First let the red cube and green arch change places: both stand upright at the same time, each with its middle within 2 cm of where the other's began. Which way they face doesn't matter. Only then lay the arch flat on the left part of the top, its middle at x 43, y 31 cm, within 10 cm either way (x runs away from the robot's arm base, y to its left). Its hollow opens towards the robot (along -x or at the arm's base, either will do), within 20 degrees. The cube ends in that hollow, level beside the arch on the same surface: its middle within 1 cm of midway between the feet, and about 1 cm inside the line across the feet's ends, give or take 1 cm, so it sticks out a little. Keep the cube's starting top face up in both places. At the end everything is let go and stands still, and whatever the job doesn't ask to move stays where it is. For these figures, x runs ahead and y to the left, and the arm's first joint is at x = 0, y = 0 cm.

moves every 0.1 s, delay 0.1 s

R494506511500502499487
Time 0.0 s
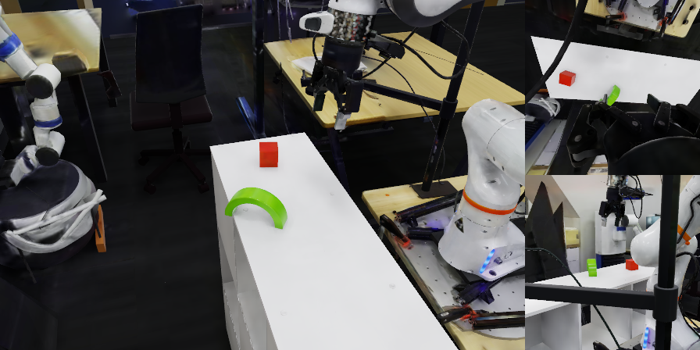C536 R534608443488599490537495407088e663541450

R487512522501503499487
R480517532501505498490
R475520540502506498500
R471520544503506498500
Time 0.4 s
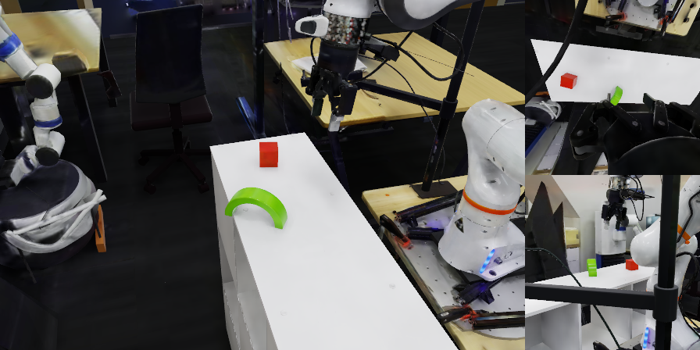C536 R533611446489599489534494406074e661541450

R469518546504506498500
R469517546504506498500
R469516546504506498500
R469517546504506498500
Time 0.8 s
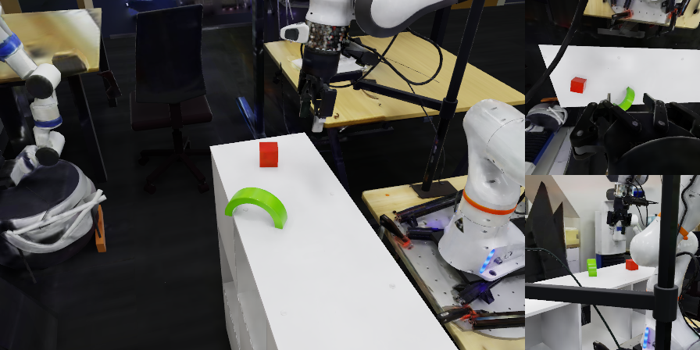C536 R527617457491599490527493404074e653538449

R468517546505506497500
R468518546505506497500
R468518546504506497500
R469520545504506498500
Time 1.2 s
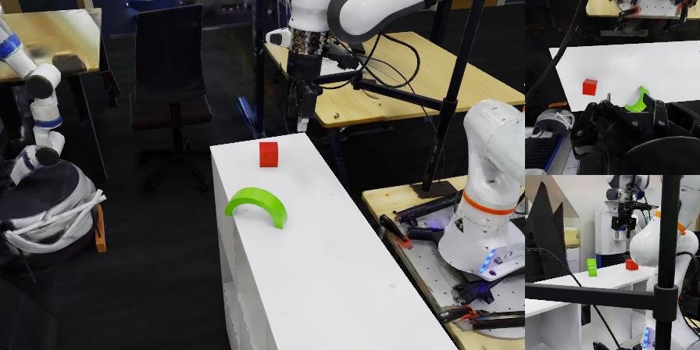C536 R521623468493600493520494402074e642535448

R469521544503506498500
R470523541503506498500
R470525539502506498500
R470529536502506498500
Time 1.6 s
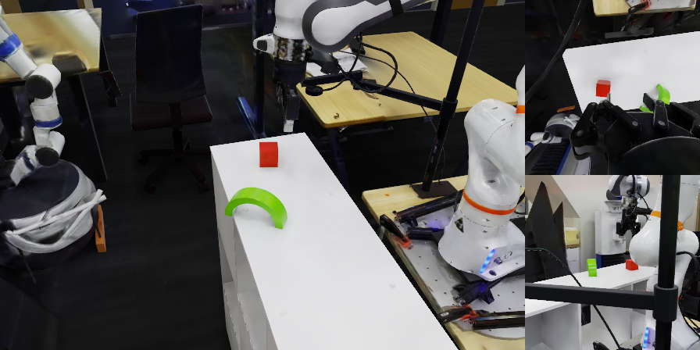C536 R515630480496600497513497401074e630535448

R472529533501506498500
R477523525501504499500
R480521520501504500500
R483518516501503500500
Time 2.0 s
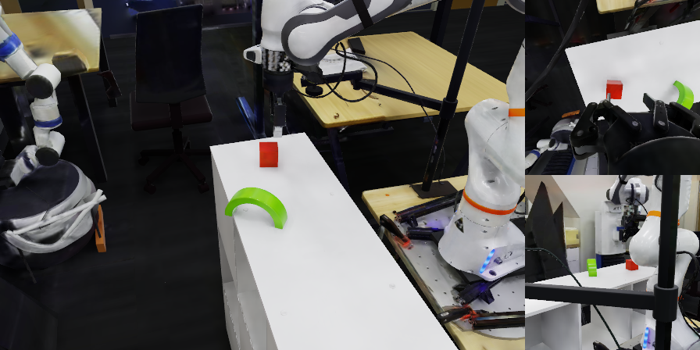C536 R509640489500600499506499400074e616536447

R486516513
R487514512500503501500
R488511511
R489509509
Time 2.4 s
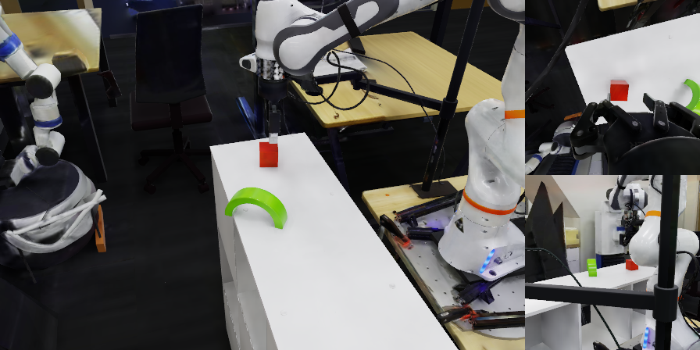C536 R508646491501600500503500400074e611537447

R490507508
R491507506500501501500
R491507506
R491507506
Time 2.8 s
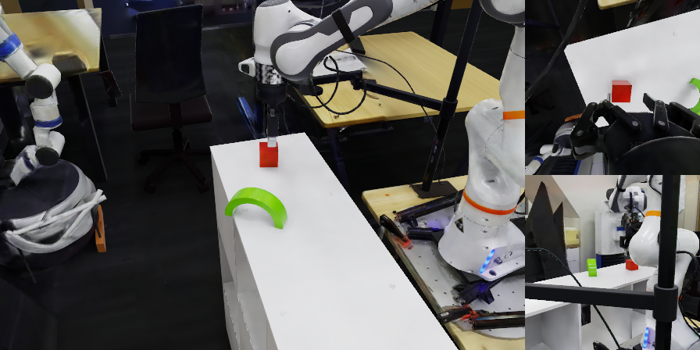C536 R507648492501600500502500400074e608538446

R491505506
R491502505
R492500505
R492498505
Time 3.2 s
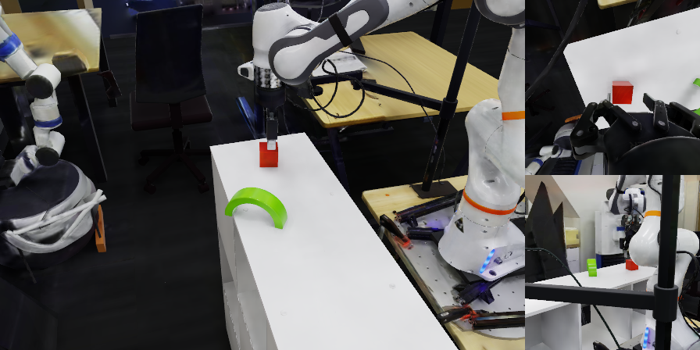C536 R507650492502600501501500400074e607538446

R492498505
R492498505
R494498504
R496499503
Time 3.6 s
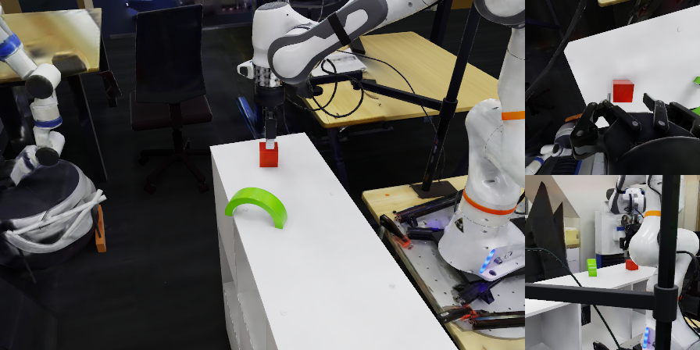C536 R506650493501600500501500400074e606538446

R497500501
hold
hold
hold
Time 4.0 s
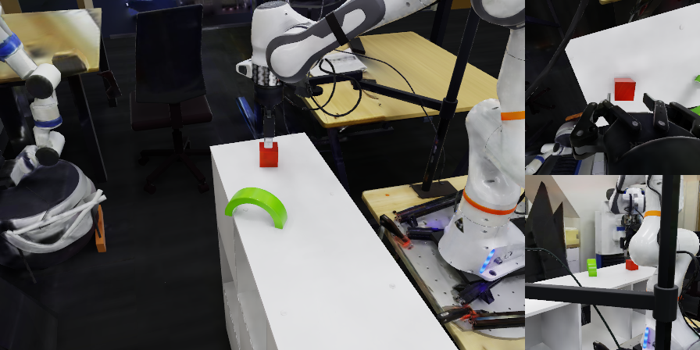C536 R505650494500600500501500400074e605539446

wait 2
R501513500
R501526500
R502532500
R504534500
R504525499
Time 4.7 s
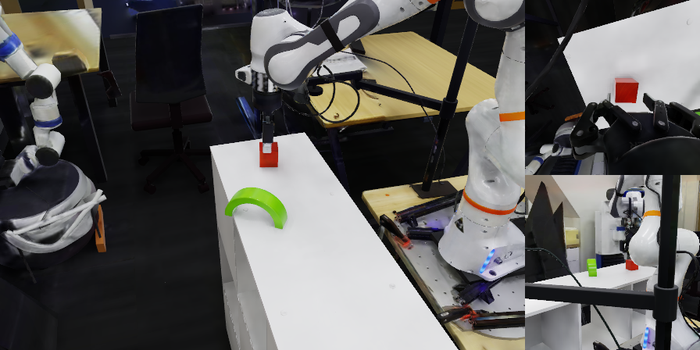C536 R504655494500600500501500400074e603540446

R504515499
R504506498
R504502497
R504500497499501501460
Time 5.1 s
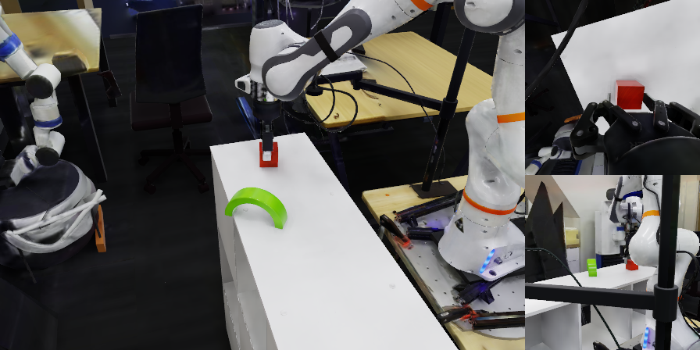C536 R504660494501600501501501400074e599541446

R504500497499501501460
R505500497499501501460
R504500497499500501460
R504499497500500501460
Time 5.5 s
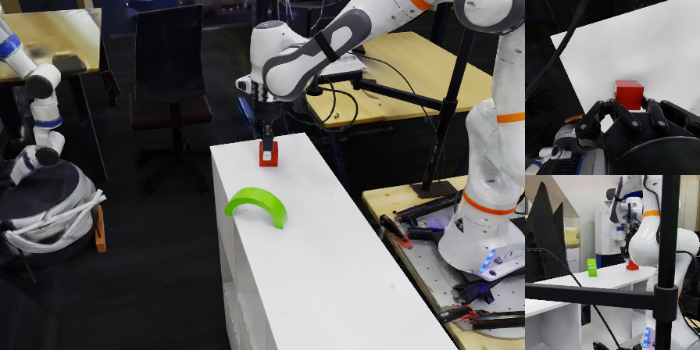C536 R504661495500600500501500400052e599541446

R503499497500500500460
R503499497500500500460
R502499498500500500460
hold
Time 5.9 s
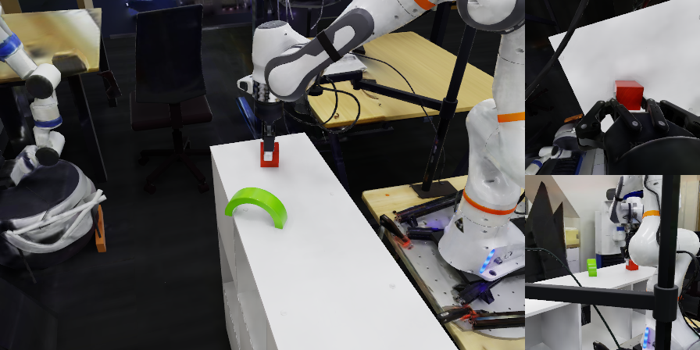C536 R505661494500600500501500400051e601540446

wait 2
R499499502
R501488499
R503478496500501500490
R512473486500504499490
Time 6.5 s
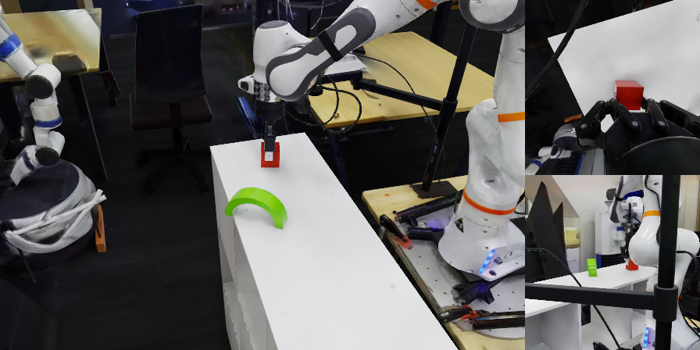C536 R505660493499600500501500400051e602540446

R521472477500507499490
R528477468500510498490
R533484462500511498490
R535490460500512498490
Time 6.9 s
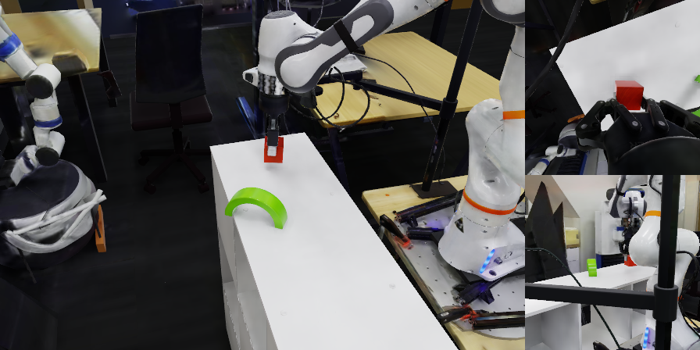C536 R508653488498600500494500400051e610537446

R536494460500512498490
R536496461500512499490
R536497462501513499490
R535497463501513499490
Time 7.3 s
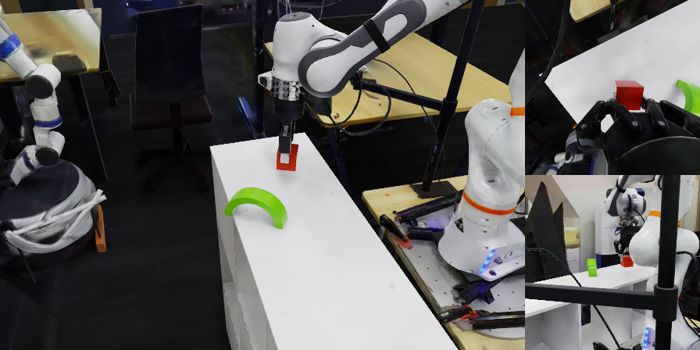C536 R516652478499600499484499401051e621535446

R533498463501513500490
R524498475501509500490
R522501479501508500490
R519504483501507500490
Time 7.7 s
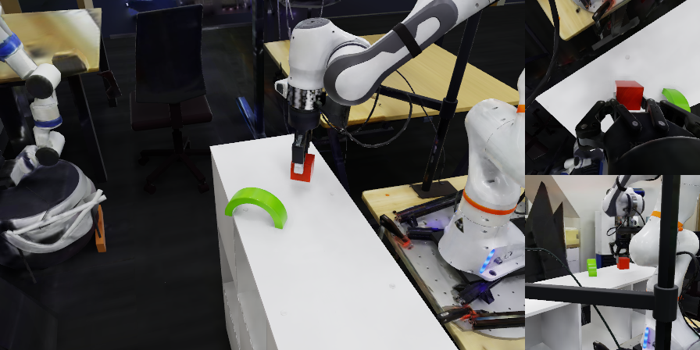C536 R526652466500600499472499404051e632534446

R517506484501507500490
R513505488501505500490
R509507493502504500490
R505509497502503500490
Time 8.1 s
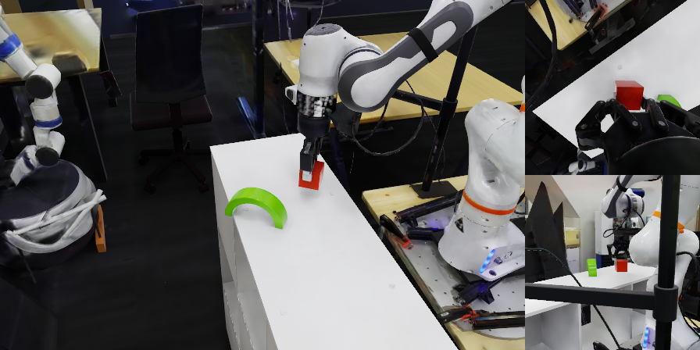C536 R531653460500600498467499406051e637535446

R503510500
R502511501
R501511501
R500508502
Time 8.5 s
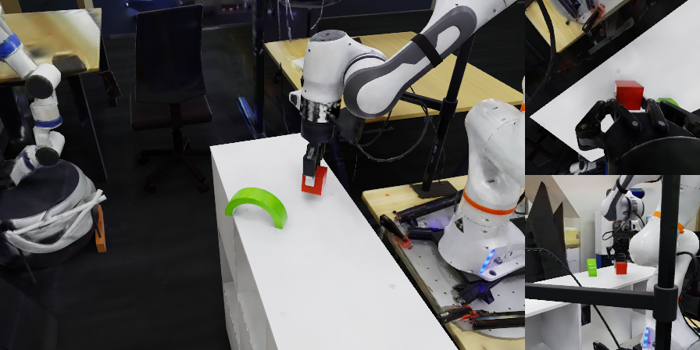C536 R532656459500600499466498406051e638535446

R499508503
R498509503
R497509504
R497508504
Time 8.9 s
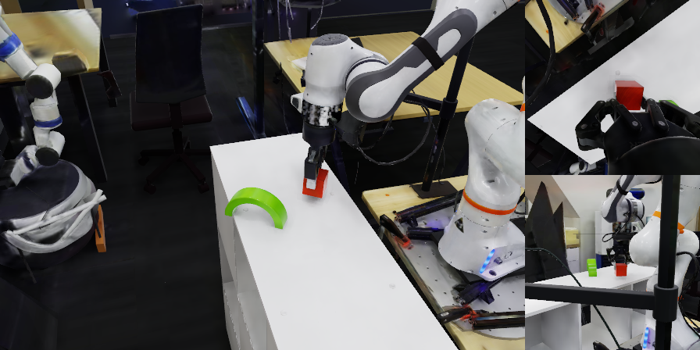C536 R533658458499600498466498406051e638535446

R496506505
R496505505
R496504505
R496504504
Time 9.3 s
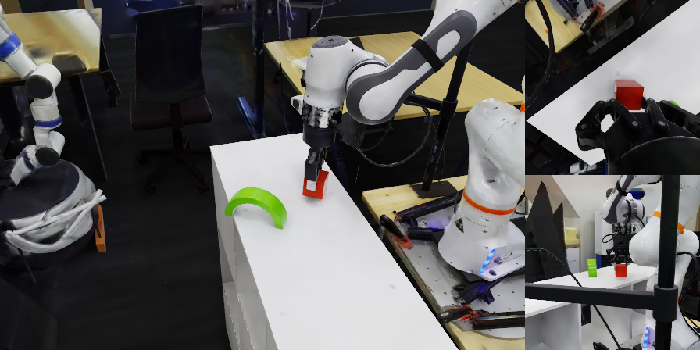C536 R533659458499600499466499406051e637535446

R496502504
R496500503
R496499502
R497498501
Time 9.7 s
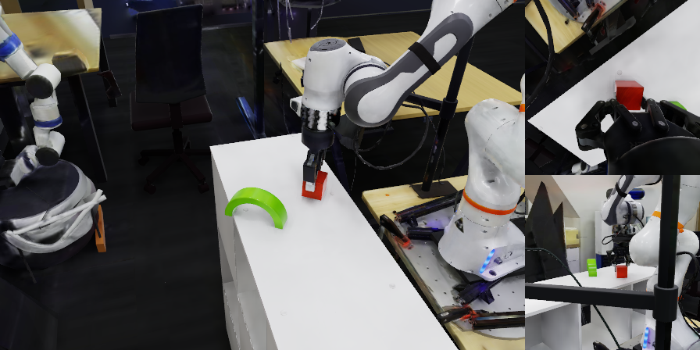C536 R532660459500600500465500406051e635534446

hold
hold
R502499499
R502500499
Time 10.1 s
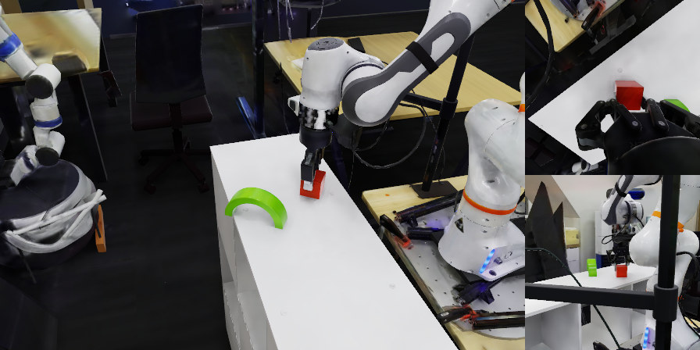C536 R531660460500600500465500406051e634534446

R502500499
R502499499
R502499499
R502499499
R502499499
hold
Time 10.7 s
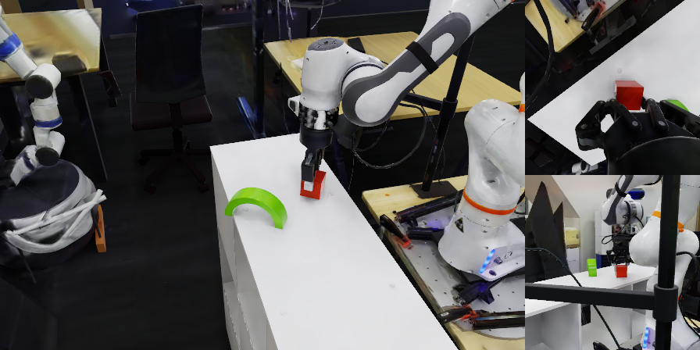C536 R532660460500600500465500406051e634534446

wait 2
R501500500
R501501500
R501501500500500501517
R501501500500500501517
R501501500500500501517
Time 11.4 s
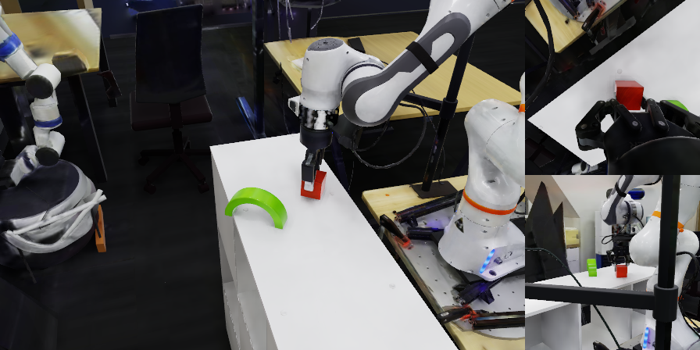C536 R532660460500600500465500406051e634534446

R501501500500500501512
hold
hold
hold
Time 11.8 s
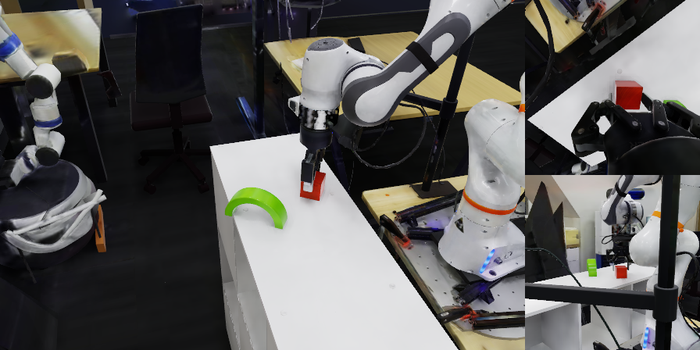C536 R532660460500600500465500406068e634534446

hold
hold
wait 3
R500487500
R499473500
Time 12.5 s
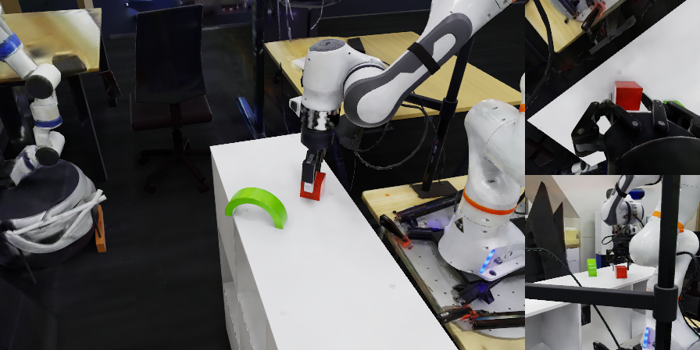C536 R532660459500600500465500406068e635534446

R495461497
R490453494
R480457487
R471464481
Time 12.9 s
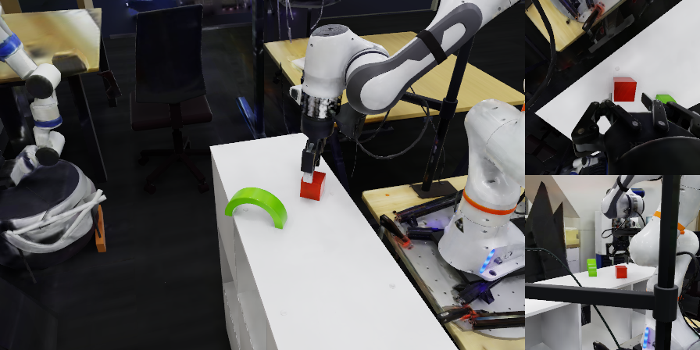C536 R530651459497600500465499406068e640535446

R464477474500500497500
R459486470499500496500
R456495467498500495500
R453501467498500494500
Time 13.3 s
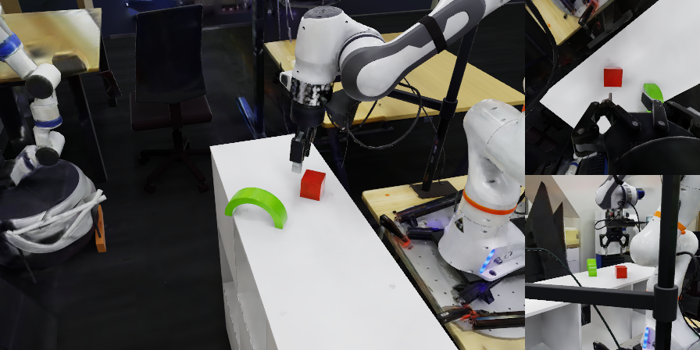C536 R522642454495600502465500406068e638535446

R451504467498500494500
R453505468498501495500
R462505473498501495500
R467505476498501495500
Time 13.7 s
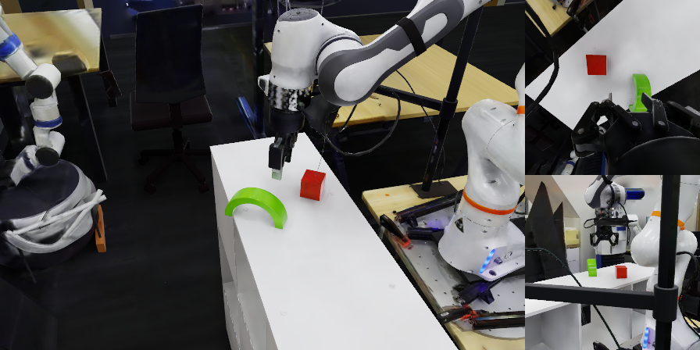C536 R511642447496600502465500406068e627534443

R472505478498500495500
R475504479497500496500
R477504479497500496500
R481504480497500496500
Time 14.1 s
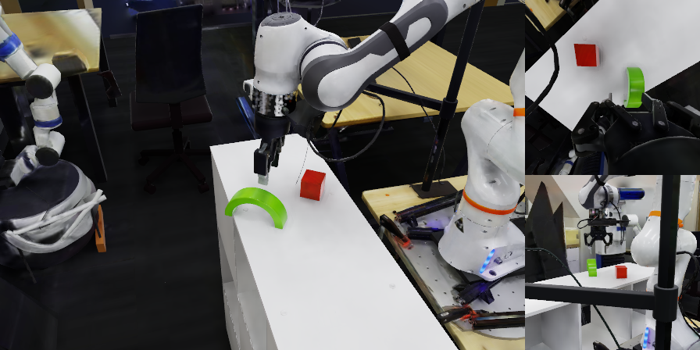C536 R504642443496600502465501406068e620535441

R483505482497500496500
R485506483497500496500
R486507483497501496500
R487507483497501496500
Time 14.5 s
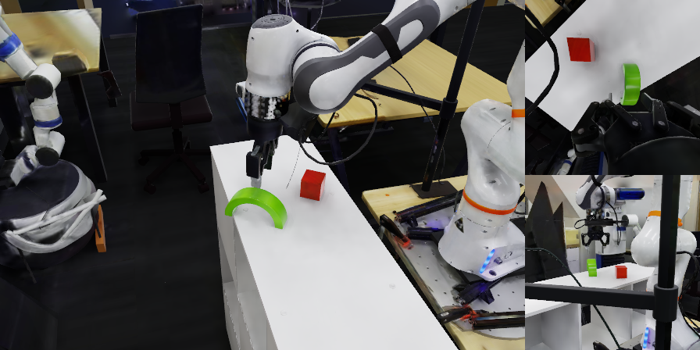C536 R500643441496600502465501406068e616535440

R487507483497500496500
R489506484497500496500
R491505485497500496500
R493505487497500496500
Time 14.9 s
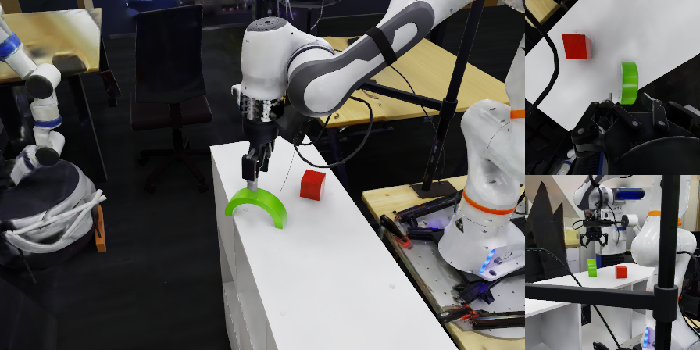C536 R498643440496600502465501406068e614536440

R495504487497500496500
R495504487497500496500
R496503487497500496500
R495503489498500497500
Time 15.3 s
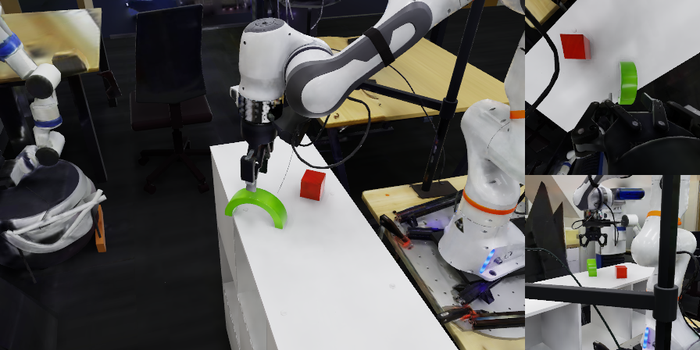C536 R498644439497600501465500406068e613536439

R496503493
R497502498
hold
hold
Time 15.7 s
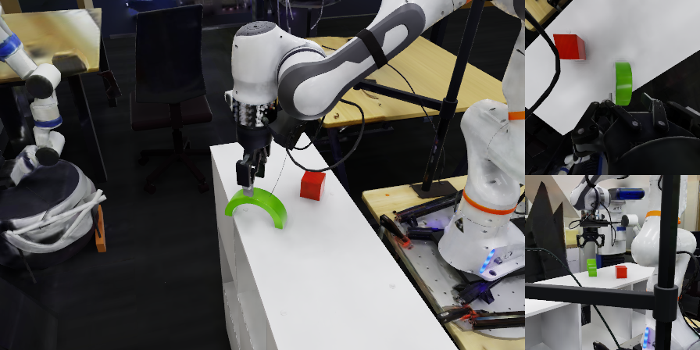C536 R496645436500600500464500407068e610537438

R502498502
R502499502
R502499502
R502499502
R502499502
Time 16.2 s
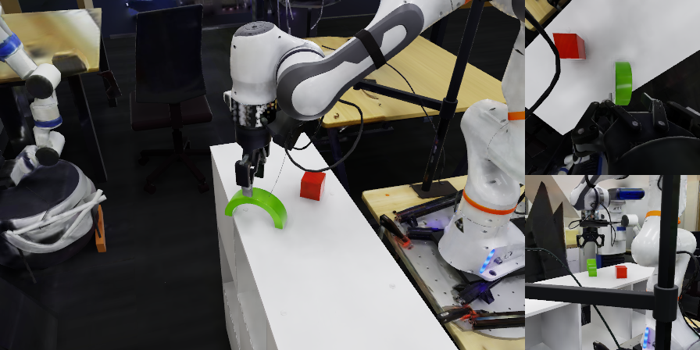C536 R496645436500600500465500406068e609537438

R502499501
R502499501
R502499500
R502499500
R502499500
R503500500
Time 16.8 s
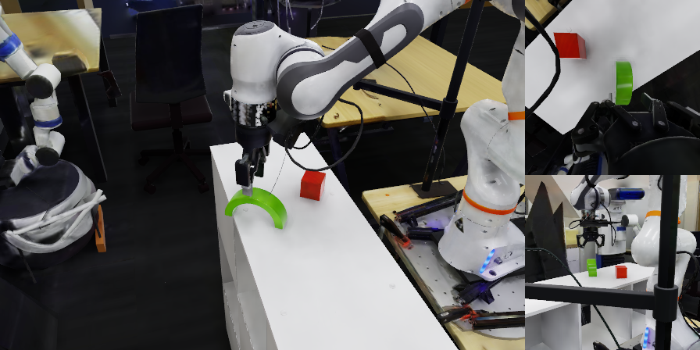C536 R496645437500600500465500406068e610537438

R503501500
R503501500
hold
hold
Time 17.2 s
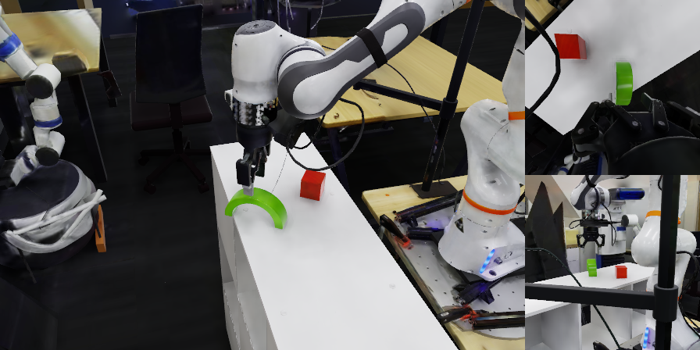C536 R497644437500600500465500406068e610537438

hold
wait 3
R500514500
R501528500
R500534500
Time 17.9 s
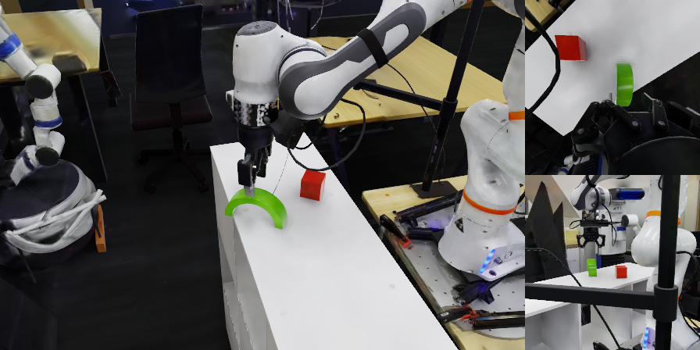C536 R498645437500600500465500406068e610537438

R498535500
R495526500
R493518500
R492510500
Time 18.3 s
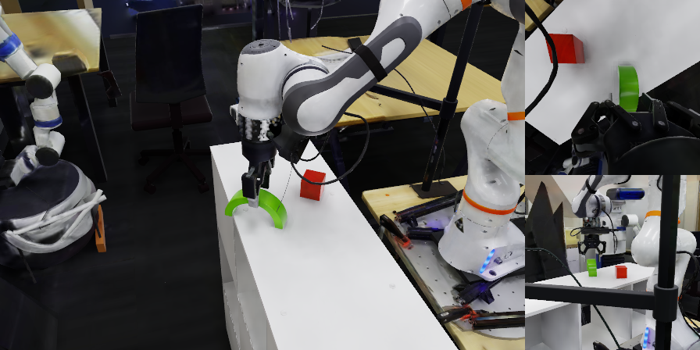C536 R499653437500600500465500406068e609537438

R492506499
R493505499500500501460
R493505499500500501460
R494505500500500500460
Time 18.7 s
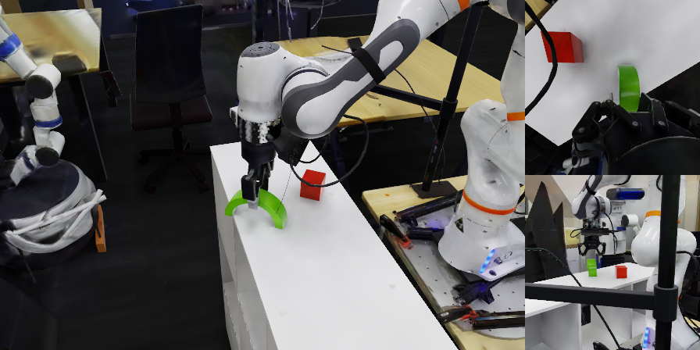C536 R499654437500600500465500406060e608538438

R495504500500500500460
R496502500500500500460
R497501500500500500460
R497501500500500500460
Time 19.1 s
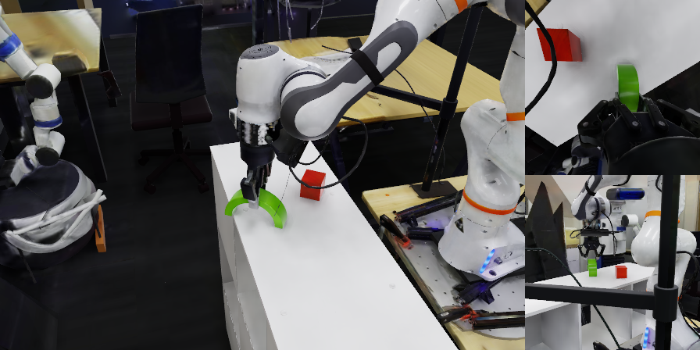C536 R498655437499600500465500406042e607538438

R497501500500500500460
R498501500
hold
hold
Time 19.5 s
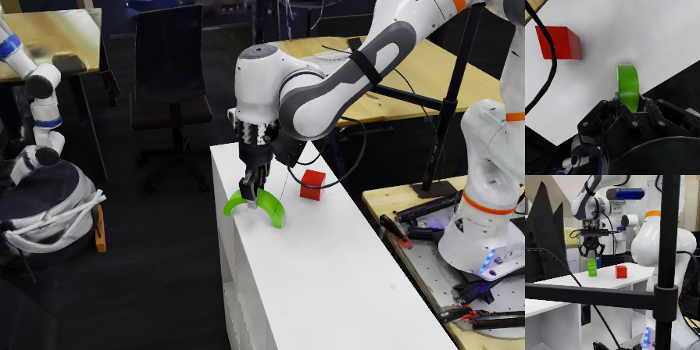C536 R497655437499600500465499406042e606538437

hold
R502490504
R502480507
R504474520500499499490
R507470530
R510472540500498499490
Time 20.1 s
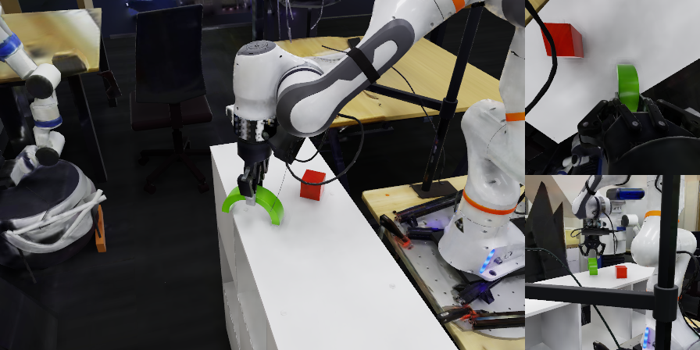C536 R496654438499600500465499406042e606538438

R513474544
R516479545500498499490
R516482544500497499490
R516485543500497499490
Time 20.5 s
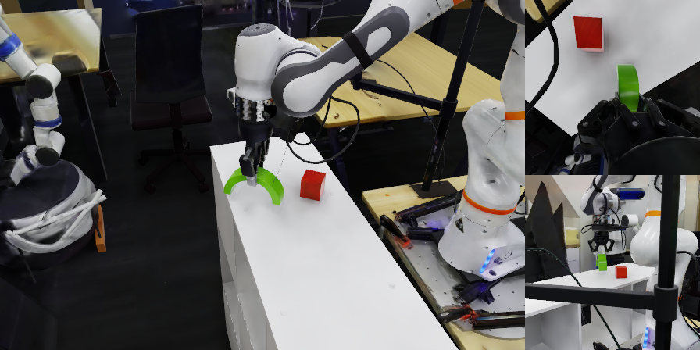C536 R497650453499600500466500406042e608537440

R516486543500497500490
R516487542
R515487542500497500490
R515487542
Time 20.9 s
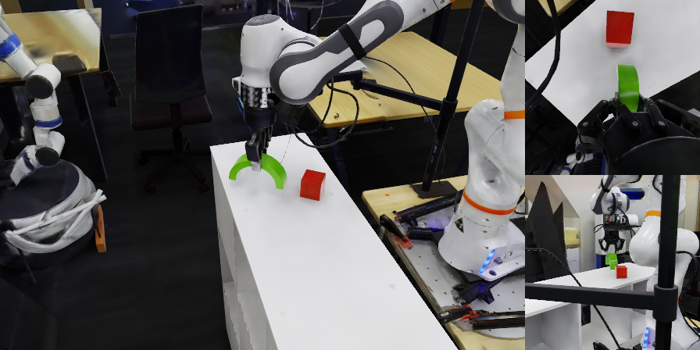C536 R499649465500600500468500405042e608537442

R514487541500497500490
R513488541
R512490541499497499490
R509491528
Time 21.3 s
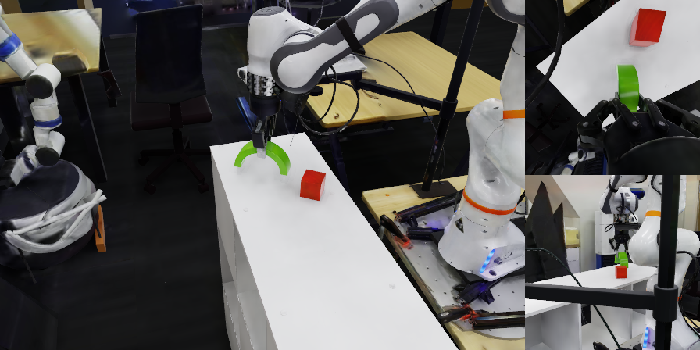C536 R503649480499600501471500404042e609537445

R507495525
R505498521
R505499520
R504498516
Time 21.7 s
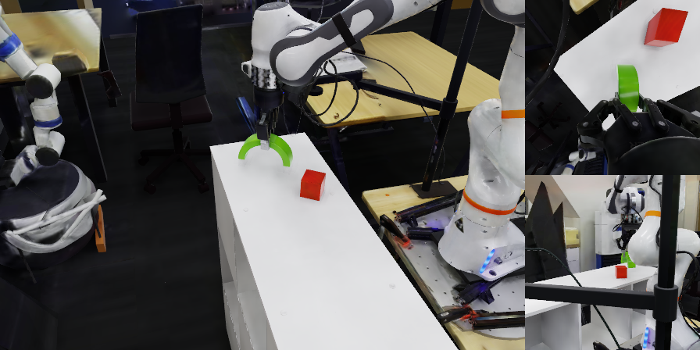C536 R504649488499600500473500404042e608538446

R503500512
R502502507
R501503504
R500504504
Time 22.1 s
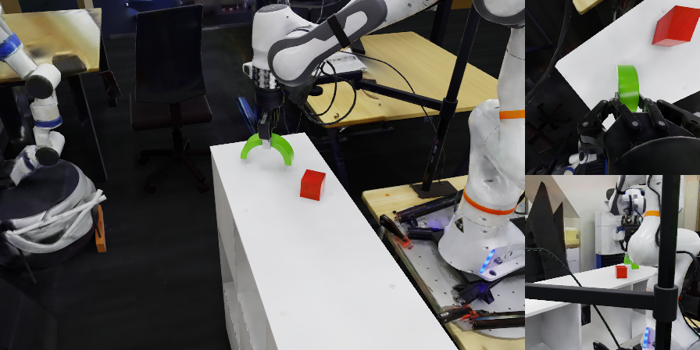C536 R506652493501600500473500404042e606539447

R500503504
R500500504
R500500503
R500500502
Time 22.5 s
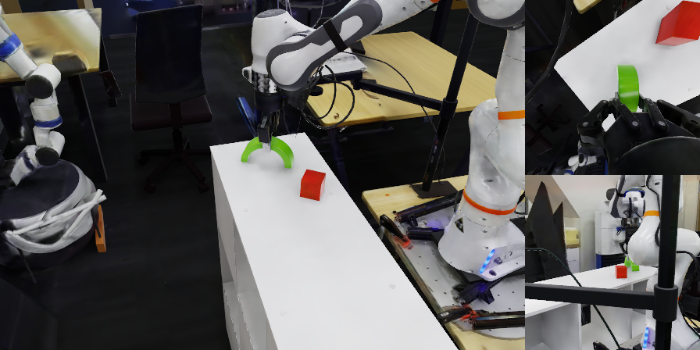C536 R506654493501600500473500404042e604539447

R500499501
hold
R502498500
R502498500
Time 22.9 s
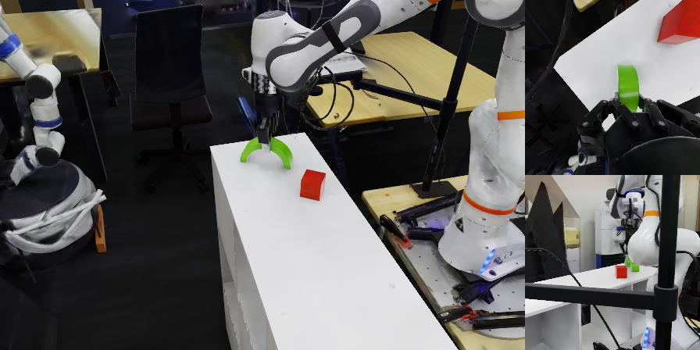C536 R505655494501600500473500404042e603539447

R502498500
R502498500
R502498499
R501498498
R501498497
R501498497
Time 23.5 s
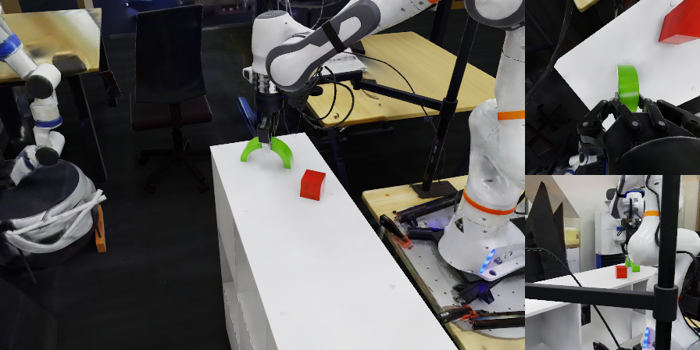C536 R505655494501600500472500404042e603539447

R501498497
R501498497
R502497498
R502497498
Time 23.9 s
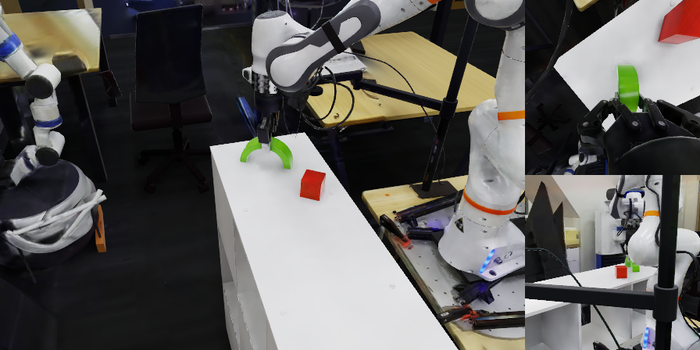C536 R505655494501600500473500404042e604539447

R502498499
R501498500
hold
hold
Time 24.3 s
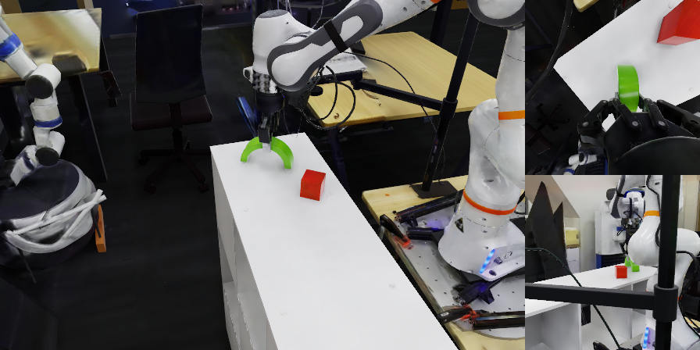C536 R506655494500600500473500404042e604539447

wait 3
R500502500
R500503500
R500503500500499500517
R499503500501499500517
R499502501501499500517
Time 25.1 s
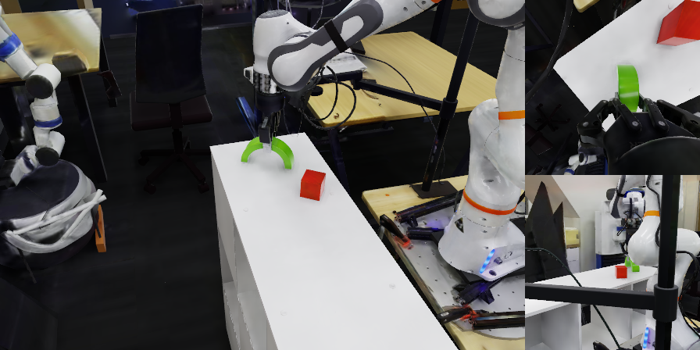C536 R506655493500600499473499404045e605539447

R499502501501499500512
R499502501
R499502501
R500502501
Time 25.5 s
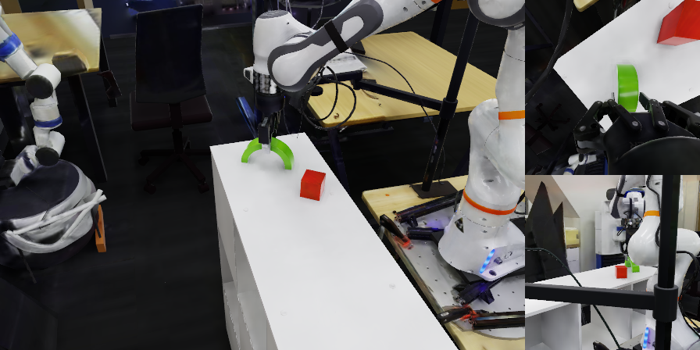C536 R506655493500600500473500404059e605539447

R500502501
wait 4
R500487501
R500473501
R507465492500501500515
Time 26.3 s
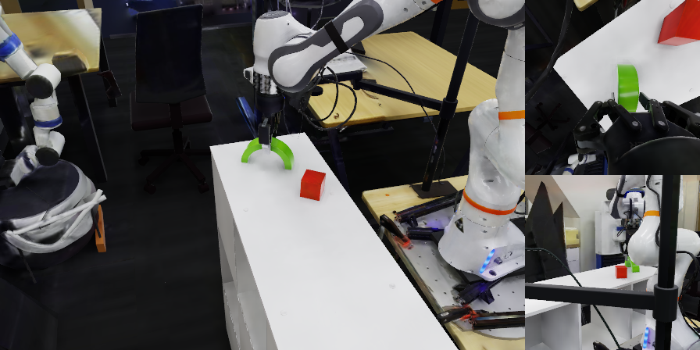C536 R506655493500600500474500403059e605539447

R515460481499502499515
R525466470499503499512
R533474462499504499500
R539484458499505499500
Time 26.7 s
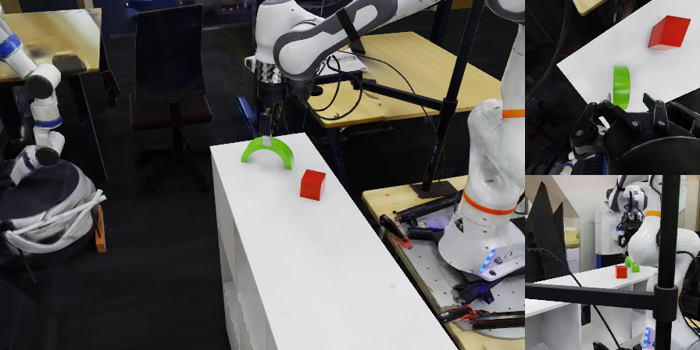C536 R507646490499600500474500403074e612537446

R542490456499505499500
R543494456500505499500
R543495457500505499500
R542497458500505499500
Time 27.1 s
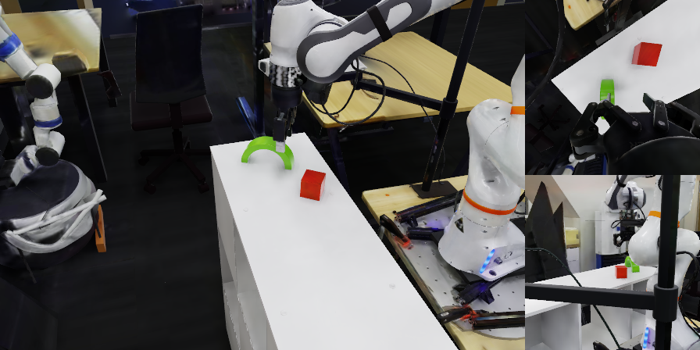C536 R516644478500600500472500404074e624535446

R539498462500505500500
R531498472500504500500
R526501477500504500500
R522503482500504500500
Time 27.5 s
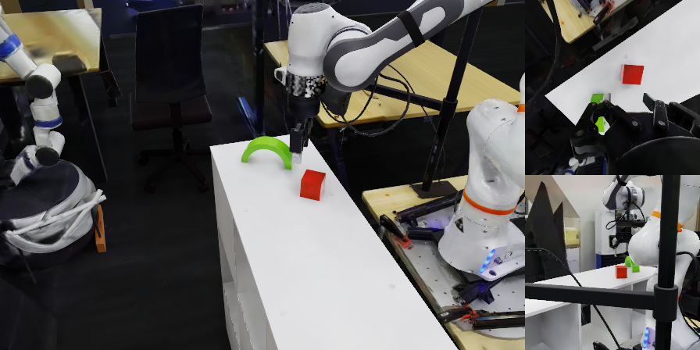C536 R525645467500600500470500405074e635534445

R519505484501504500500
R515505486501504501500
R512503488501503501500
R509503492501503501500
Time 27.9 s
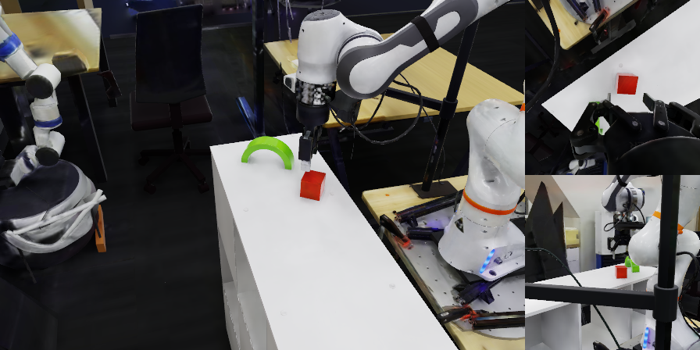C536 R530647462501600499468499405074e639535445

R507504495501503501500
R506505496501503501500
R505506497501503500500
R505506497
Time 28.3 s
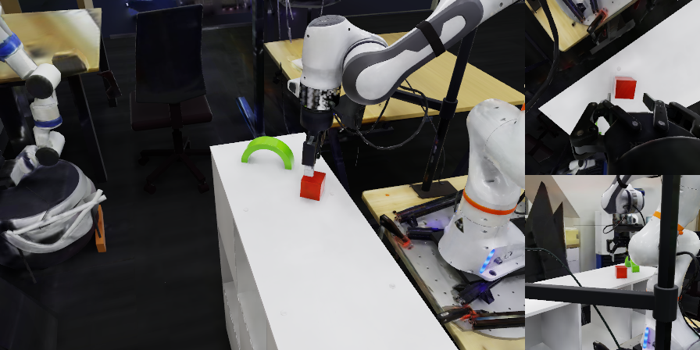C536 R532649460500600499468499405074e641535445

R503503498
R502501499
hold
R501498500
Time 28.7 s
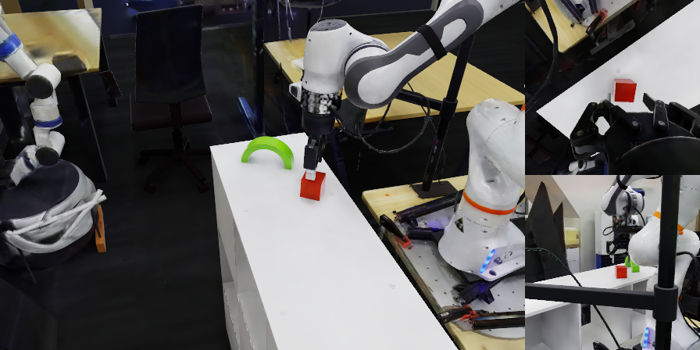C536 R532651459500600499468499405074e641535445

R501498500
R501498500
R501498500
R501498500
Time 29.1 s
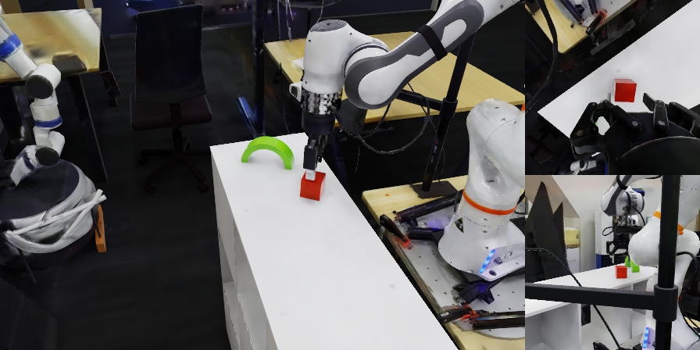C536 R532651459500600500467500406074e641535445

R501498500
hold
hold
hold
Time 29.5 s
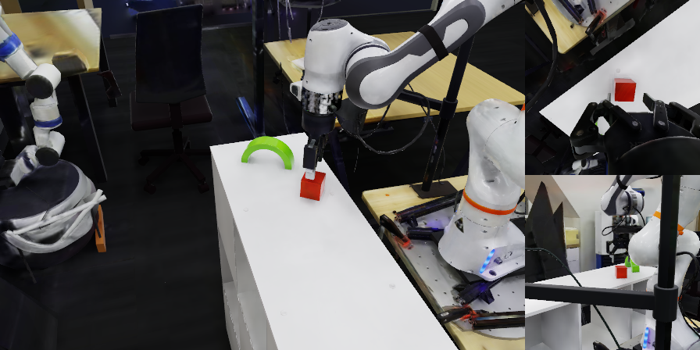C536 R532650459500600500466500406074e641535445

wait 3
R500513500
R500527500
R499532500
R498534501
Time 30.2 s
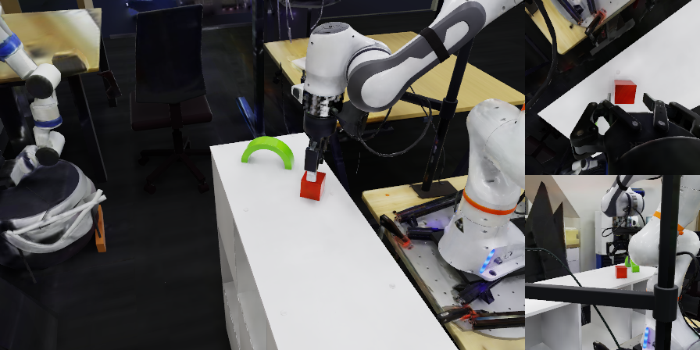C536 R533653459500600500466500406074e641535445

R496526502
R495518503
R494510504
R494506503
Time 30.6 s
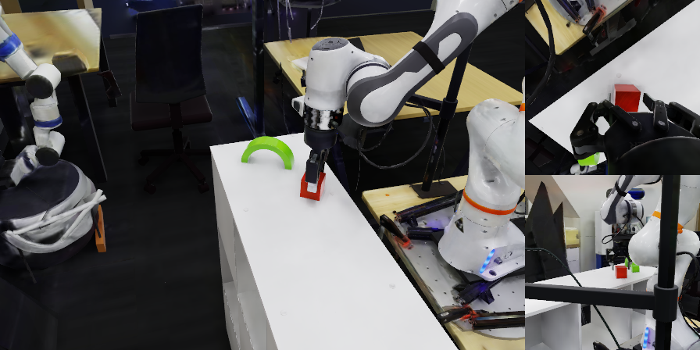C536 R534659458501600500466501406074e637534444

R494504503500500501460
R494504503500500501460
R495504503500500501460
R496504503499500500460
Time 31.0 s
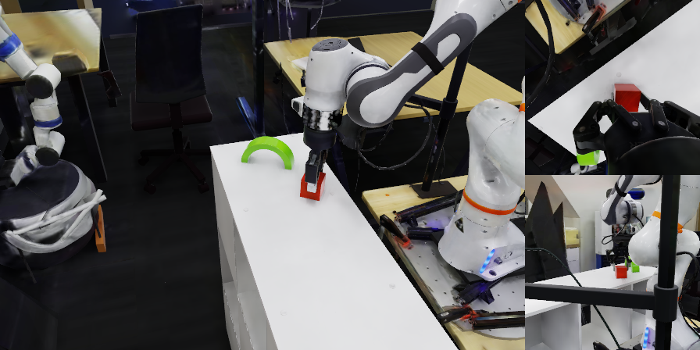C536 R533660459500600501466500406057e636534445

R497504502499500500460
R498504502499500500460
R498504501500500499460
R499504500500499499460
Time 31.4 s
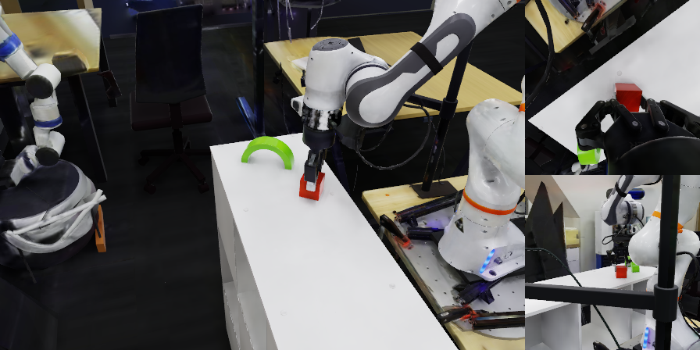C536 R533660459499600500465500406051e636534445

R499504500
R499504500
R499504500
R499504500
R496493498
R494483497500498499490
R484477490500493499490
R475473484500488499490
R468475478500484499490
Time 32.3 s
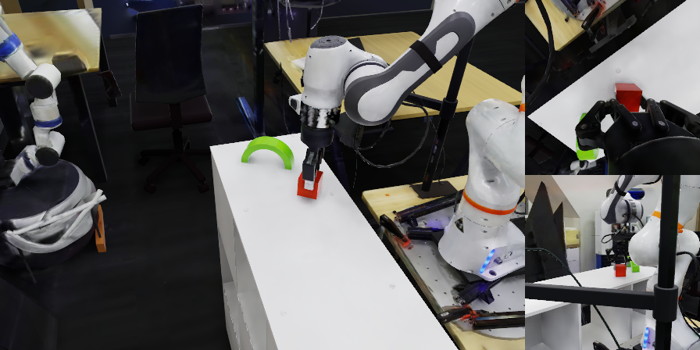C536 R531657458498600501468500405051e635534445

R464480475499482498490
R462487473499481497490
R460491472499481497490
R459494472499481497490
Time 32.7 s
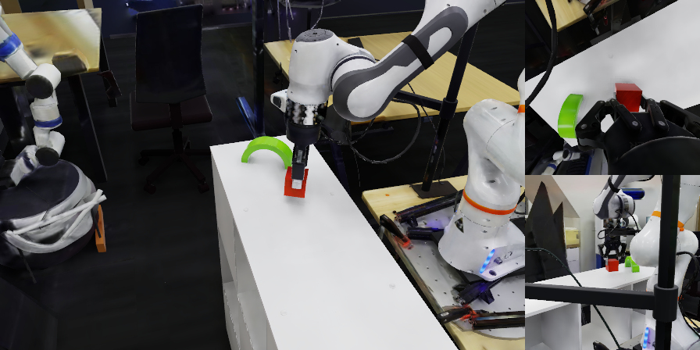C536 R521653452497600502485501401051e630534444

R459495471498481497490
R459495471498480497490
R460495472498480497490
R471494478498486497490
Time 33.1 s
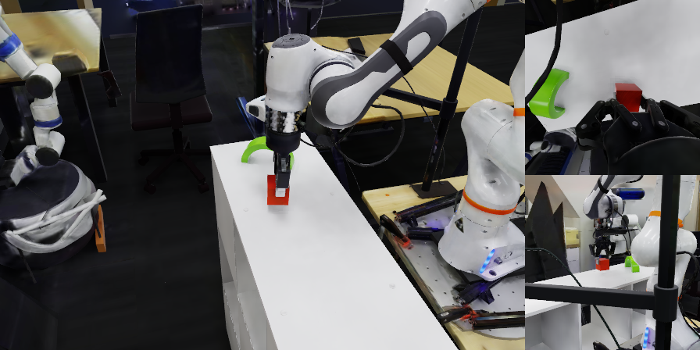C536 R511653446498600502502502400051e620535442

R474497480498488497490
R477498481498490498490
R478499481498490498490
R482497483497493498490
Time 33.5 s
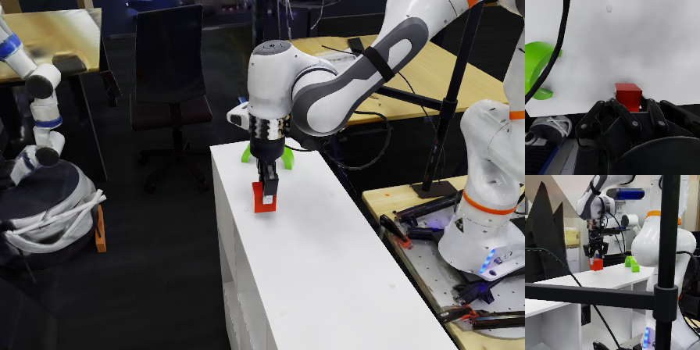C536 R502655441498600502516503401051e611537439

R487500486497495498490
R491501489497497498490
R494502490497498499490
R495501490497498499490
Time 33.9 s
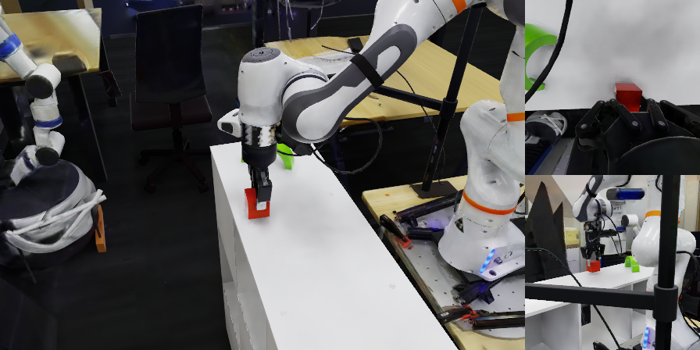C536 R499657439499600502521503402051e607538438

R494501490497498500490
R494500490497499500490
R494501491497499501490
R495501491497499501490
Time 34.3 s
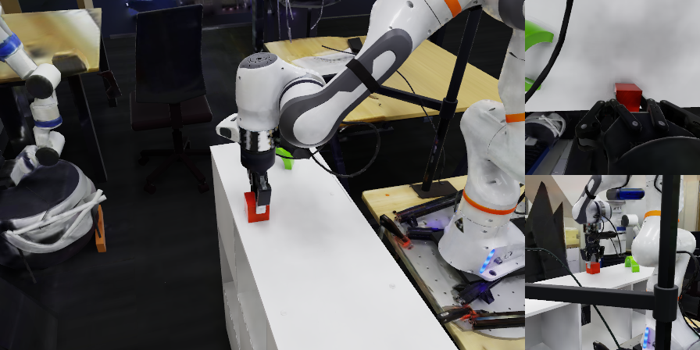C536 R498659439500600503522502402051e605539437

R496500491497499500490
R497500491
R497500491
R497500491
R497500491
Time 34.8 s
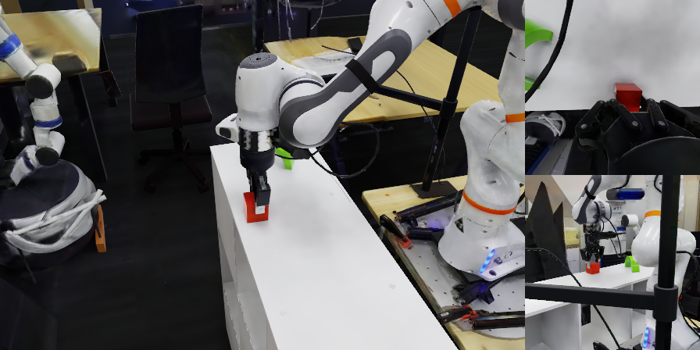C536 R498660439500600502522502402051e604539437

R498500492
R499500495
R500500498
hold
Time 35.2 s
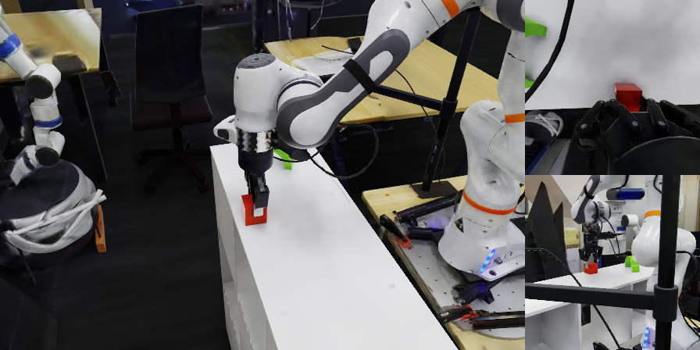C536 R497660437500600500523500403051e604539437

hold
R502500501
R502500501
R502500501
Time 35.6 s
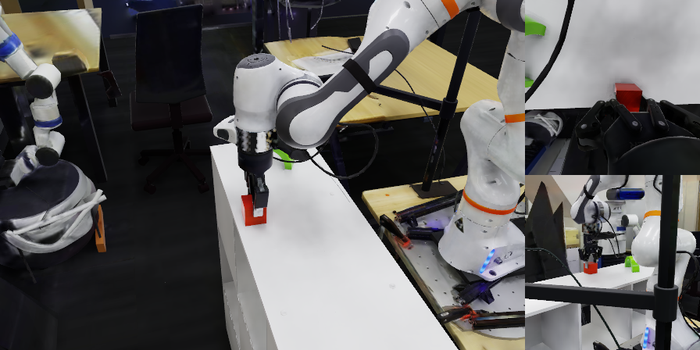C536 R497660436500600500523500403051e604539437

R502500501500500500517
R502500501500500500517
R502500501500500500517
R501499501500500500511
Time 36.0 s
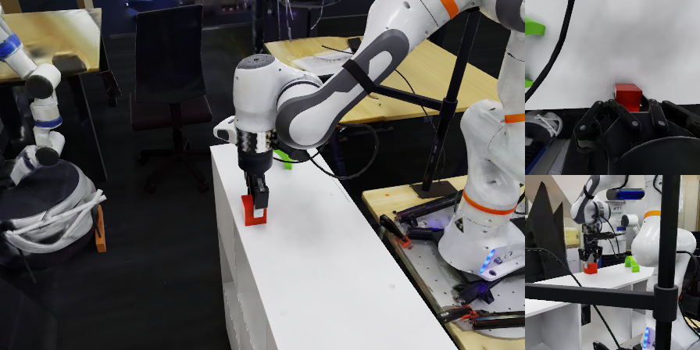C536 R497660436500600500523500403061e603539437

R501496501
R500495501
R500495501
R500495500
R500495500
R500495500
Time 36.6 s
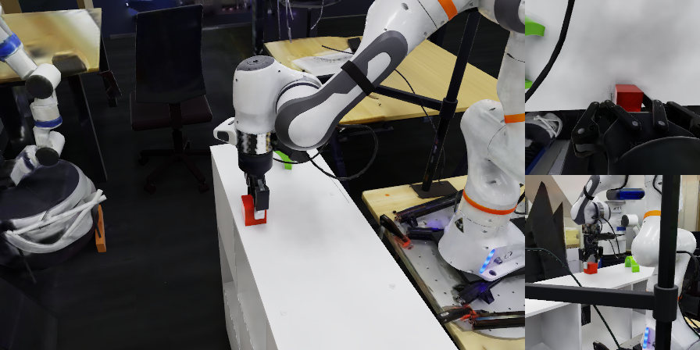C536 R497661437500600500523500403068e603539437

R501496500
R501498500
R502486500
R502474501
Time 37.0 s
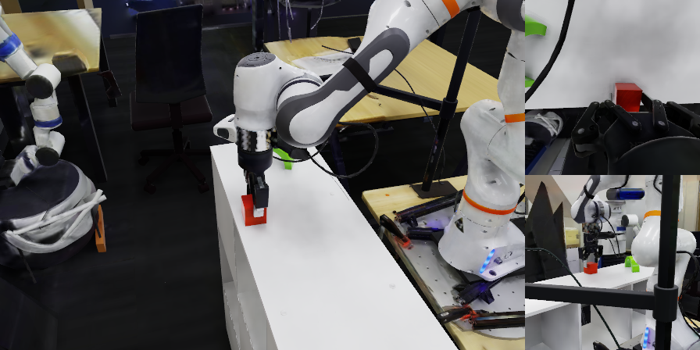C536 R497659437499600500523500403068e604539437

R502466508505506499500
R502462517510511499500
R502470524515517499474
R501480526518521498474
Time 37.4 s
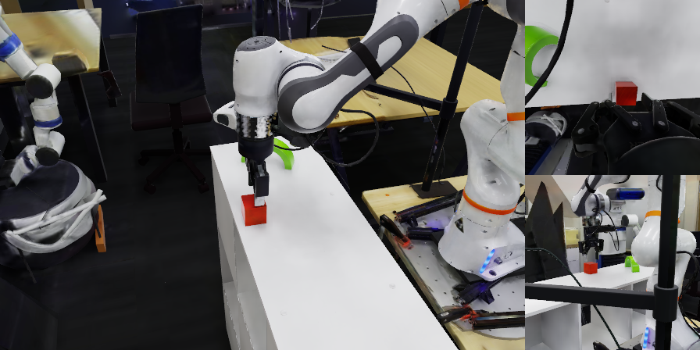C536 R498650438501600503518502402067e608537438

R501489526520523498477
R499495525521524498487
R497498524521524498500
R495499524521524498500
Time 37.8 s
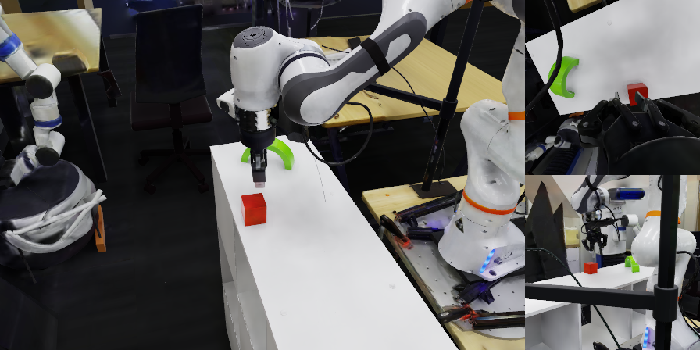C536 R500645446505598518497518402042e609537438

R493501524522524498500
R492502525522524499500
R491503525522523499500
R490503525523523499500
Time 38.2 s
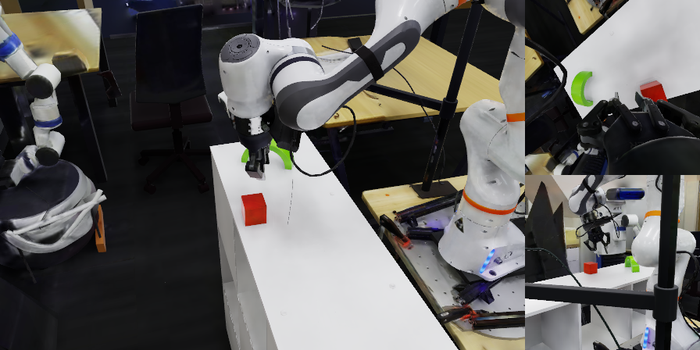C536 R502644452513594531478533408043e606538437

R490502526523523498500
R490502526523524498500
R490502527523523499500
R489502527524523499500
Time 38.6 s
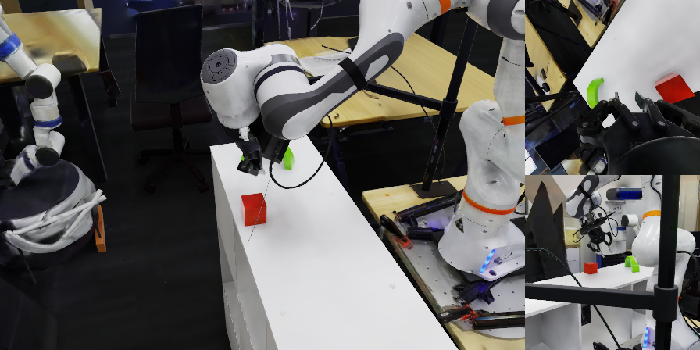C536 R503644458524587543460549423043e599541434

R490503527524523499500
R490503526524523499500
R490503526525523499500
R490503526525522498500
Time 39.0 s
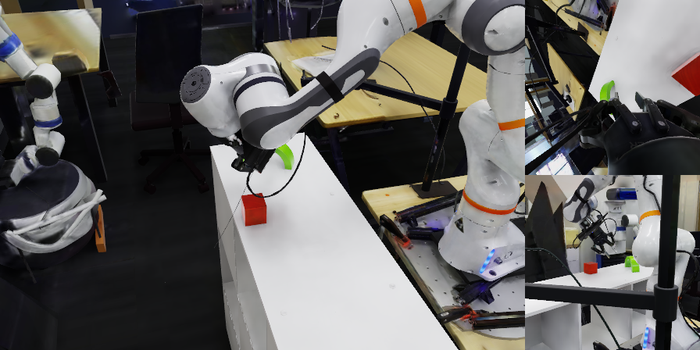C536 R504645466540577551444564447043e589546432

R491503526525522498500
R491504526525522498500
R492505525525522499500
R492506523525522499500
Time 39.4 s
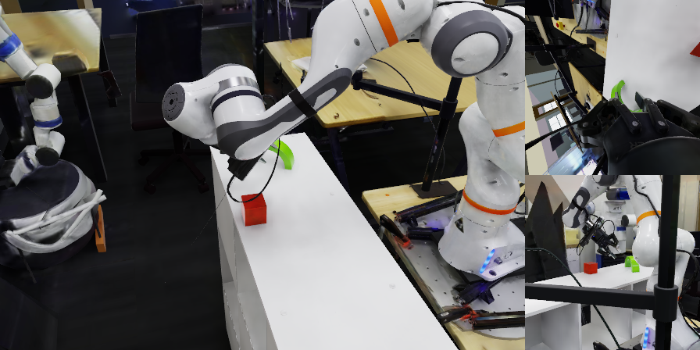C536 R506645473554565553437573474043e579554429

R494508521523520499500
R494510517520518499500
R495511513517516499500
R494509509513512500500
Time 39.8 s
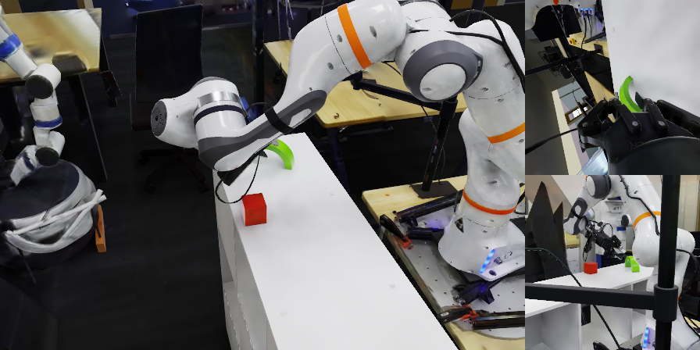C536 R507646479566553553437578500043e570562428

R494509507510508501500
R494508505508506501500
R496508504507505502500
R497509504507505502500
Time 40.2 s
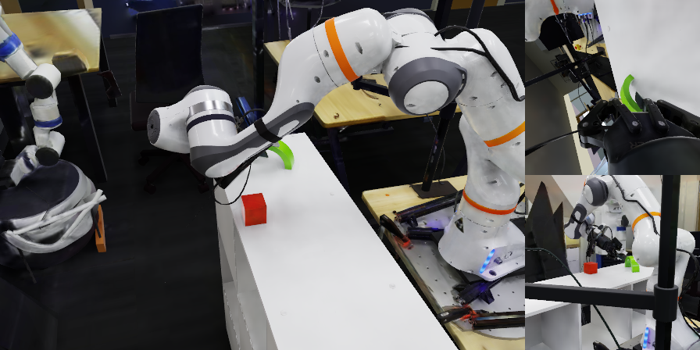C536 R508648482571549551438578510043e566568428

R498509505506504501500
R498508504505503501500
R497507503505503501500
R496505501505502502500
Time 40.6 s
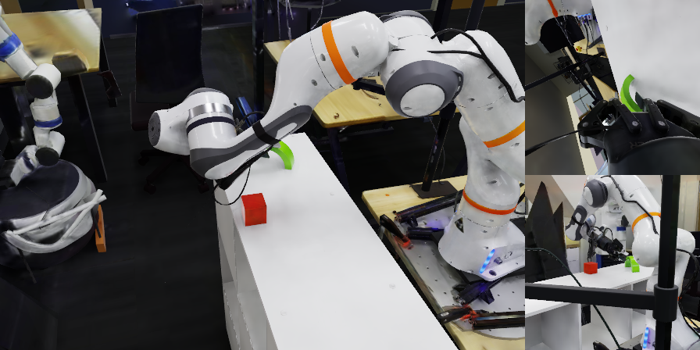C536 R509650483572548551439578513043e565569428

R495504500504502502500
R495504500504502502500
R495504500504502501500
R495503500503501501500
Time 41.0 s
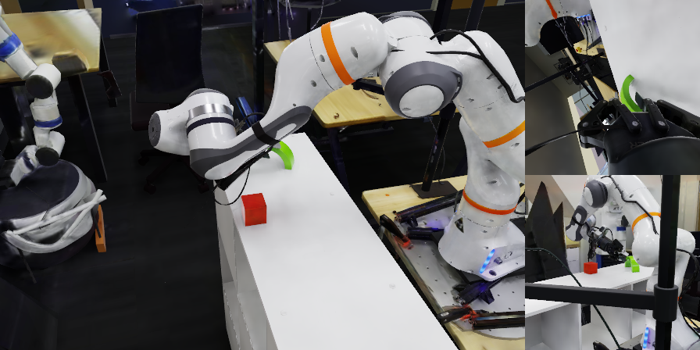C536 R509650483572548550439578514043e565569428

R496503500
R497501499
hold
R500498499
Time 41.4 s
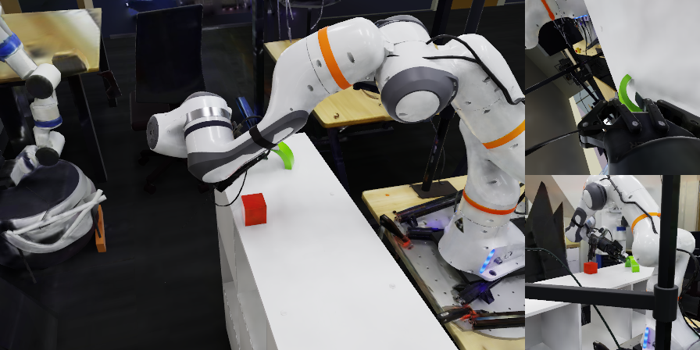C536 R507651484572547551438577517043e564571428

R500498499
hold
hold
hold
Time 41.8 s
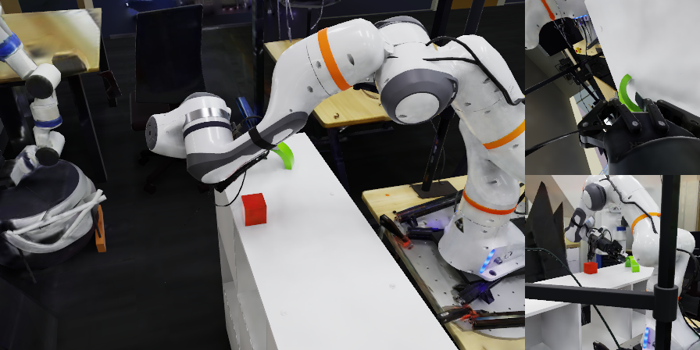C536 R507651483572547551438576517043e564571428

hold
R509504505
R517509510
R524514515
R529518519
R527515516
R523511513
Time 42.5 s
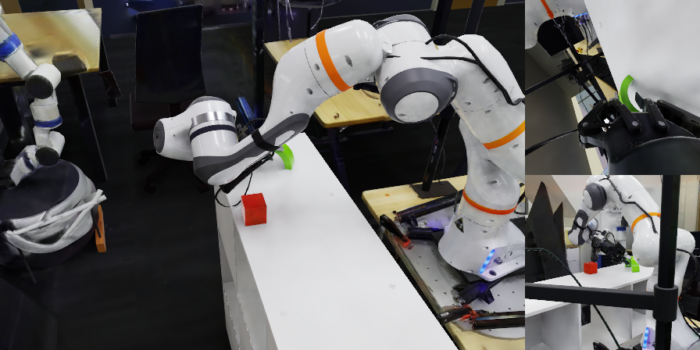C536 R512655487574545550440578519043e564570428

R517506508499498502500
R512502505499497503500
R508500503500497503500
R505500503500497503500
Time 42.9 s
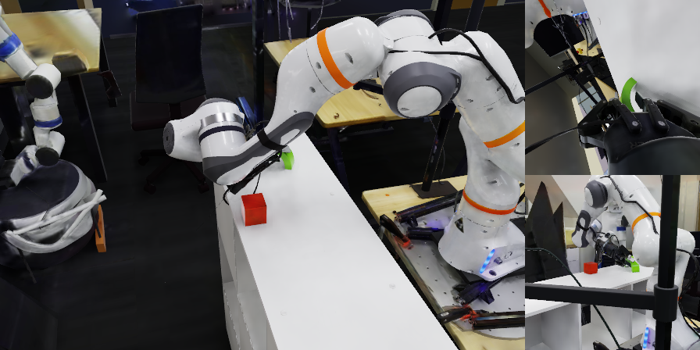C536 R516657489574545549440578519043e565569429

R504499503500497502500
R504500503500497502500
R504500503500497502460
R504499502500497501460
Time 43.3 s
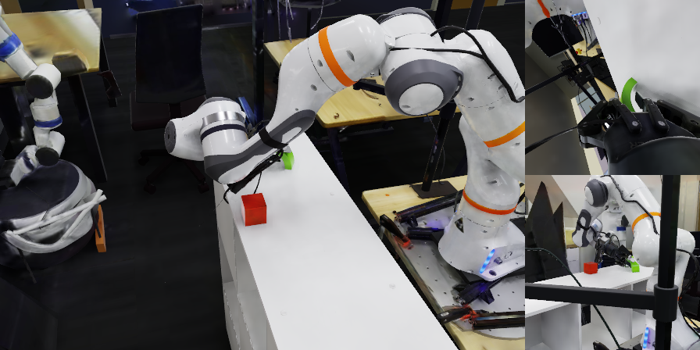C536 R516657489574546549439577518041e566567429

R504499501500498501460
R503499500500498500469
R501500500500499500475
R500500501501500500475
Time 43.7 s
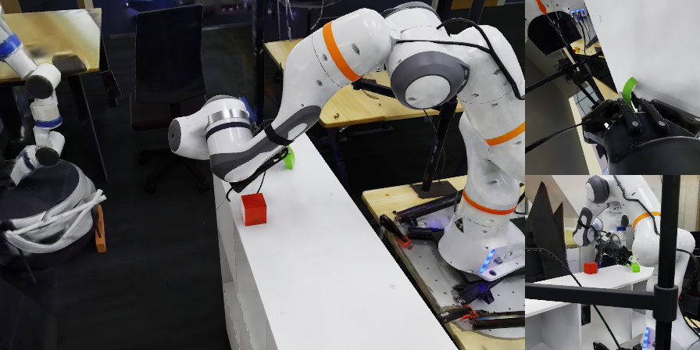C536 R517657490572547551438577517025e568565429

R499500501501500500475
R499500502
hold
hold
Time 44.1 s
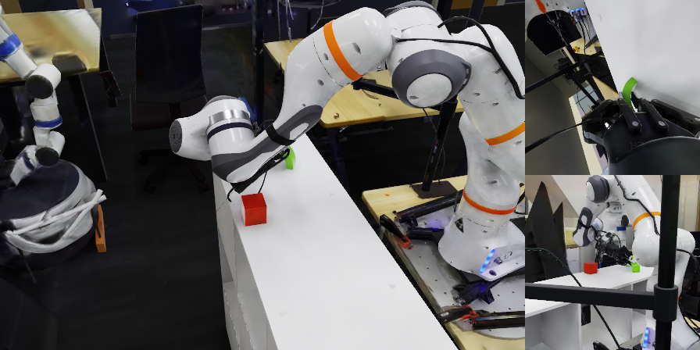C536 R517657490572547552438576517025e569564429

hold
R499487500
R499475500
R500460497498499498490
R501450494497498497490
R502445488494495494490
R502444483493493493490
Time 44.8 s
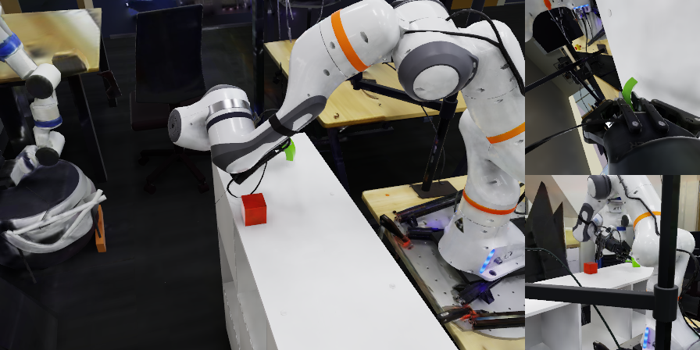C536 R517650490571547552437576516025e571562430

R504449476491491490490
R506453471490489488490
R507462464489487487490
R509469459488486486490
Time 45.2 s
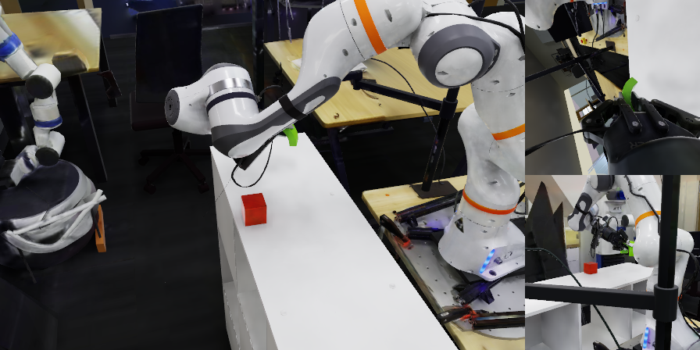C536 R518635485570546555441581506025e577556429

R511478455487485485490
R514485453487484484490
R515490453487484484490
R515493453487484484490
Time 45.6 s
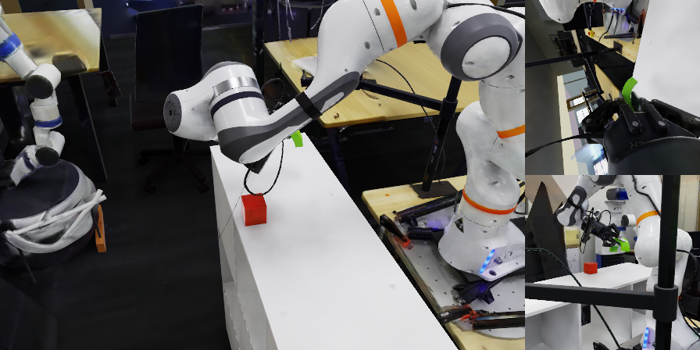C536 R519628470566545560453587486025e582552425

R515495454487485484490
R515495455487485484490
R515496454487485485490
R515496453486485485490
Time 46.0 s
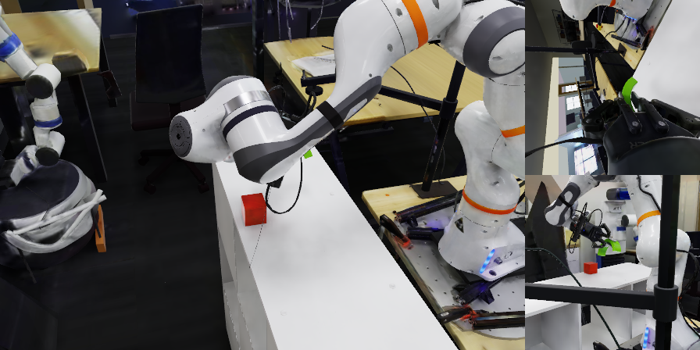C536 R521628457562544565467590471025e585550422

R516496452486486484490
R517496451486486484490
R517497450485487484490
R517498450485487484490
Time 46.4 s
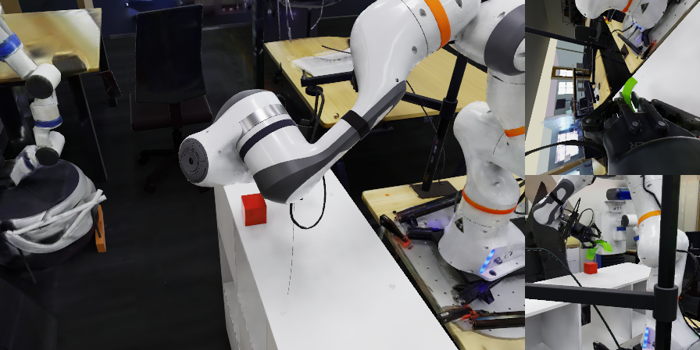C536 R523627442555544571486589456025e589549419

R517499450485488484490
R517499450485488483490
R516499450485488483490
R515498449486488483490
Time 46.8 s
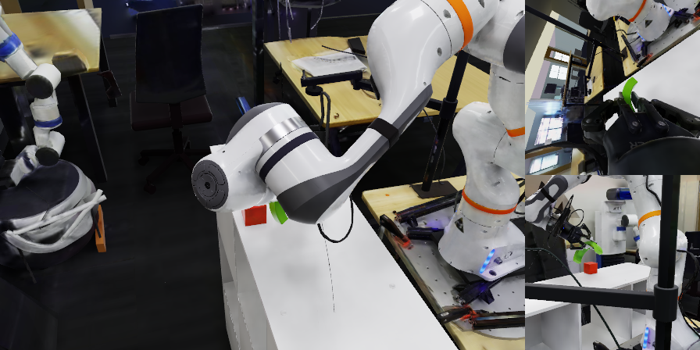C536 R526627429550546574503584446025e591548417

R514497448486488483490
R513496447486488483490
R512496447485488483490
R511497447485488483490
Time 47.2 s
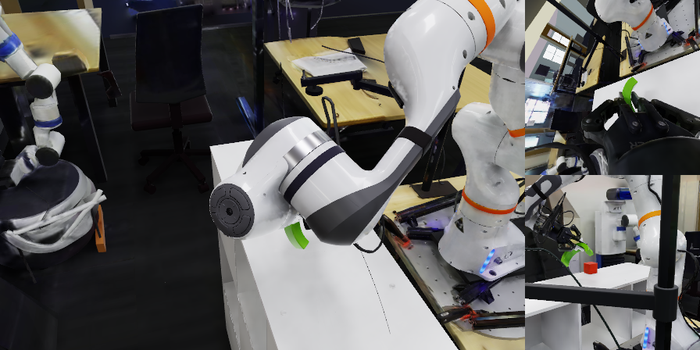C536 R530628413544548576525574438025e593548413

R510498447486488483490
R510499446486487482490
R510500445487487482490
R509501444487487482490
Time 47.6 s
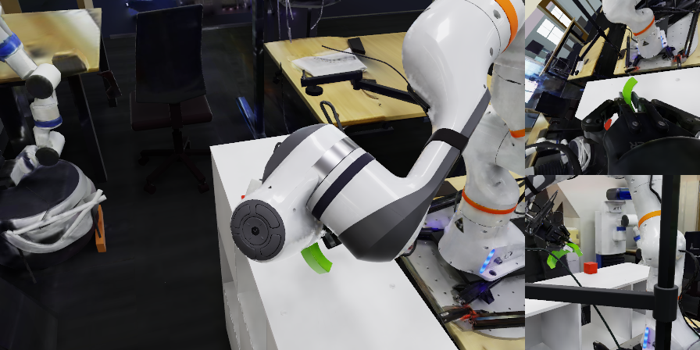C536 R533627399538553576544562435025e595548411

R509502444487488482490
R508502444487488481490
R508502444488488481490
R508502444488488481490
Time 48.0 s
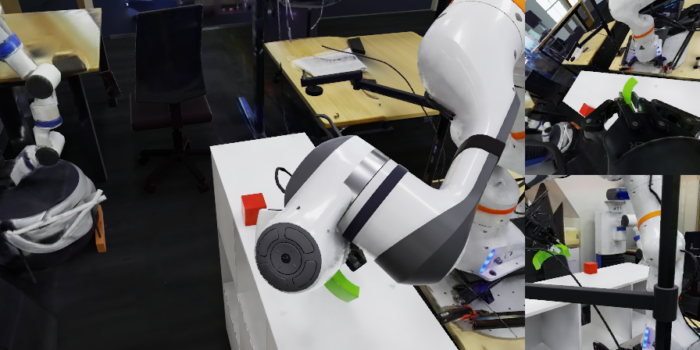C536 R536627385533558575561547437025e595550407

R508505444488487481490
R508507443487487481490
R508513445487487481490
R508519447488487481490
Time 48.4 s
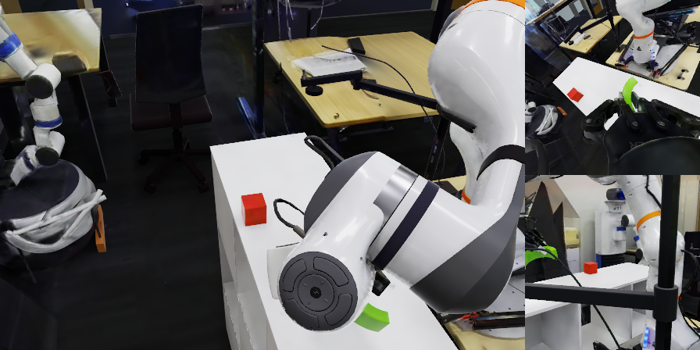C536 R538627370529562573576531443025e594553402

R507528452488488482490
R506536456489489483490
R504544463489490485490
R502546470491492486490
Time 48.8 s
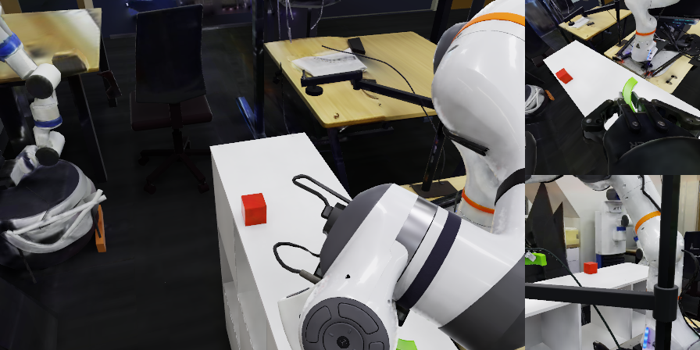C536 R540634358527565571587516453025e591558397

R502537478493495489490
R502533483494497491490
R502529486495498492490
R503527488495499493490
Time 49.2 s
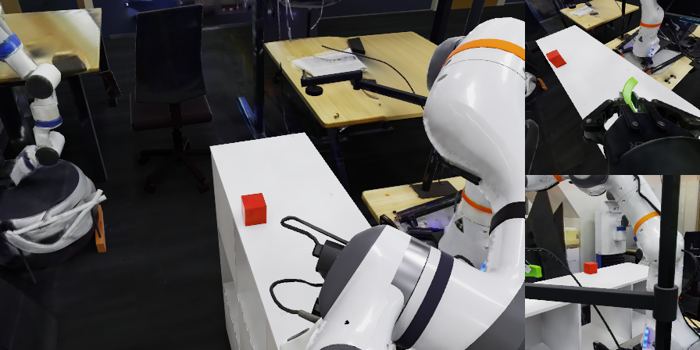C536 R540644354526567569591508458025e589561395

R503525490496500493490
R504522491496500493490
R504520493497500494490
R505518494497501494490
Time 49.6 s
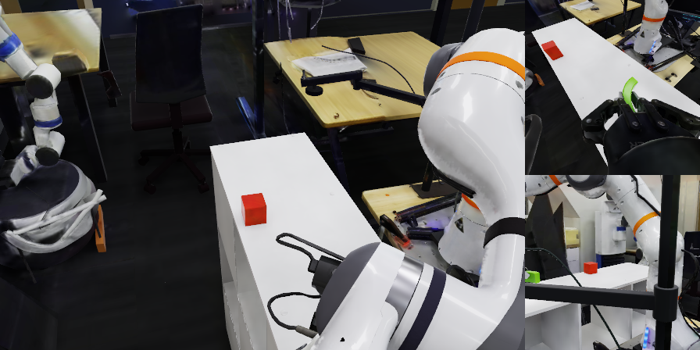C536 R540650352526568569591505460025e588563394

R505517495497501495490
R505517495497501495490
R505517495498501495490
R505515496498501495490
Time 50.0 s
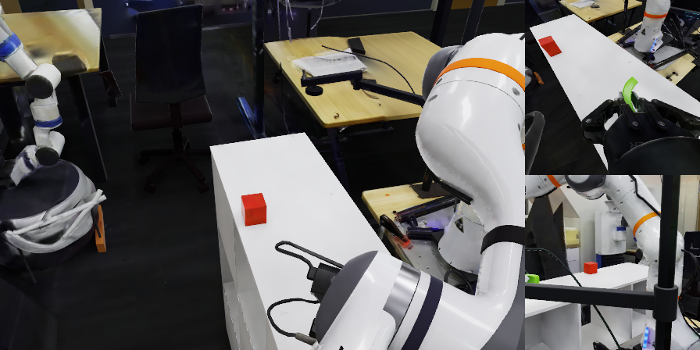C536 R540653351526568568592505460025e588564393

R505512496498501495490
R504510496498502495490
R504508496498502495490
R504508496498502495490
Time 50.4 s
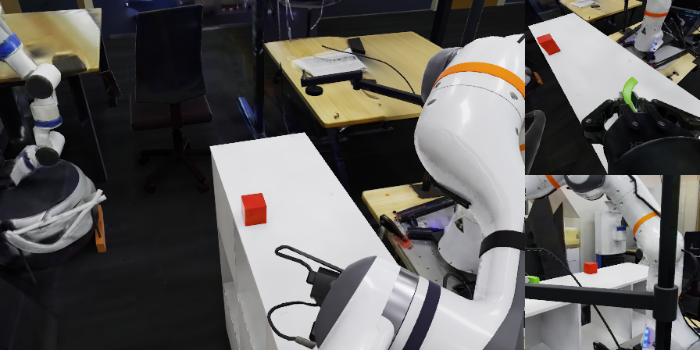C536 R540654351526568569592505461025e587564393

R504507496498502495490
R502507497498501496490
R500505498499501497490
R498502498
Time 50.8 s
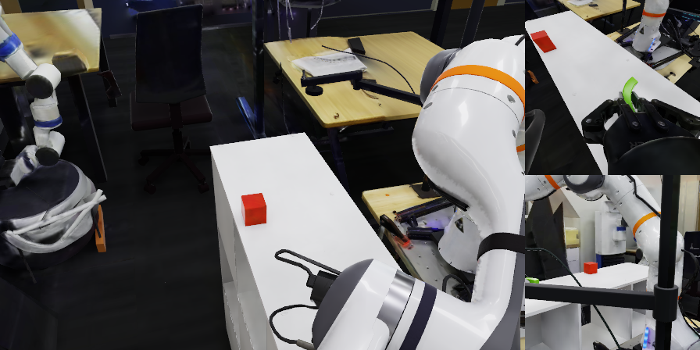C536 R542656351529568568592501460025e587565393

R498500497
R499498497
R500498498
R501498500
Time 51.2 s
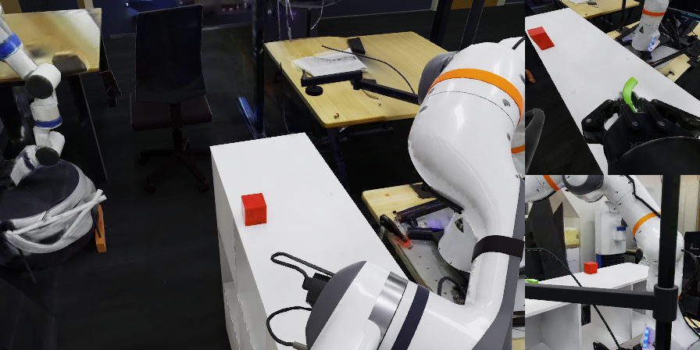C536 R541657350530568567591500459025e586566392

R501498501
R502498501
R502498501
R501499501
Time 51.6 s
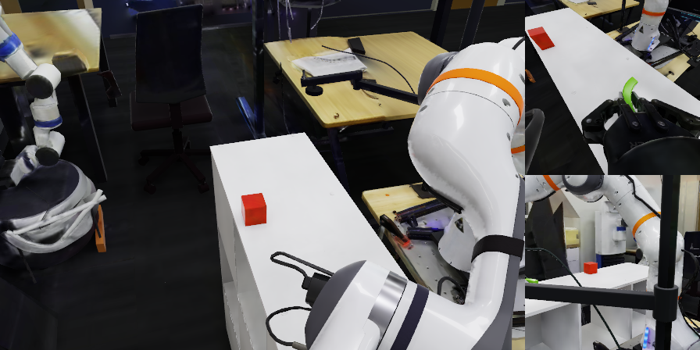C536 R541656350530568566591500459025e586566392

hold
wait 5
R499506501501500501490
R499512501503500501490
R499514501503500501490
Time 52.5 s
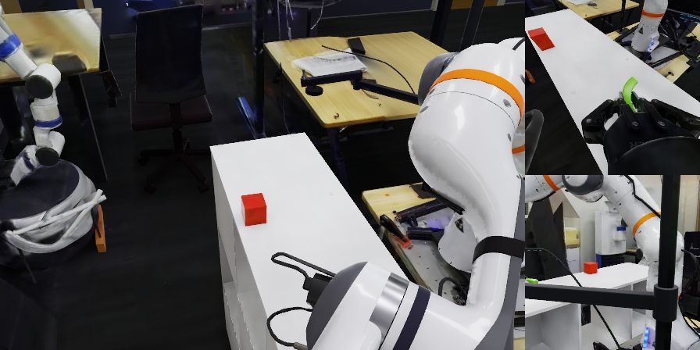C536 R541656350530568567591499459025e586566392

R499515500
R498511500
R497506500
R496503500
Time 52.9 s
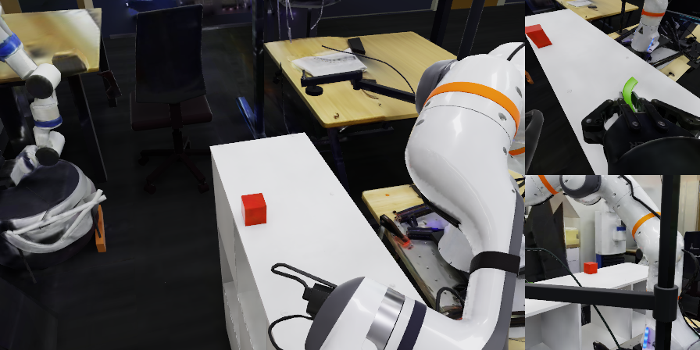C536 R542660351531566568591499459025e585568391

R496503500
R496503500501500503519
R496503500501500503519
R497503500501500502519
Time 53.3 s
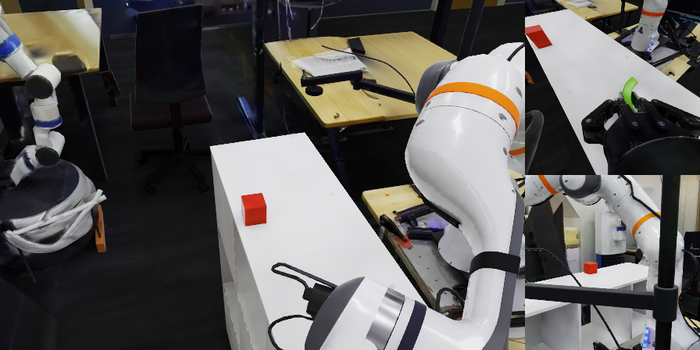C536 R542660351531566569591500459028e585569390

R497503500500500501512
R498502499
R498501500
hold
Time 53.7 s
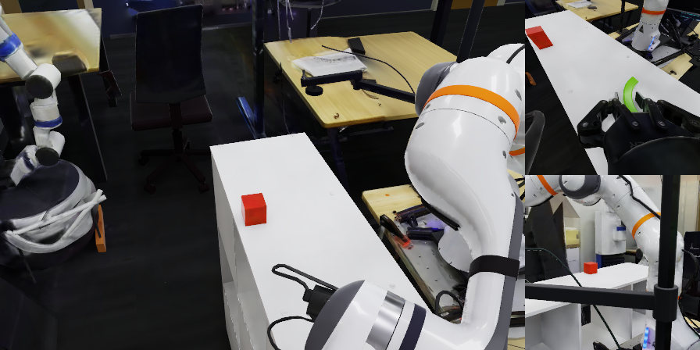C536 R541661351530566569591501459044e585569390

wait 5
R499487496
R497474492
R492465498499500501500
R489459506499501501500
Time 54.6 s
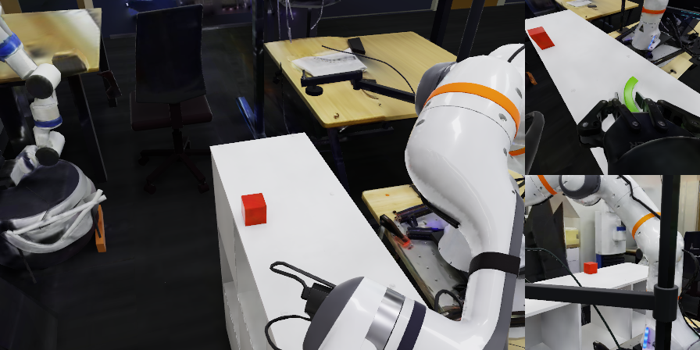C536 R540658349530567568591502458044e585569390

R486465521498503502531
R484472534497506503531
R483480544495509504528
R485488550493511506519
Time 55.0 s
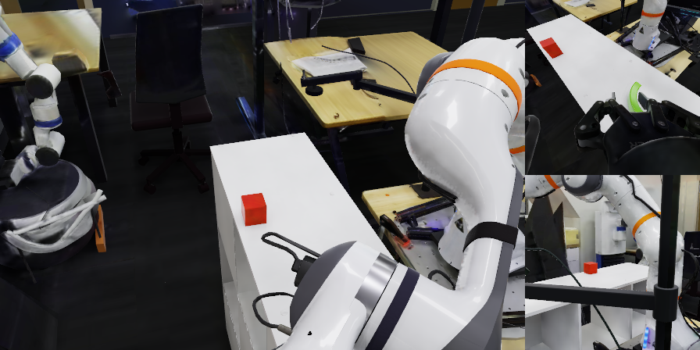C536 R534649352529570565589505454060e586565393

R489494552491512507511
R494497551490513508500
R499498549490515509500
R501498548489516509500
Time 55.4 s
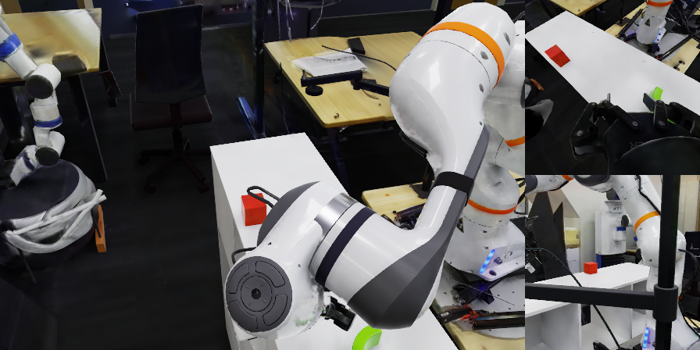C536 R525648364529576558584509446075e586558402

R502499547489516509500
R502499546489516509500
R502500545489516509500
R502500544489516510500
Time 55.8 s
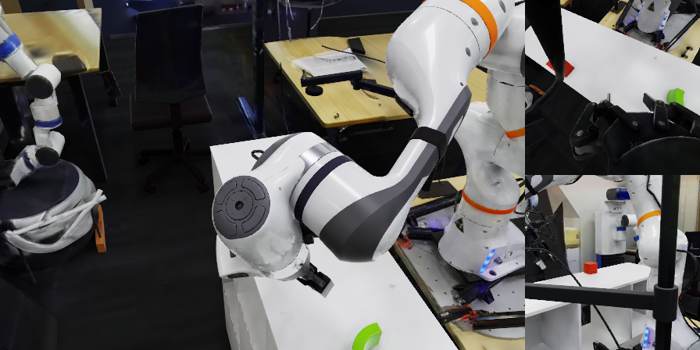C536 R518647379528584546573513433075e592549413

R501501543488516510500
R501501543488517510500
R501501542488517509500
R500501542488516509500
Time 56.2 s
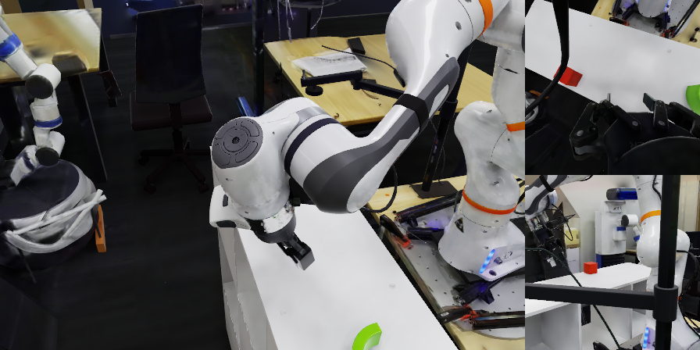C536 R513647393523591534562514422075e597544421

R499501540488516510500
R498501539488516510500
R498501539488516510500
R498501538488516510500
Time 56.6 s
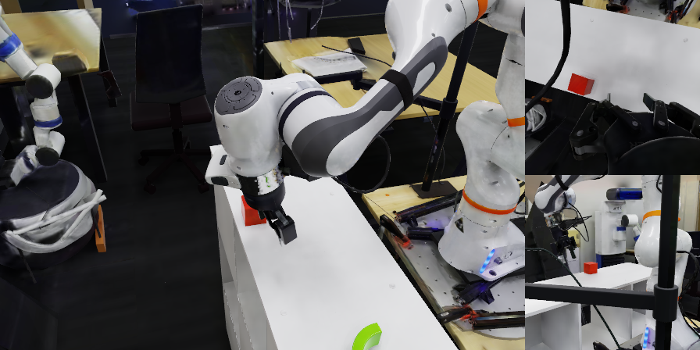C536 R508647405518595524550512414075e602540427

R497501538488516510500
R497501537488516510500
R496502537488515510500
R497502534489514509500
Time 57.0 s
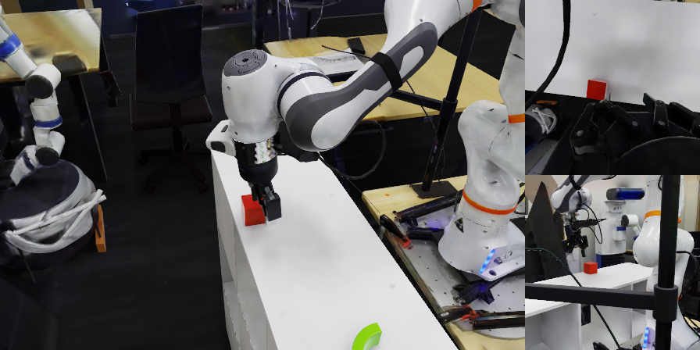C536 R502647418510599513536509407075e606538433

R501502524491510506500
R502502519492506504500
R503503514493504503500
R502503512494503503500
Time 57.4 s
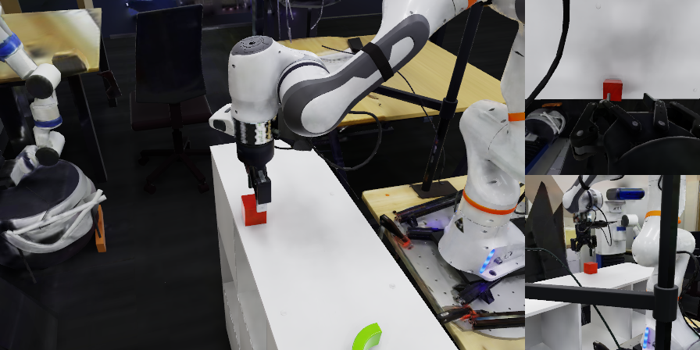C536 R498647429503600506523505403075e608537436

R503503511494502502500
R504503509495502501500
R504504507495501501500
R504505506496501501500
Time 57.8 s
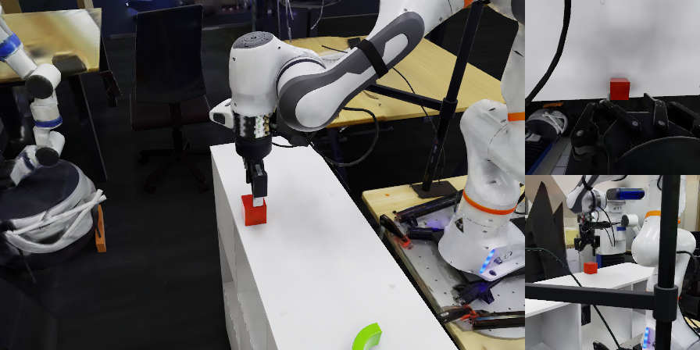C536 R496648433501600504520503402075e608537437

R504506505496500500500
R504507505496500500500
R503508504496500500500
R503508502496500500500
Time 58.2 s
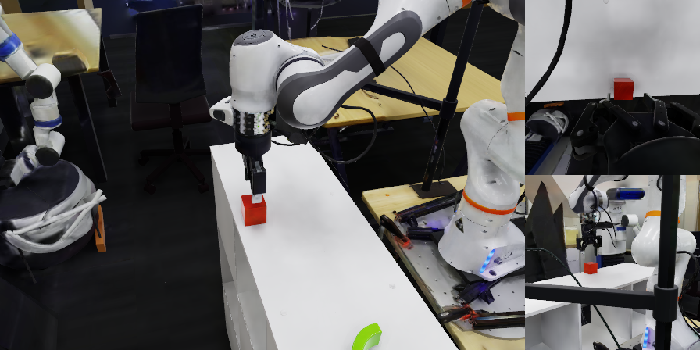C536 R496648436500600503520503402075e608537437

R504507500497500500500
R504507498497500500500
R505506497497500500500
R505506497497500499500
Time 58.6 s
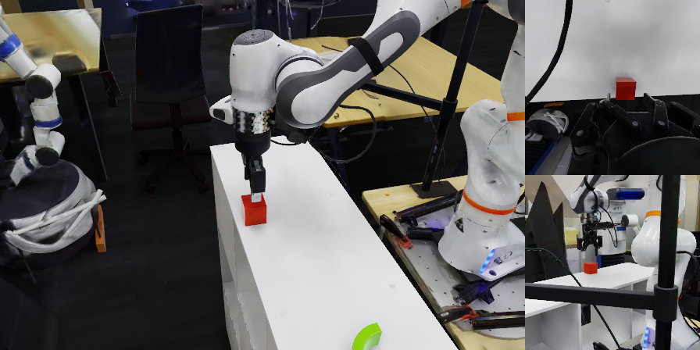C536 R495648437499600503519503402075e608538438

R505506497497500499500
R504505498
R503504499
R502502499
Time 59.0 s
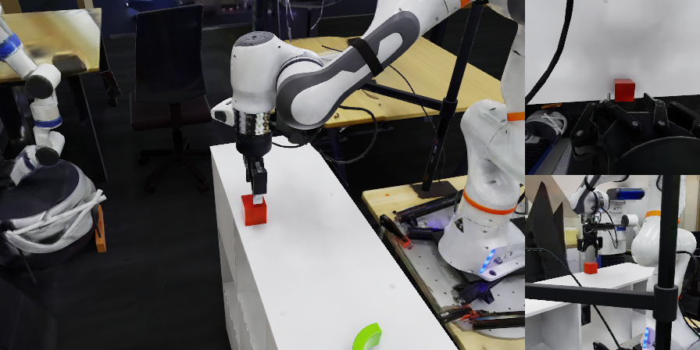C536 R496649436500600501519501402075e608538438

hold
hold
hold
hold
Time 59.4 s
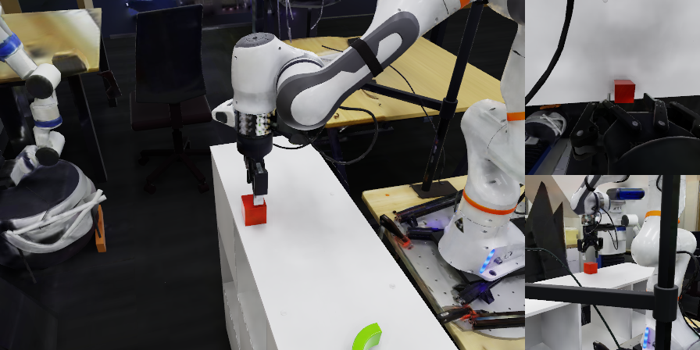C536 R497650436500600500519500402075e608538438

hold
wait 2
R499512500
R498525500
R499531500
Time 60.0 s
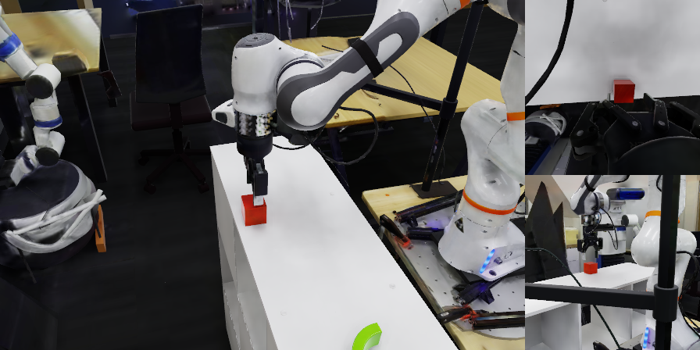C536 R497651436500600500519500402075e607538438

R499533500
R499525500
R498516500
R498507500
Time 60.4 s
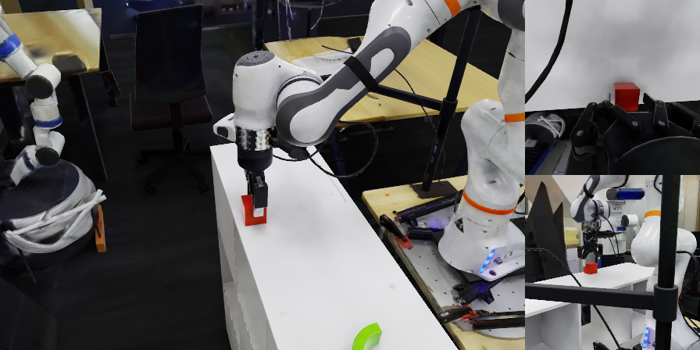C536 R497659436500600500519500402075e604539437

R499503500
R499501500500500500460
R499501500500500500460
R499501500500500500460
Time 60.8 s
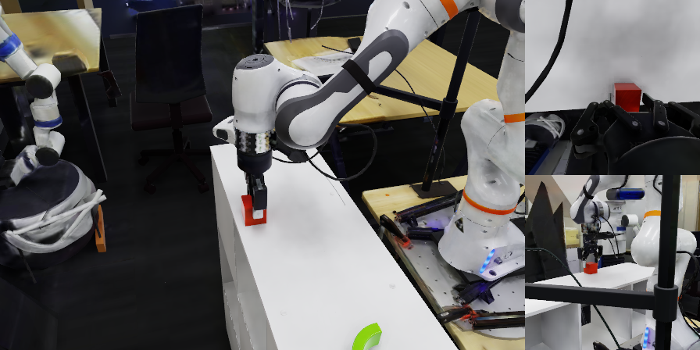C536 R497660436500600500519500402067e603539437

R499501500500500500460
R499501500500500500460
R500501500500499500460
R500501500500499500460
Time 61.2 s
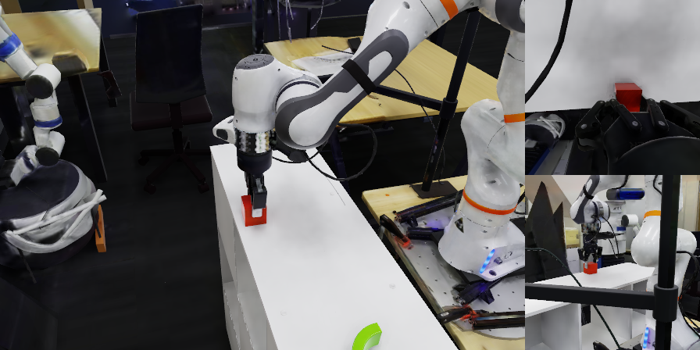C536 R497660436500600500519500402051e603539437

R500501500500500500460
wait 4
R500489499
R501476497
R506464490
R511453483
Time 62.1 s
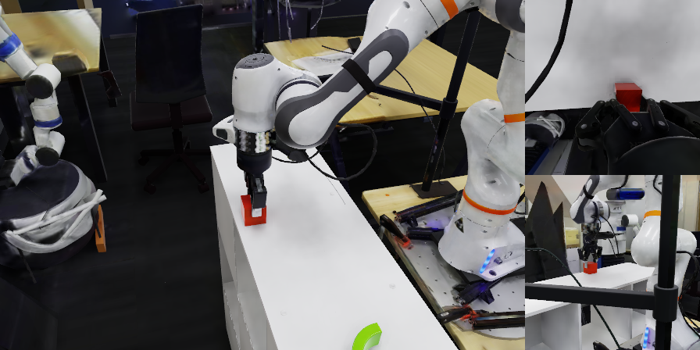C536 R496659436500600500520500402051e604539437

R519453473
R525457466
R530467462
R533476461502500499490
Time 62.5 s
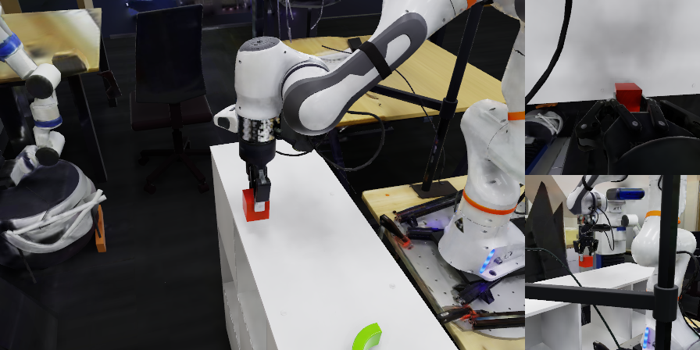C536 R498649427499600498520498402051e610537437

R536485462
R537489464503500499490
R537491465503501499490
R536491465504501500490
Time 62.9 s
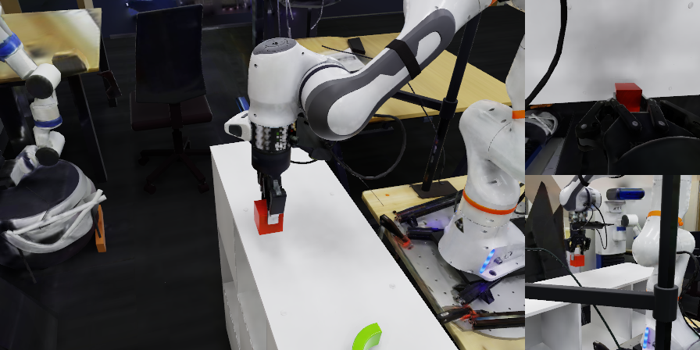C536 R505646415500600497521497402051e615536437

R535490465504501500490
R534490466504501501490
R533490466504501501490
R533491467504501501490
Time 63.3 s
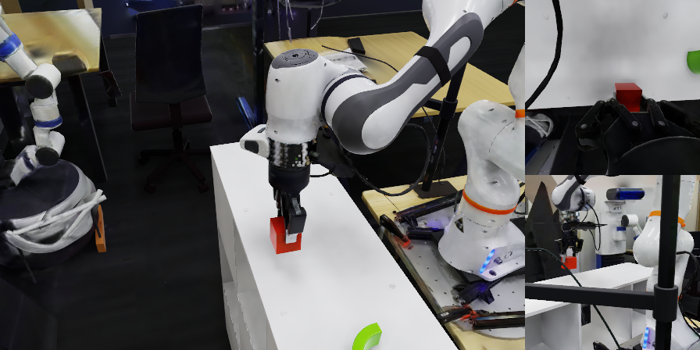C536 R513646402501600497522497402051e620535436

R532491467503501501490
R532491467503501501490
R531491467503501501490
R531491466503501501490
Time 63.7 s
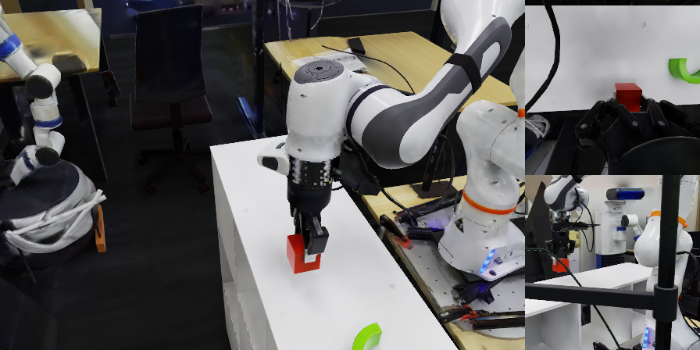C536 R522646388501600498522497403051e623535435

R531492465503501501490
R531492464
R531492464
R531492465
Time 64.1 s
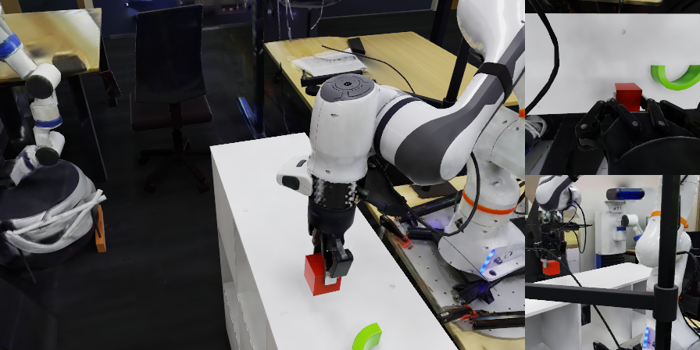C536 R529646375501600499523498403051e625534434

R530492465
R529491464
R528491463
R527491461
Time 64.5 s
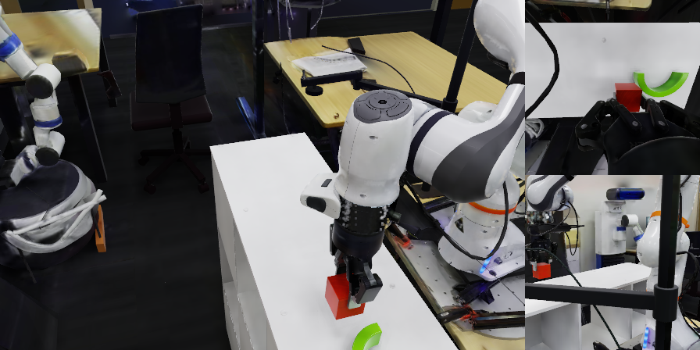C536 R538646363501600499524499403051e626534432

R526492460501501501490
R523493461
R516494470
R512497473
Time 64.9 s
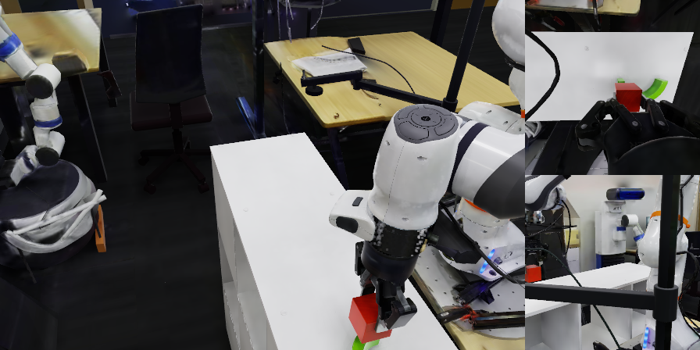C536 R546645352500600499525500403051e627535431

R509498477
R508498478
R507498480
R505497482
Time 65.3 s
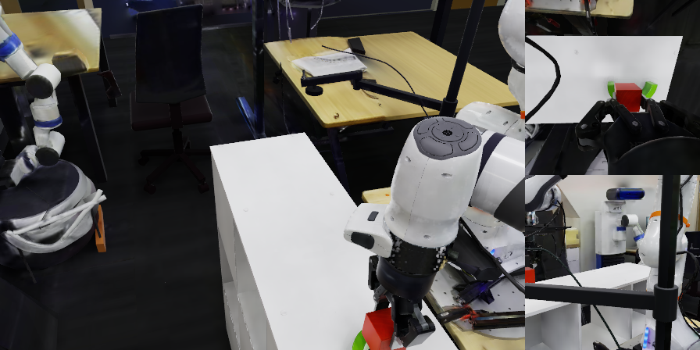C536 R550646346500600499525499403051e626535429

R503498485
R502499488
R501500489
R501501490
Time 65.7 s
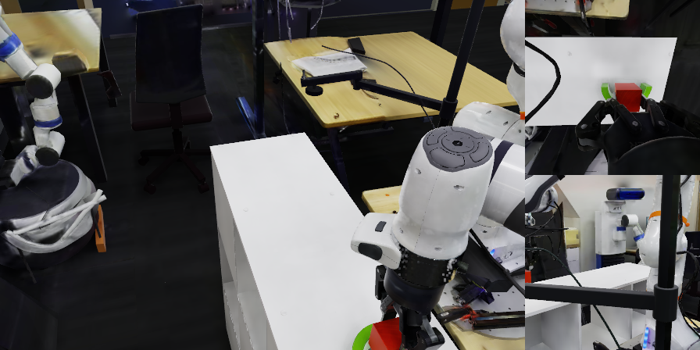C536 R552647343501600499524499403051e624535428

R501500490
R500498492
R499496494
R498495496
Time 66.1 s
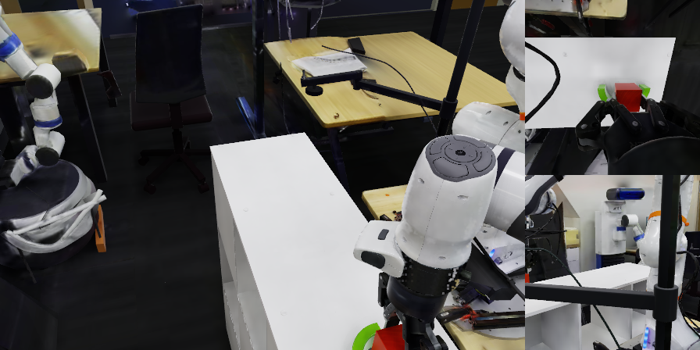C536 R553649341501600499524499403051e623535426

R498494496
R498495498
R498497500
R498499502
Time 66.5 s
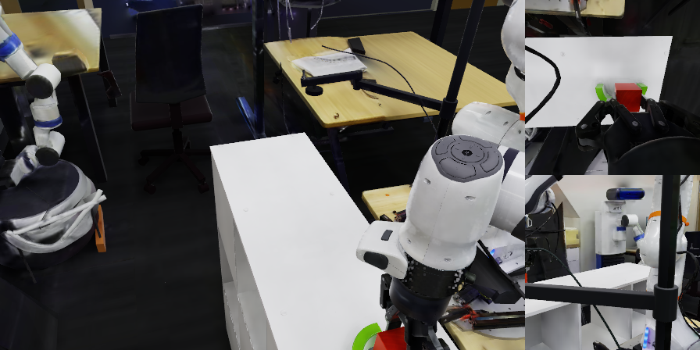C536 R553648339500600499523499403051e623535426

R499500504
R499500504
R500500502
hold
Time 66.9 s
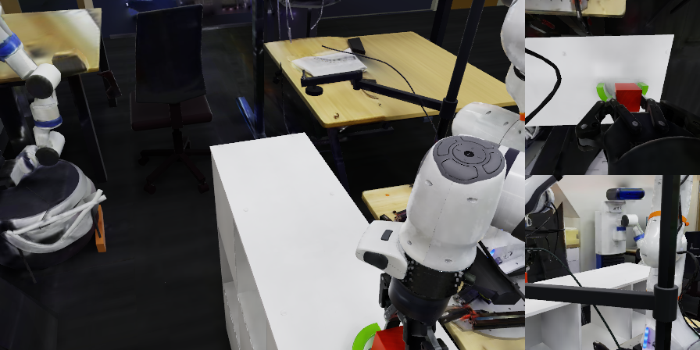C536 R552648340499600500523500403051e623535426

hold
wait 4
R501509501
R501519502500498500490
R501527502
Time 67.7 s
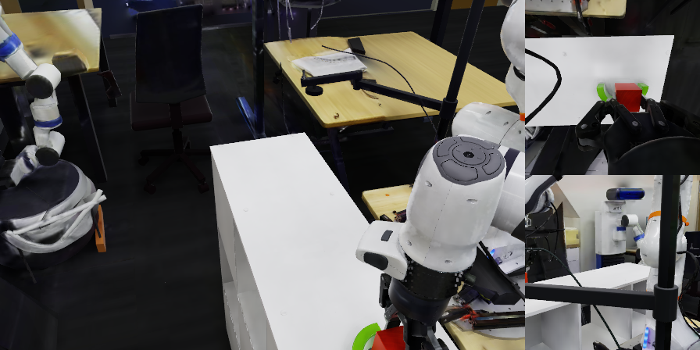C536 R552648340500600501523501403051e622536426

R501534502
R500531501
R500525501
R500516500
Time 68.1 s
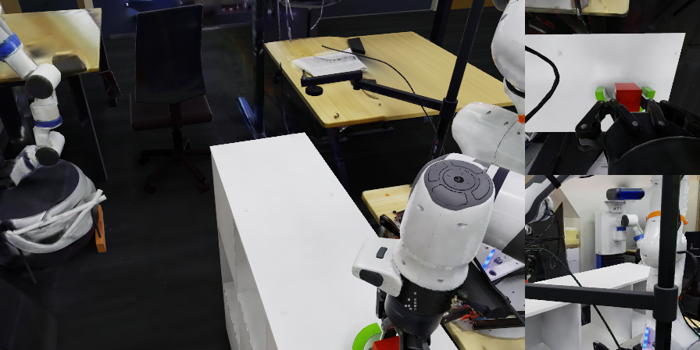C536 R553656340501600502524502403051e619536423

R500509500
R500505501
R500503501
R500502501499500502514
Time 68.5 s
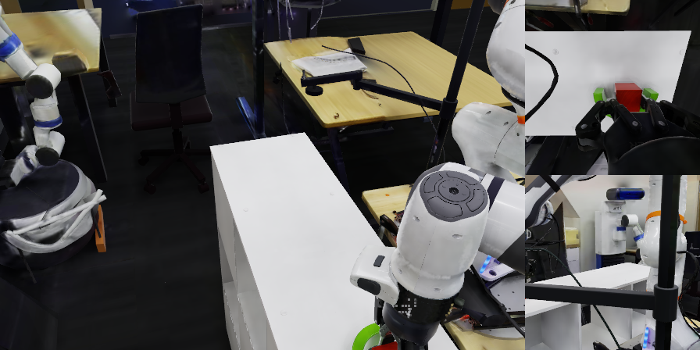C536 R553659340502600502525502403051e617537422

R500502501499500502511
R500502501499500502511
R501502501499500501505
R502502502
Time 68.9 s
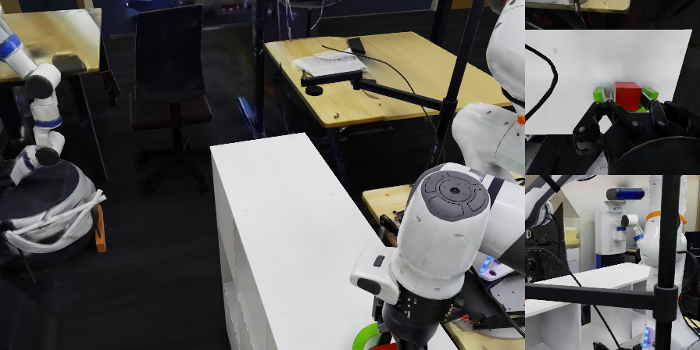C536 R552659340501600502525501403062e617537422

R502501502
R502500502
R501499501
R501498501
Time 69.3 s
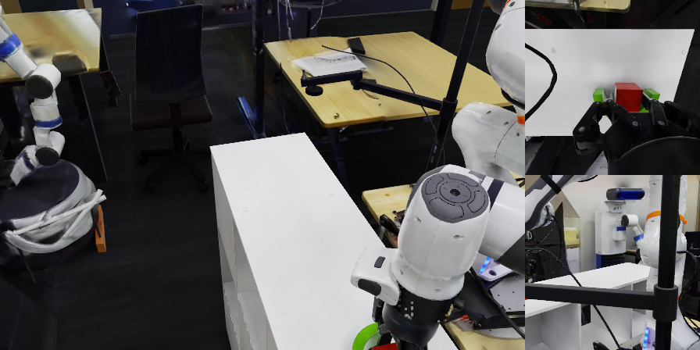C536 R552660340500600501525501403062e617537422

R501497501
R501498501
R503486501
R505475502
R508464502500500500525
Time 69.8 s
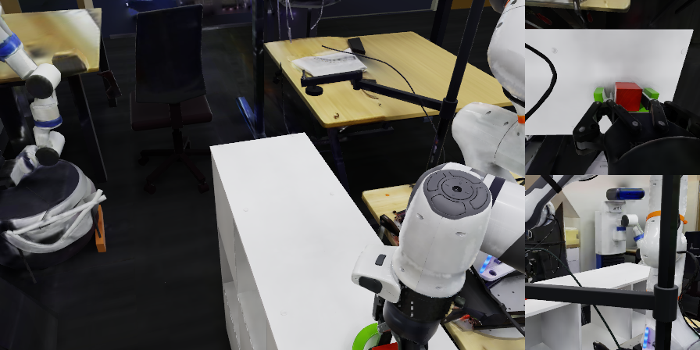C536 R552659340500600501525501403062e618537423

R511456503500500499525
R512452502500500498522
R513451501500500497514
R513453499500500497505
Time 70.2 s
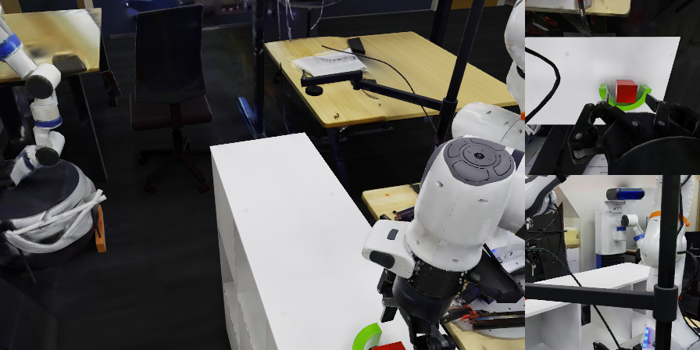C536 R553649342497600501525502403082e624535427

R512456498499500496500
R510470497499500496500
R508483496499499495500
R506493496500499495500
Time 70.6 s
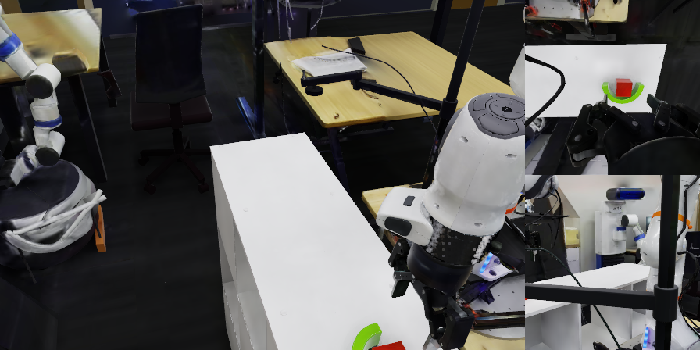C536 R556635343496600501524502403087e631534432

R505498495500499495500
R504499494500499495500
R504499494500499495500
R503499494500498496500
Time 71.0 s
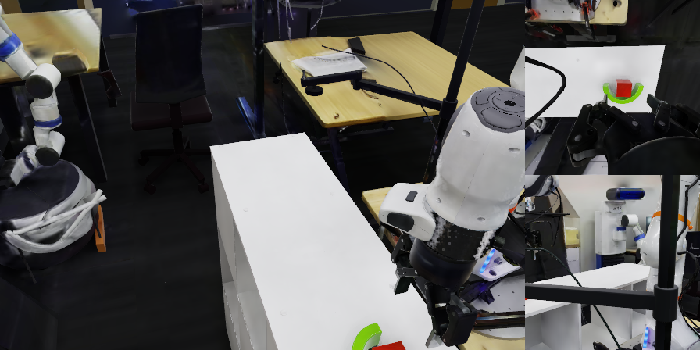C536 R557634343497600501523502403087e632534432

R500500494500498497500
R499501495
R499502497
R499502499
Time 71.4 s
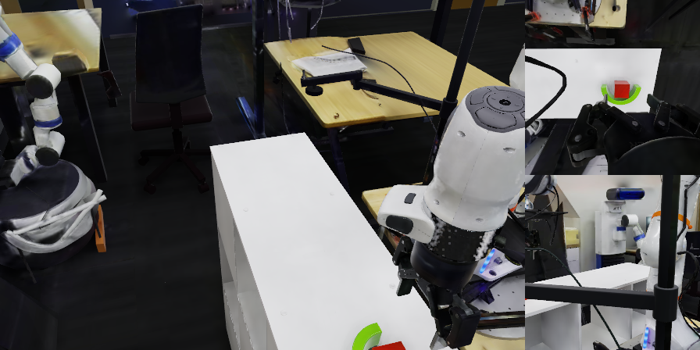C536 R557634342500600501525501403087e631534432

hold
hold
hold
R500498501
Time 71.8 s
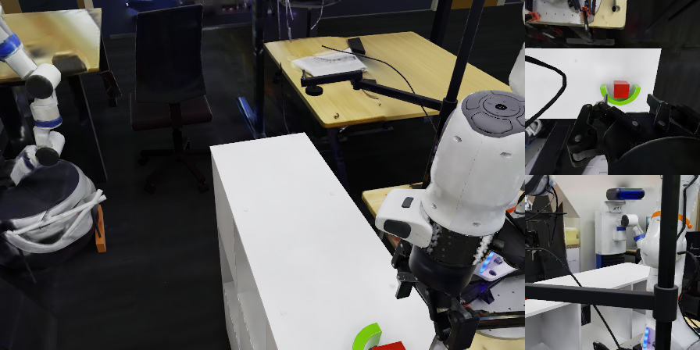C536 R557635341500600501525501403087e630534431

hold
hold
hold
R500499502
R500499502
R500499502
R500499502
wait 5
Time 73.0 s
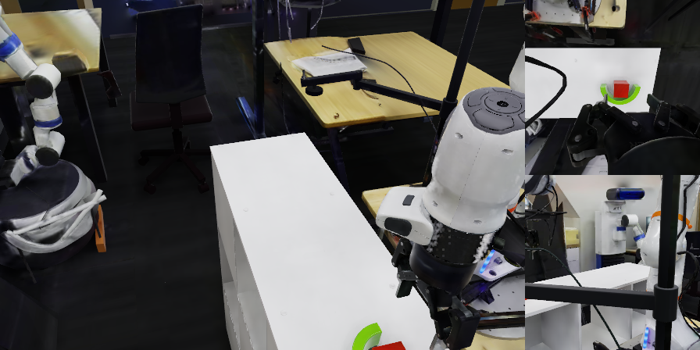C536 R557634341500600501525501403087e630534431

hold
hold
hold
hold
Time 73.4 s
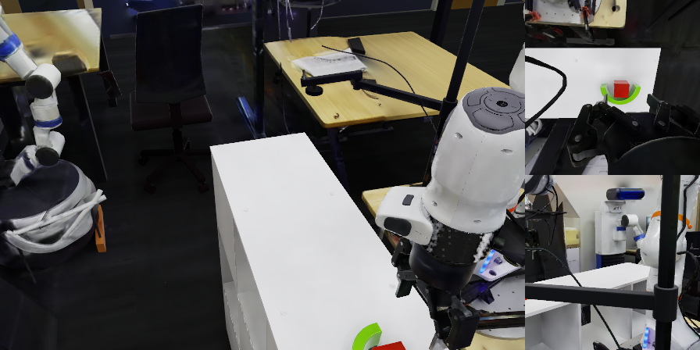C536 R557634341500600501525501403087e630534431

hold
hold
hold
hold
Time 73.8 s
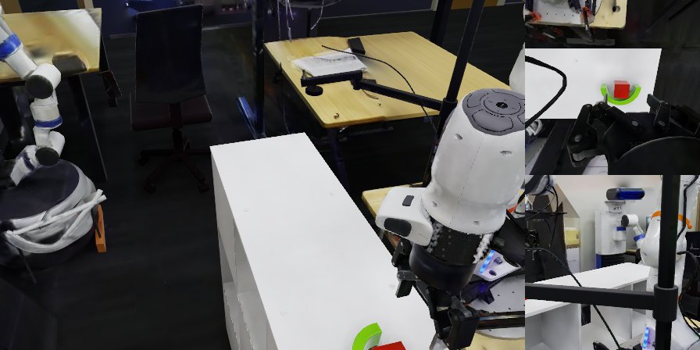C536 R557634342500600501525501403087e630534431

hold
hold
hold
hold
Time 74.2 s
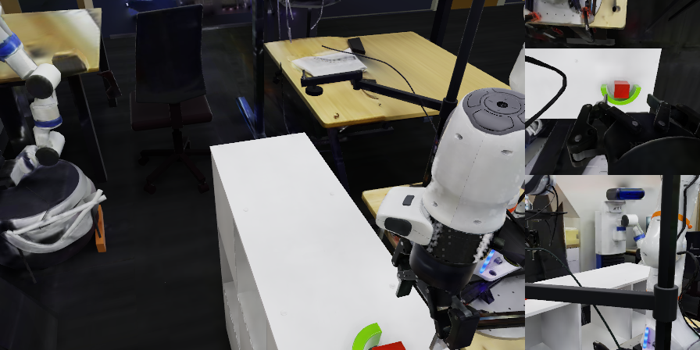C536 R557634342500600501525501403087e630534431

done
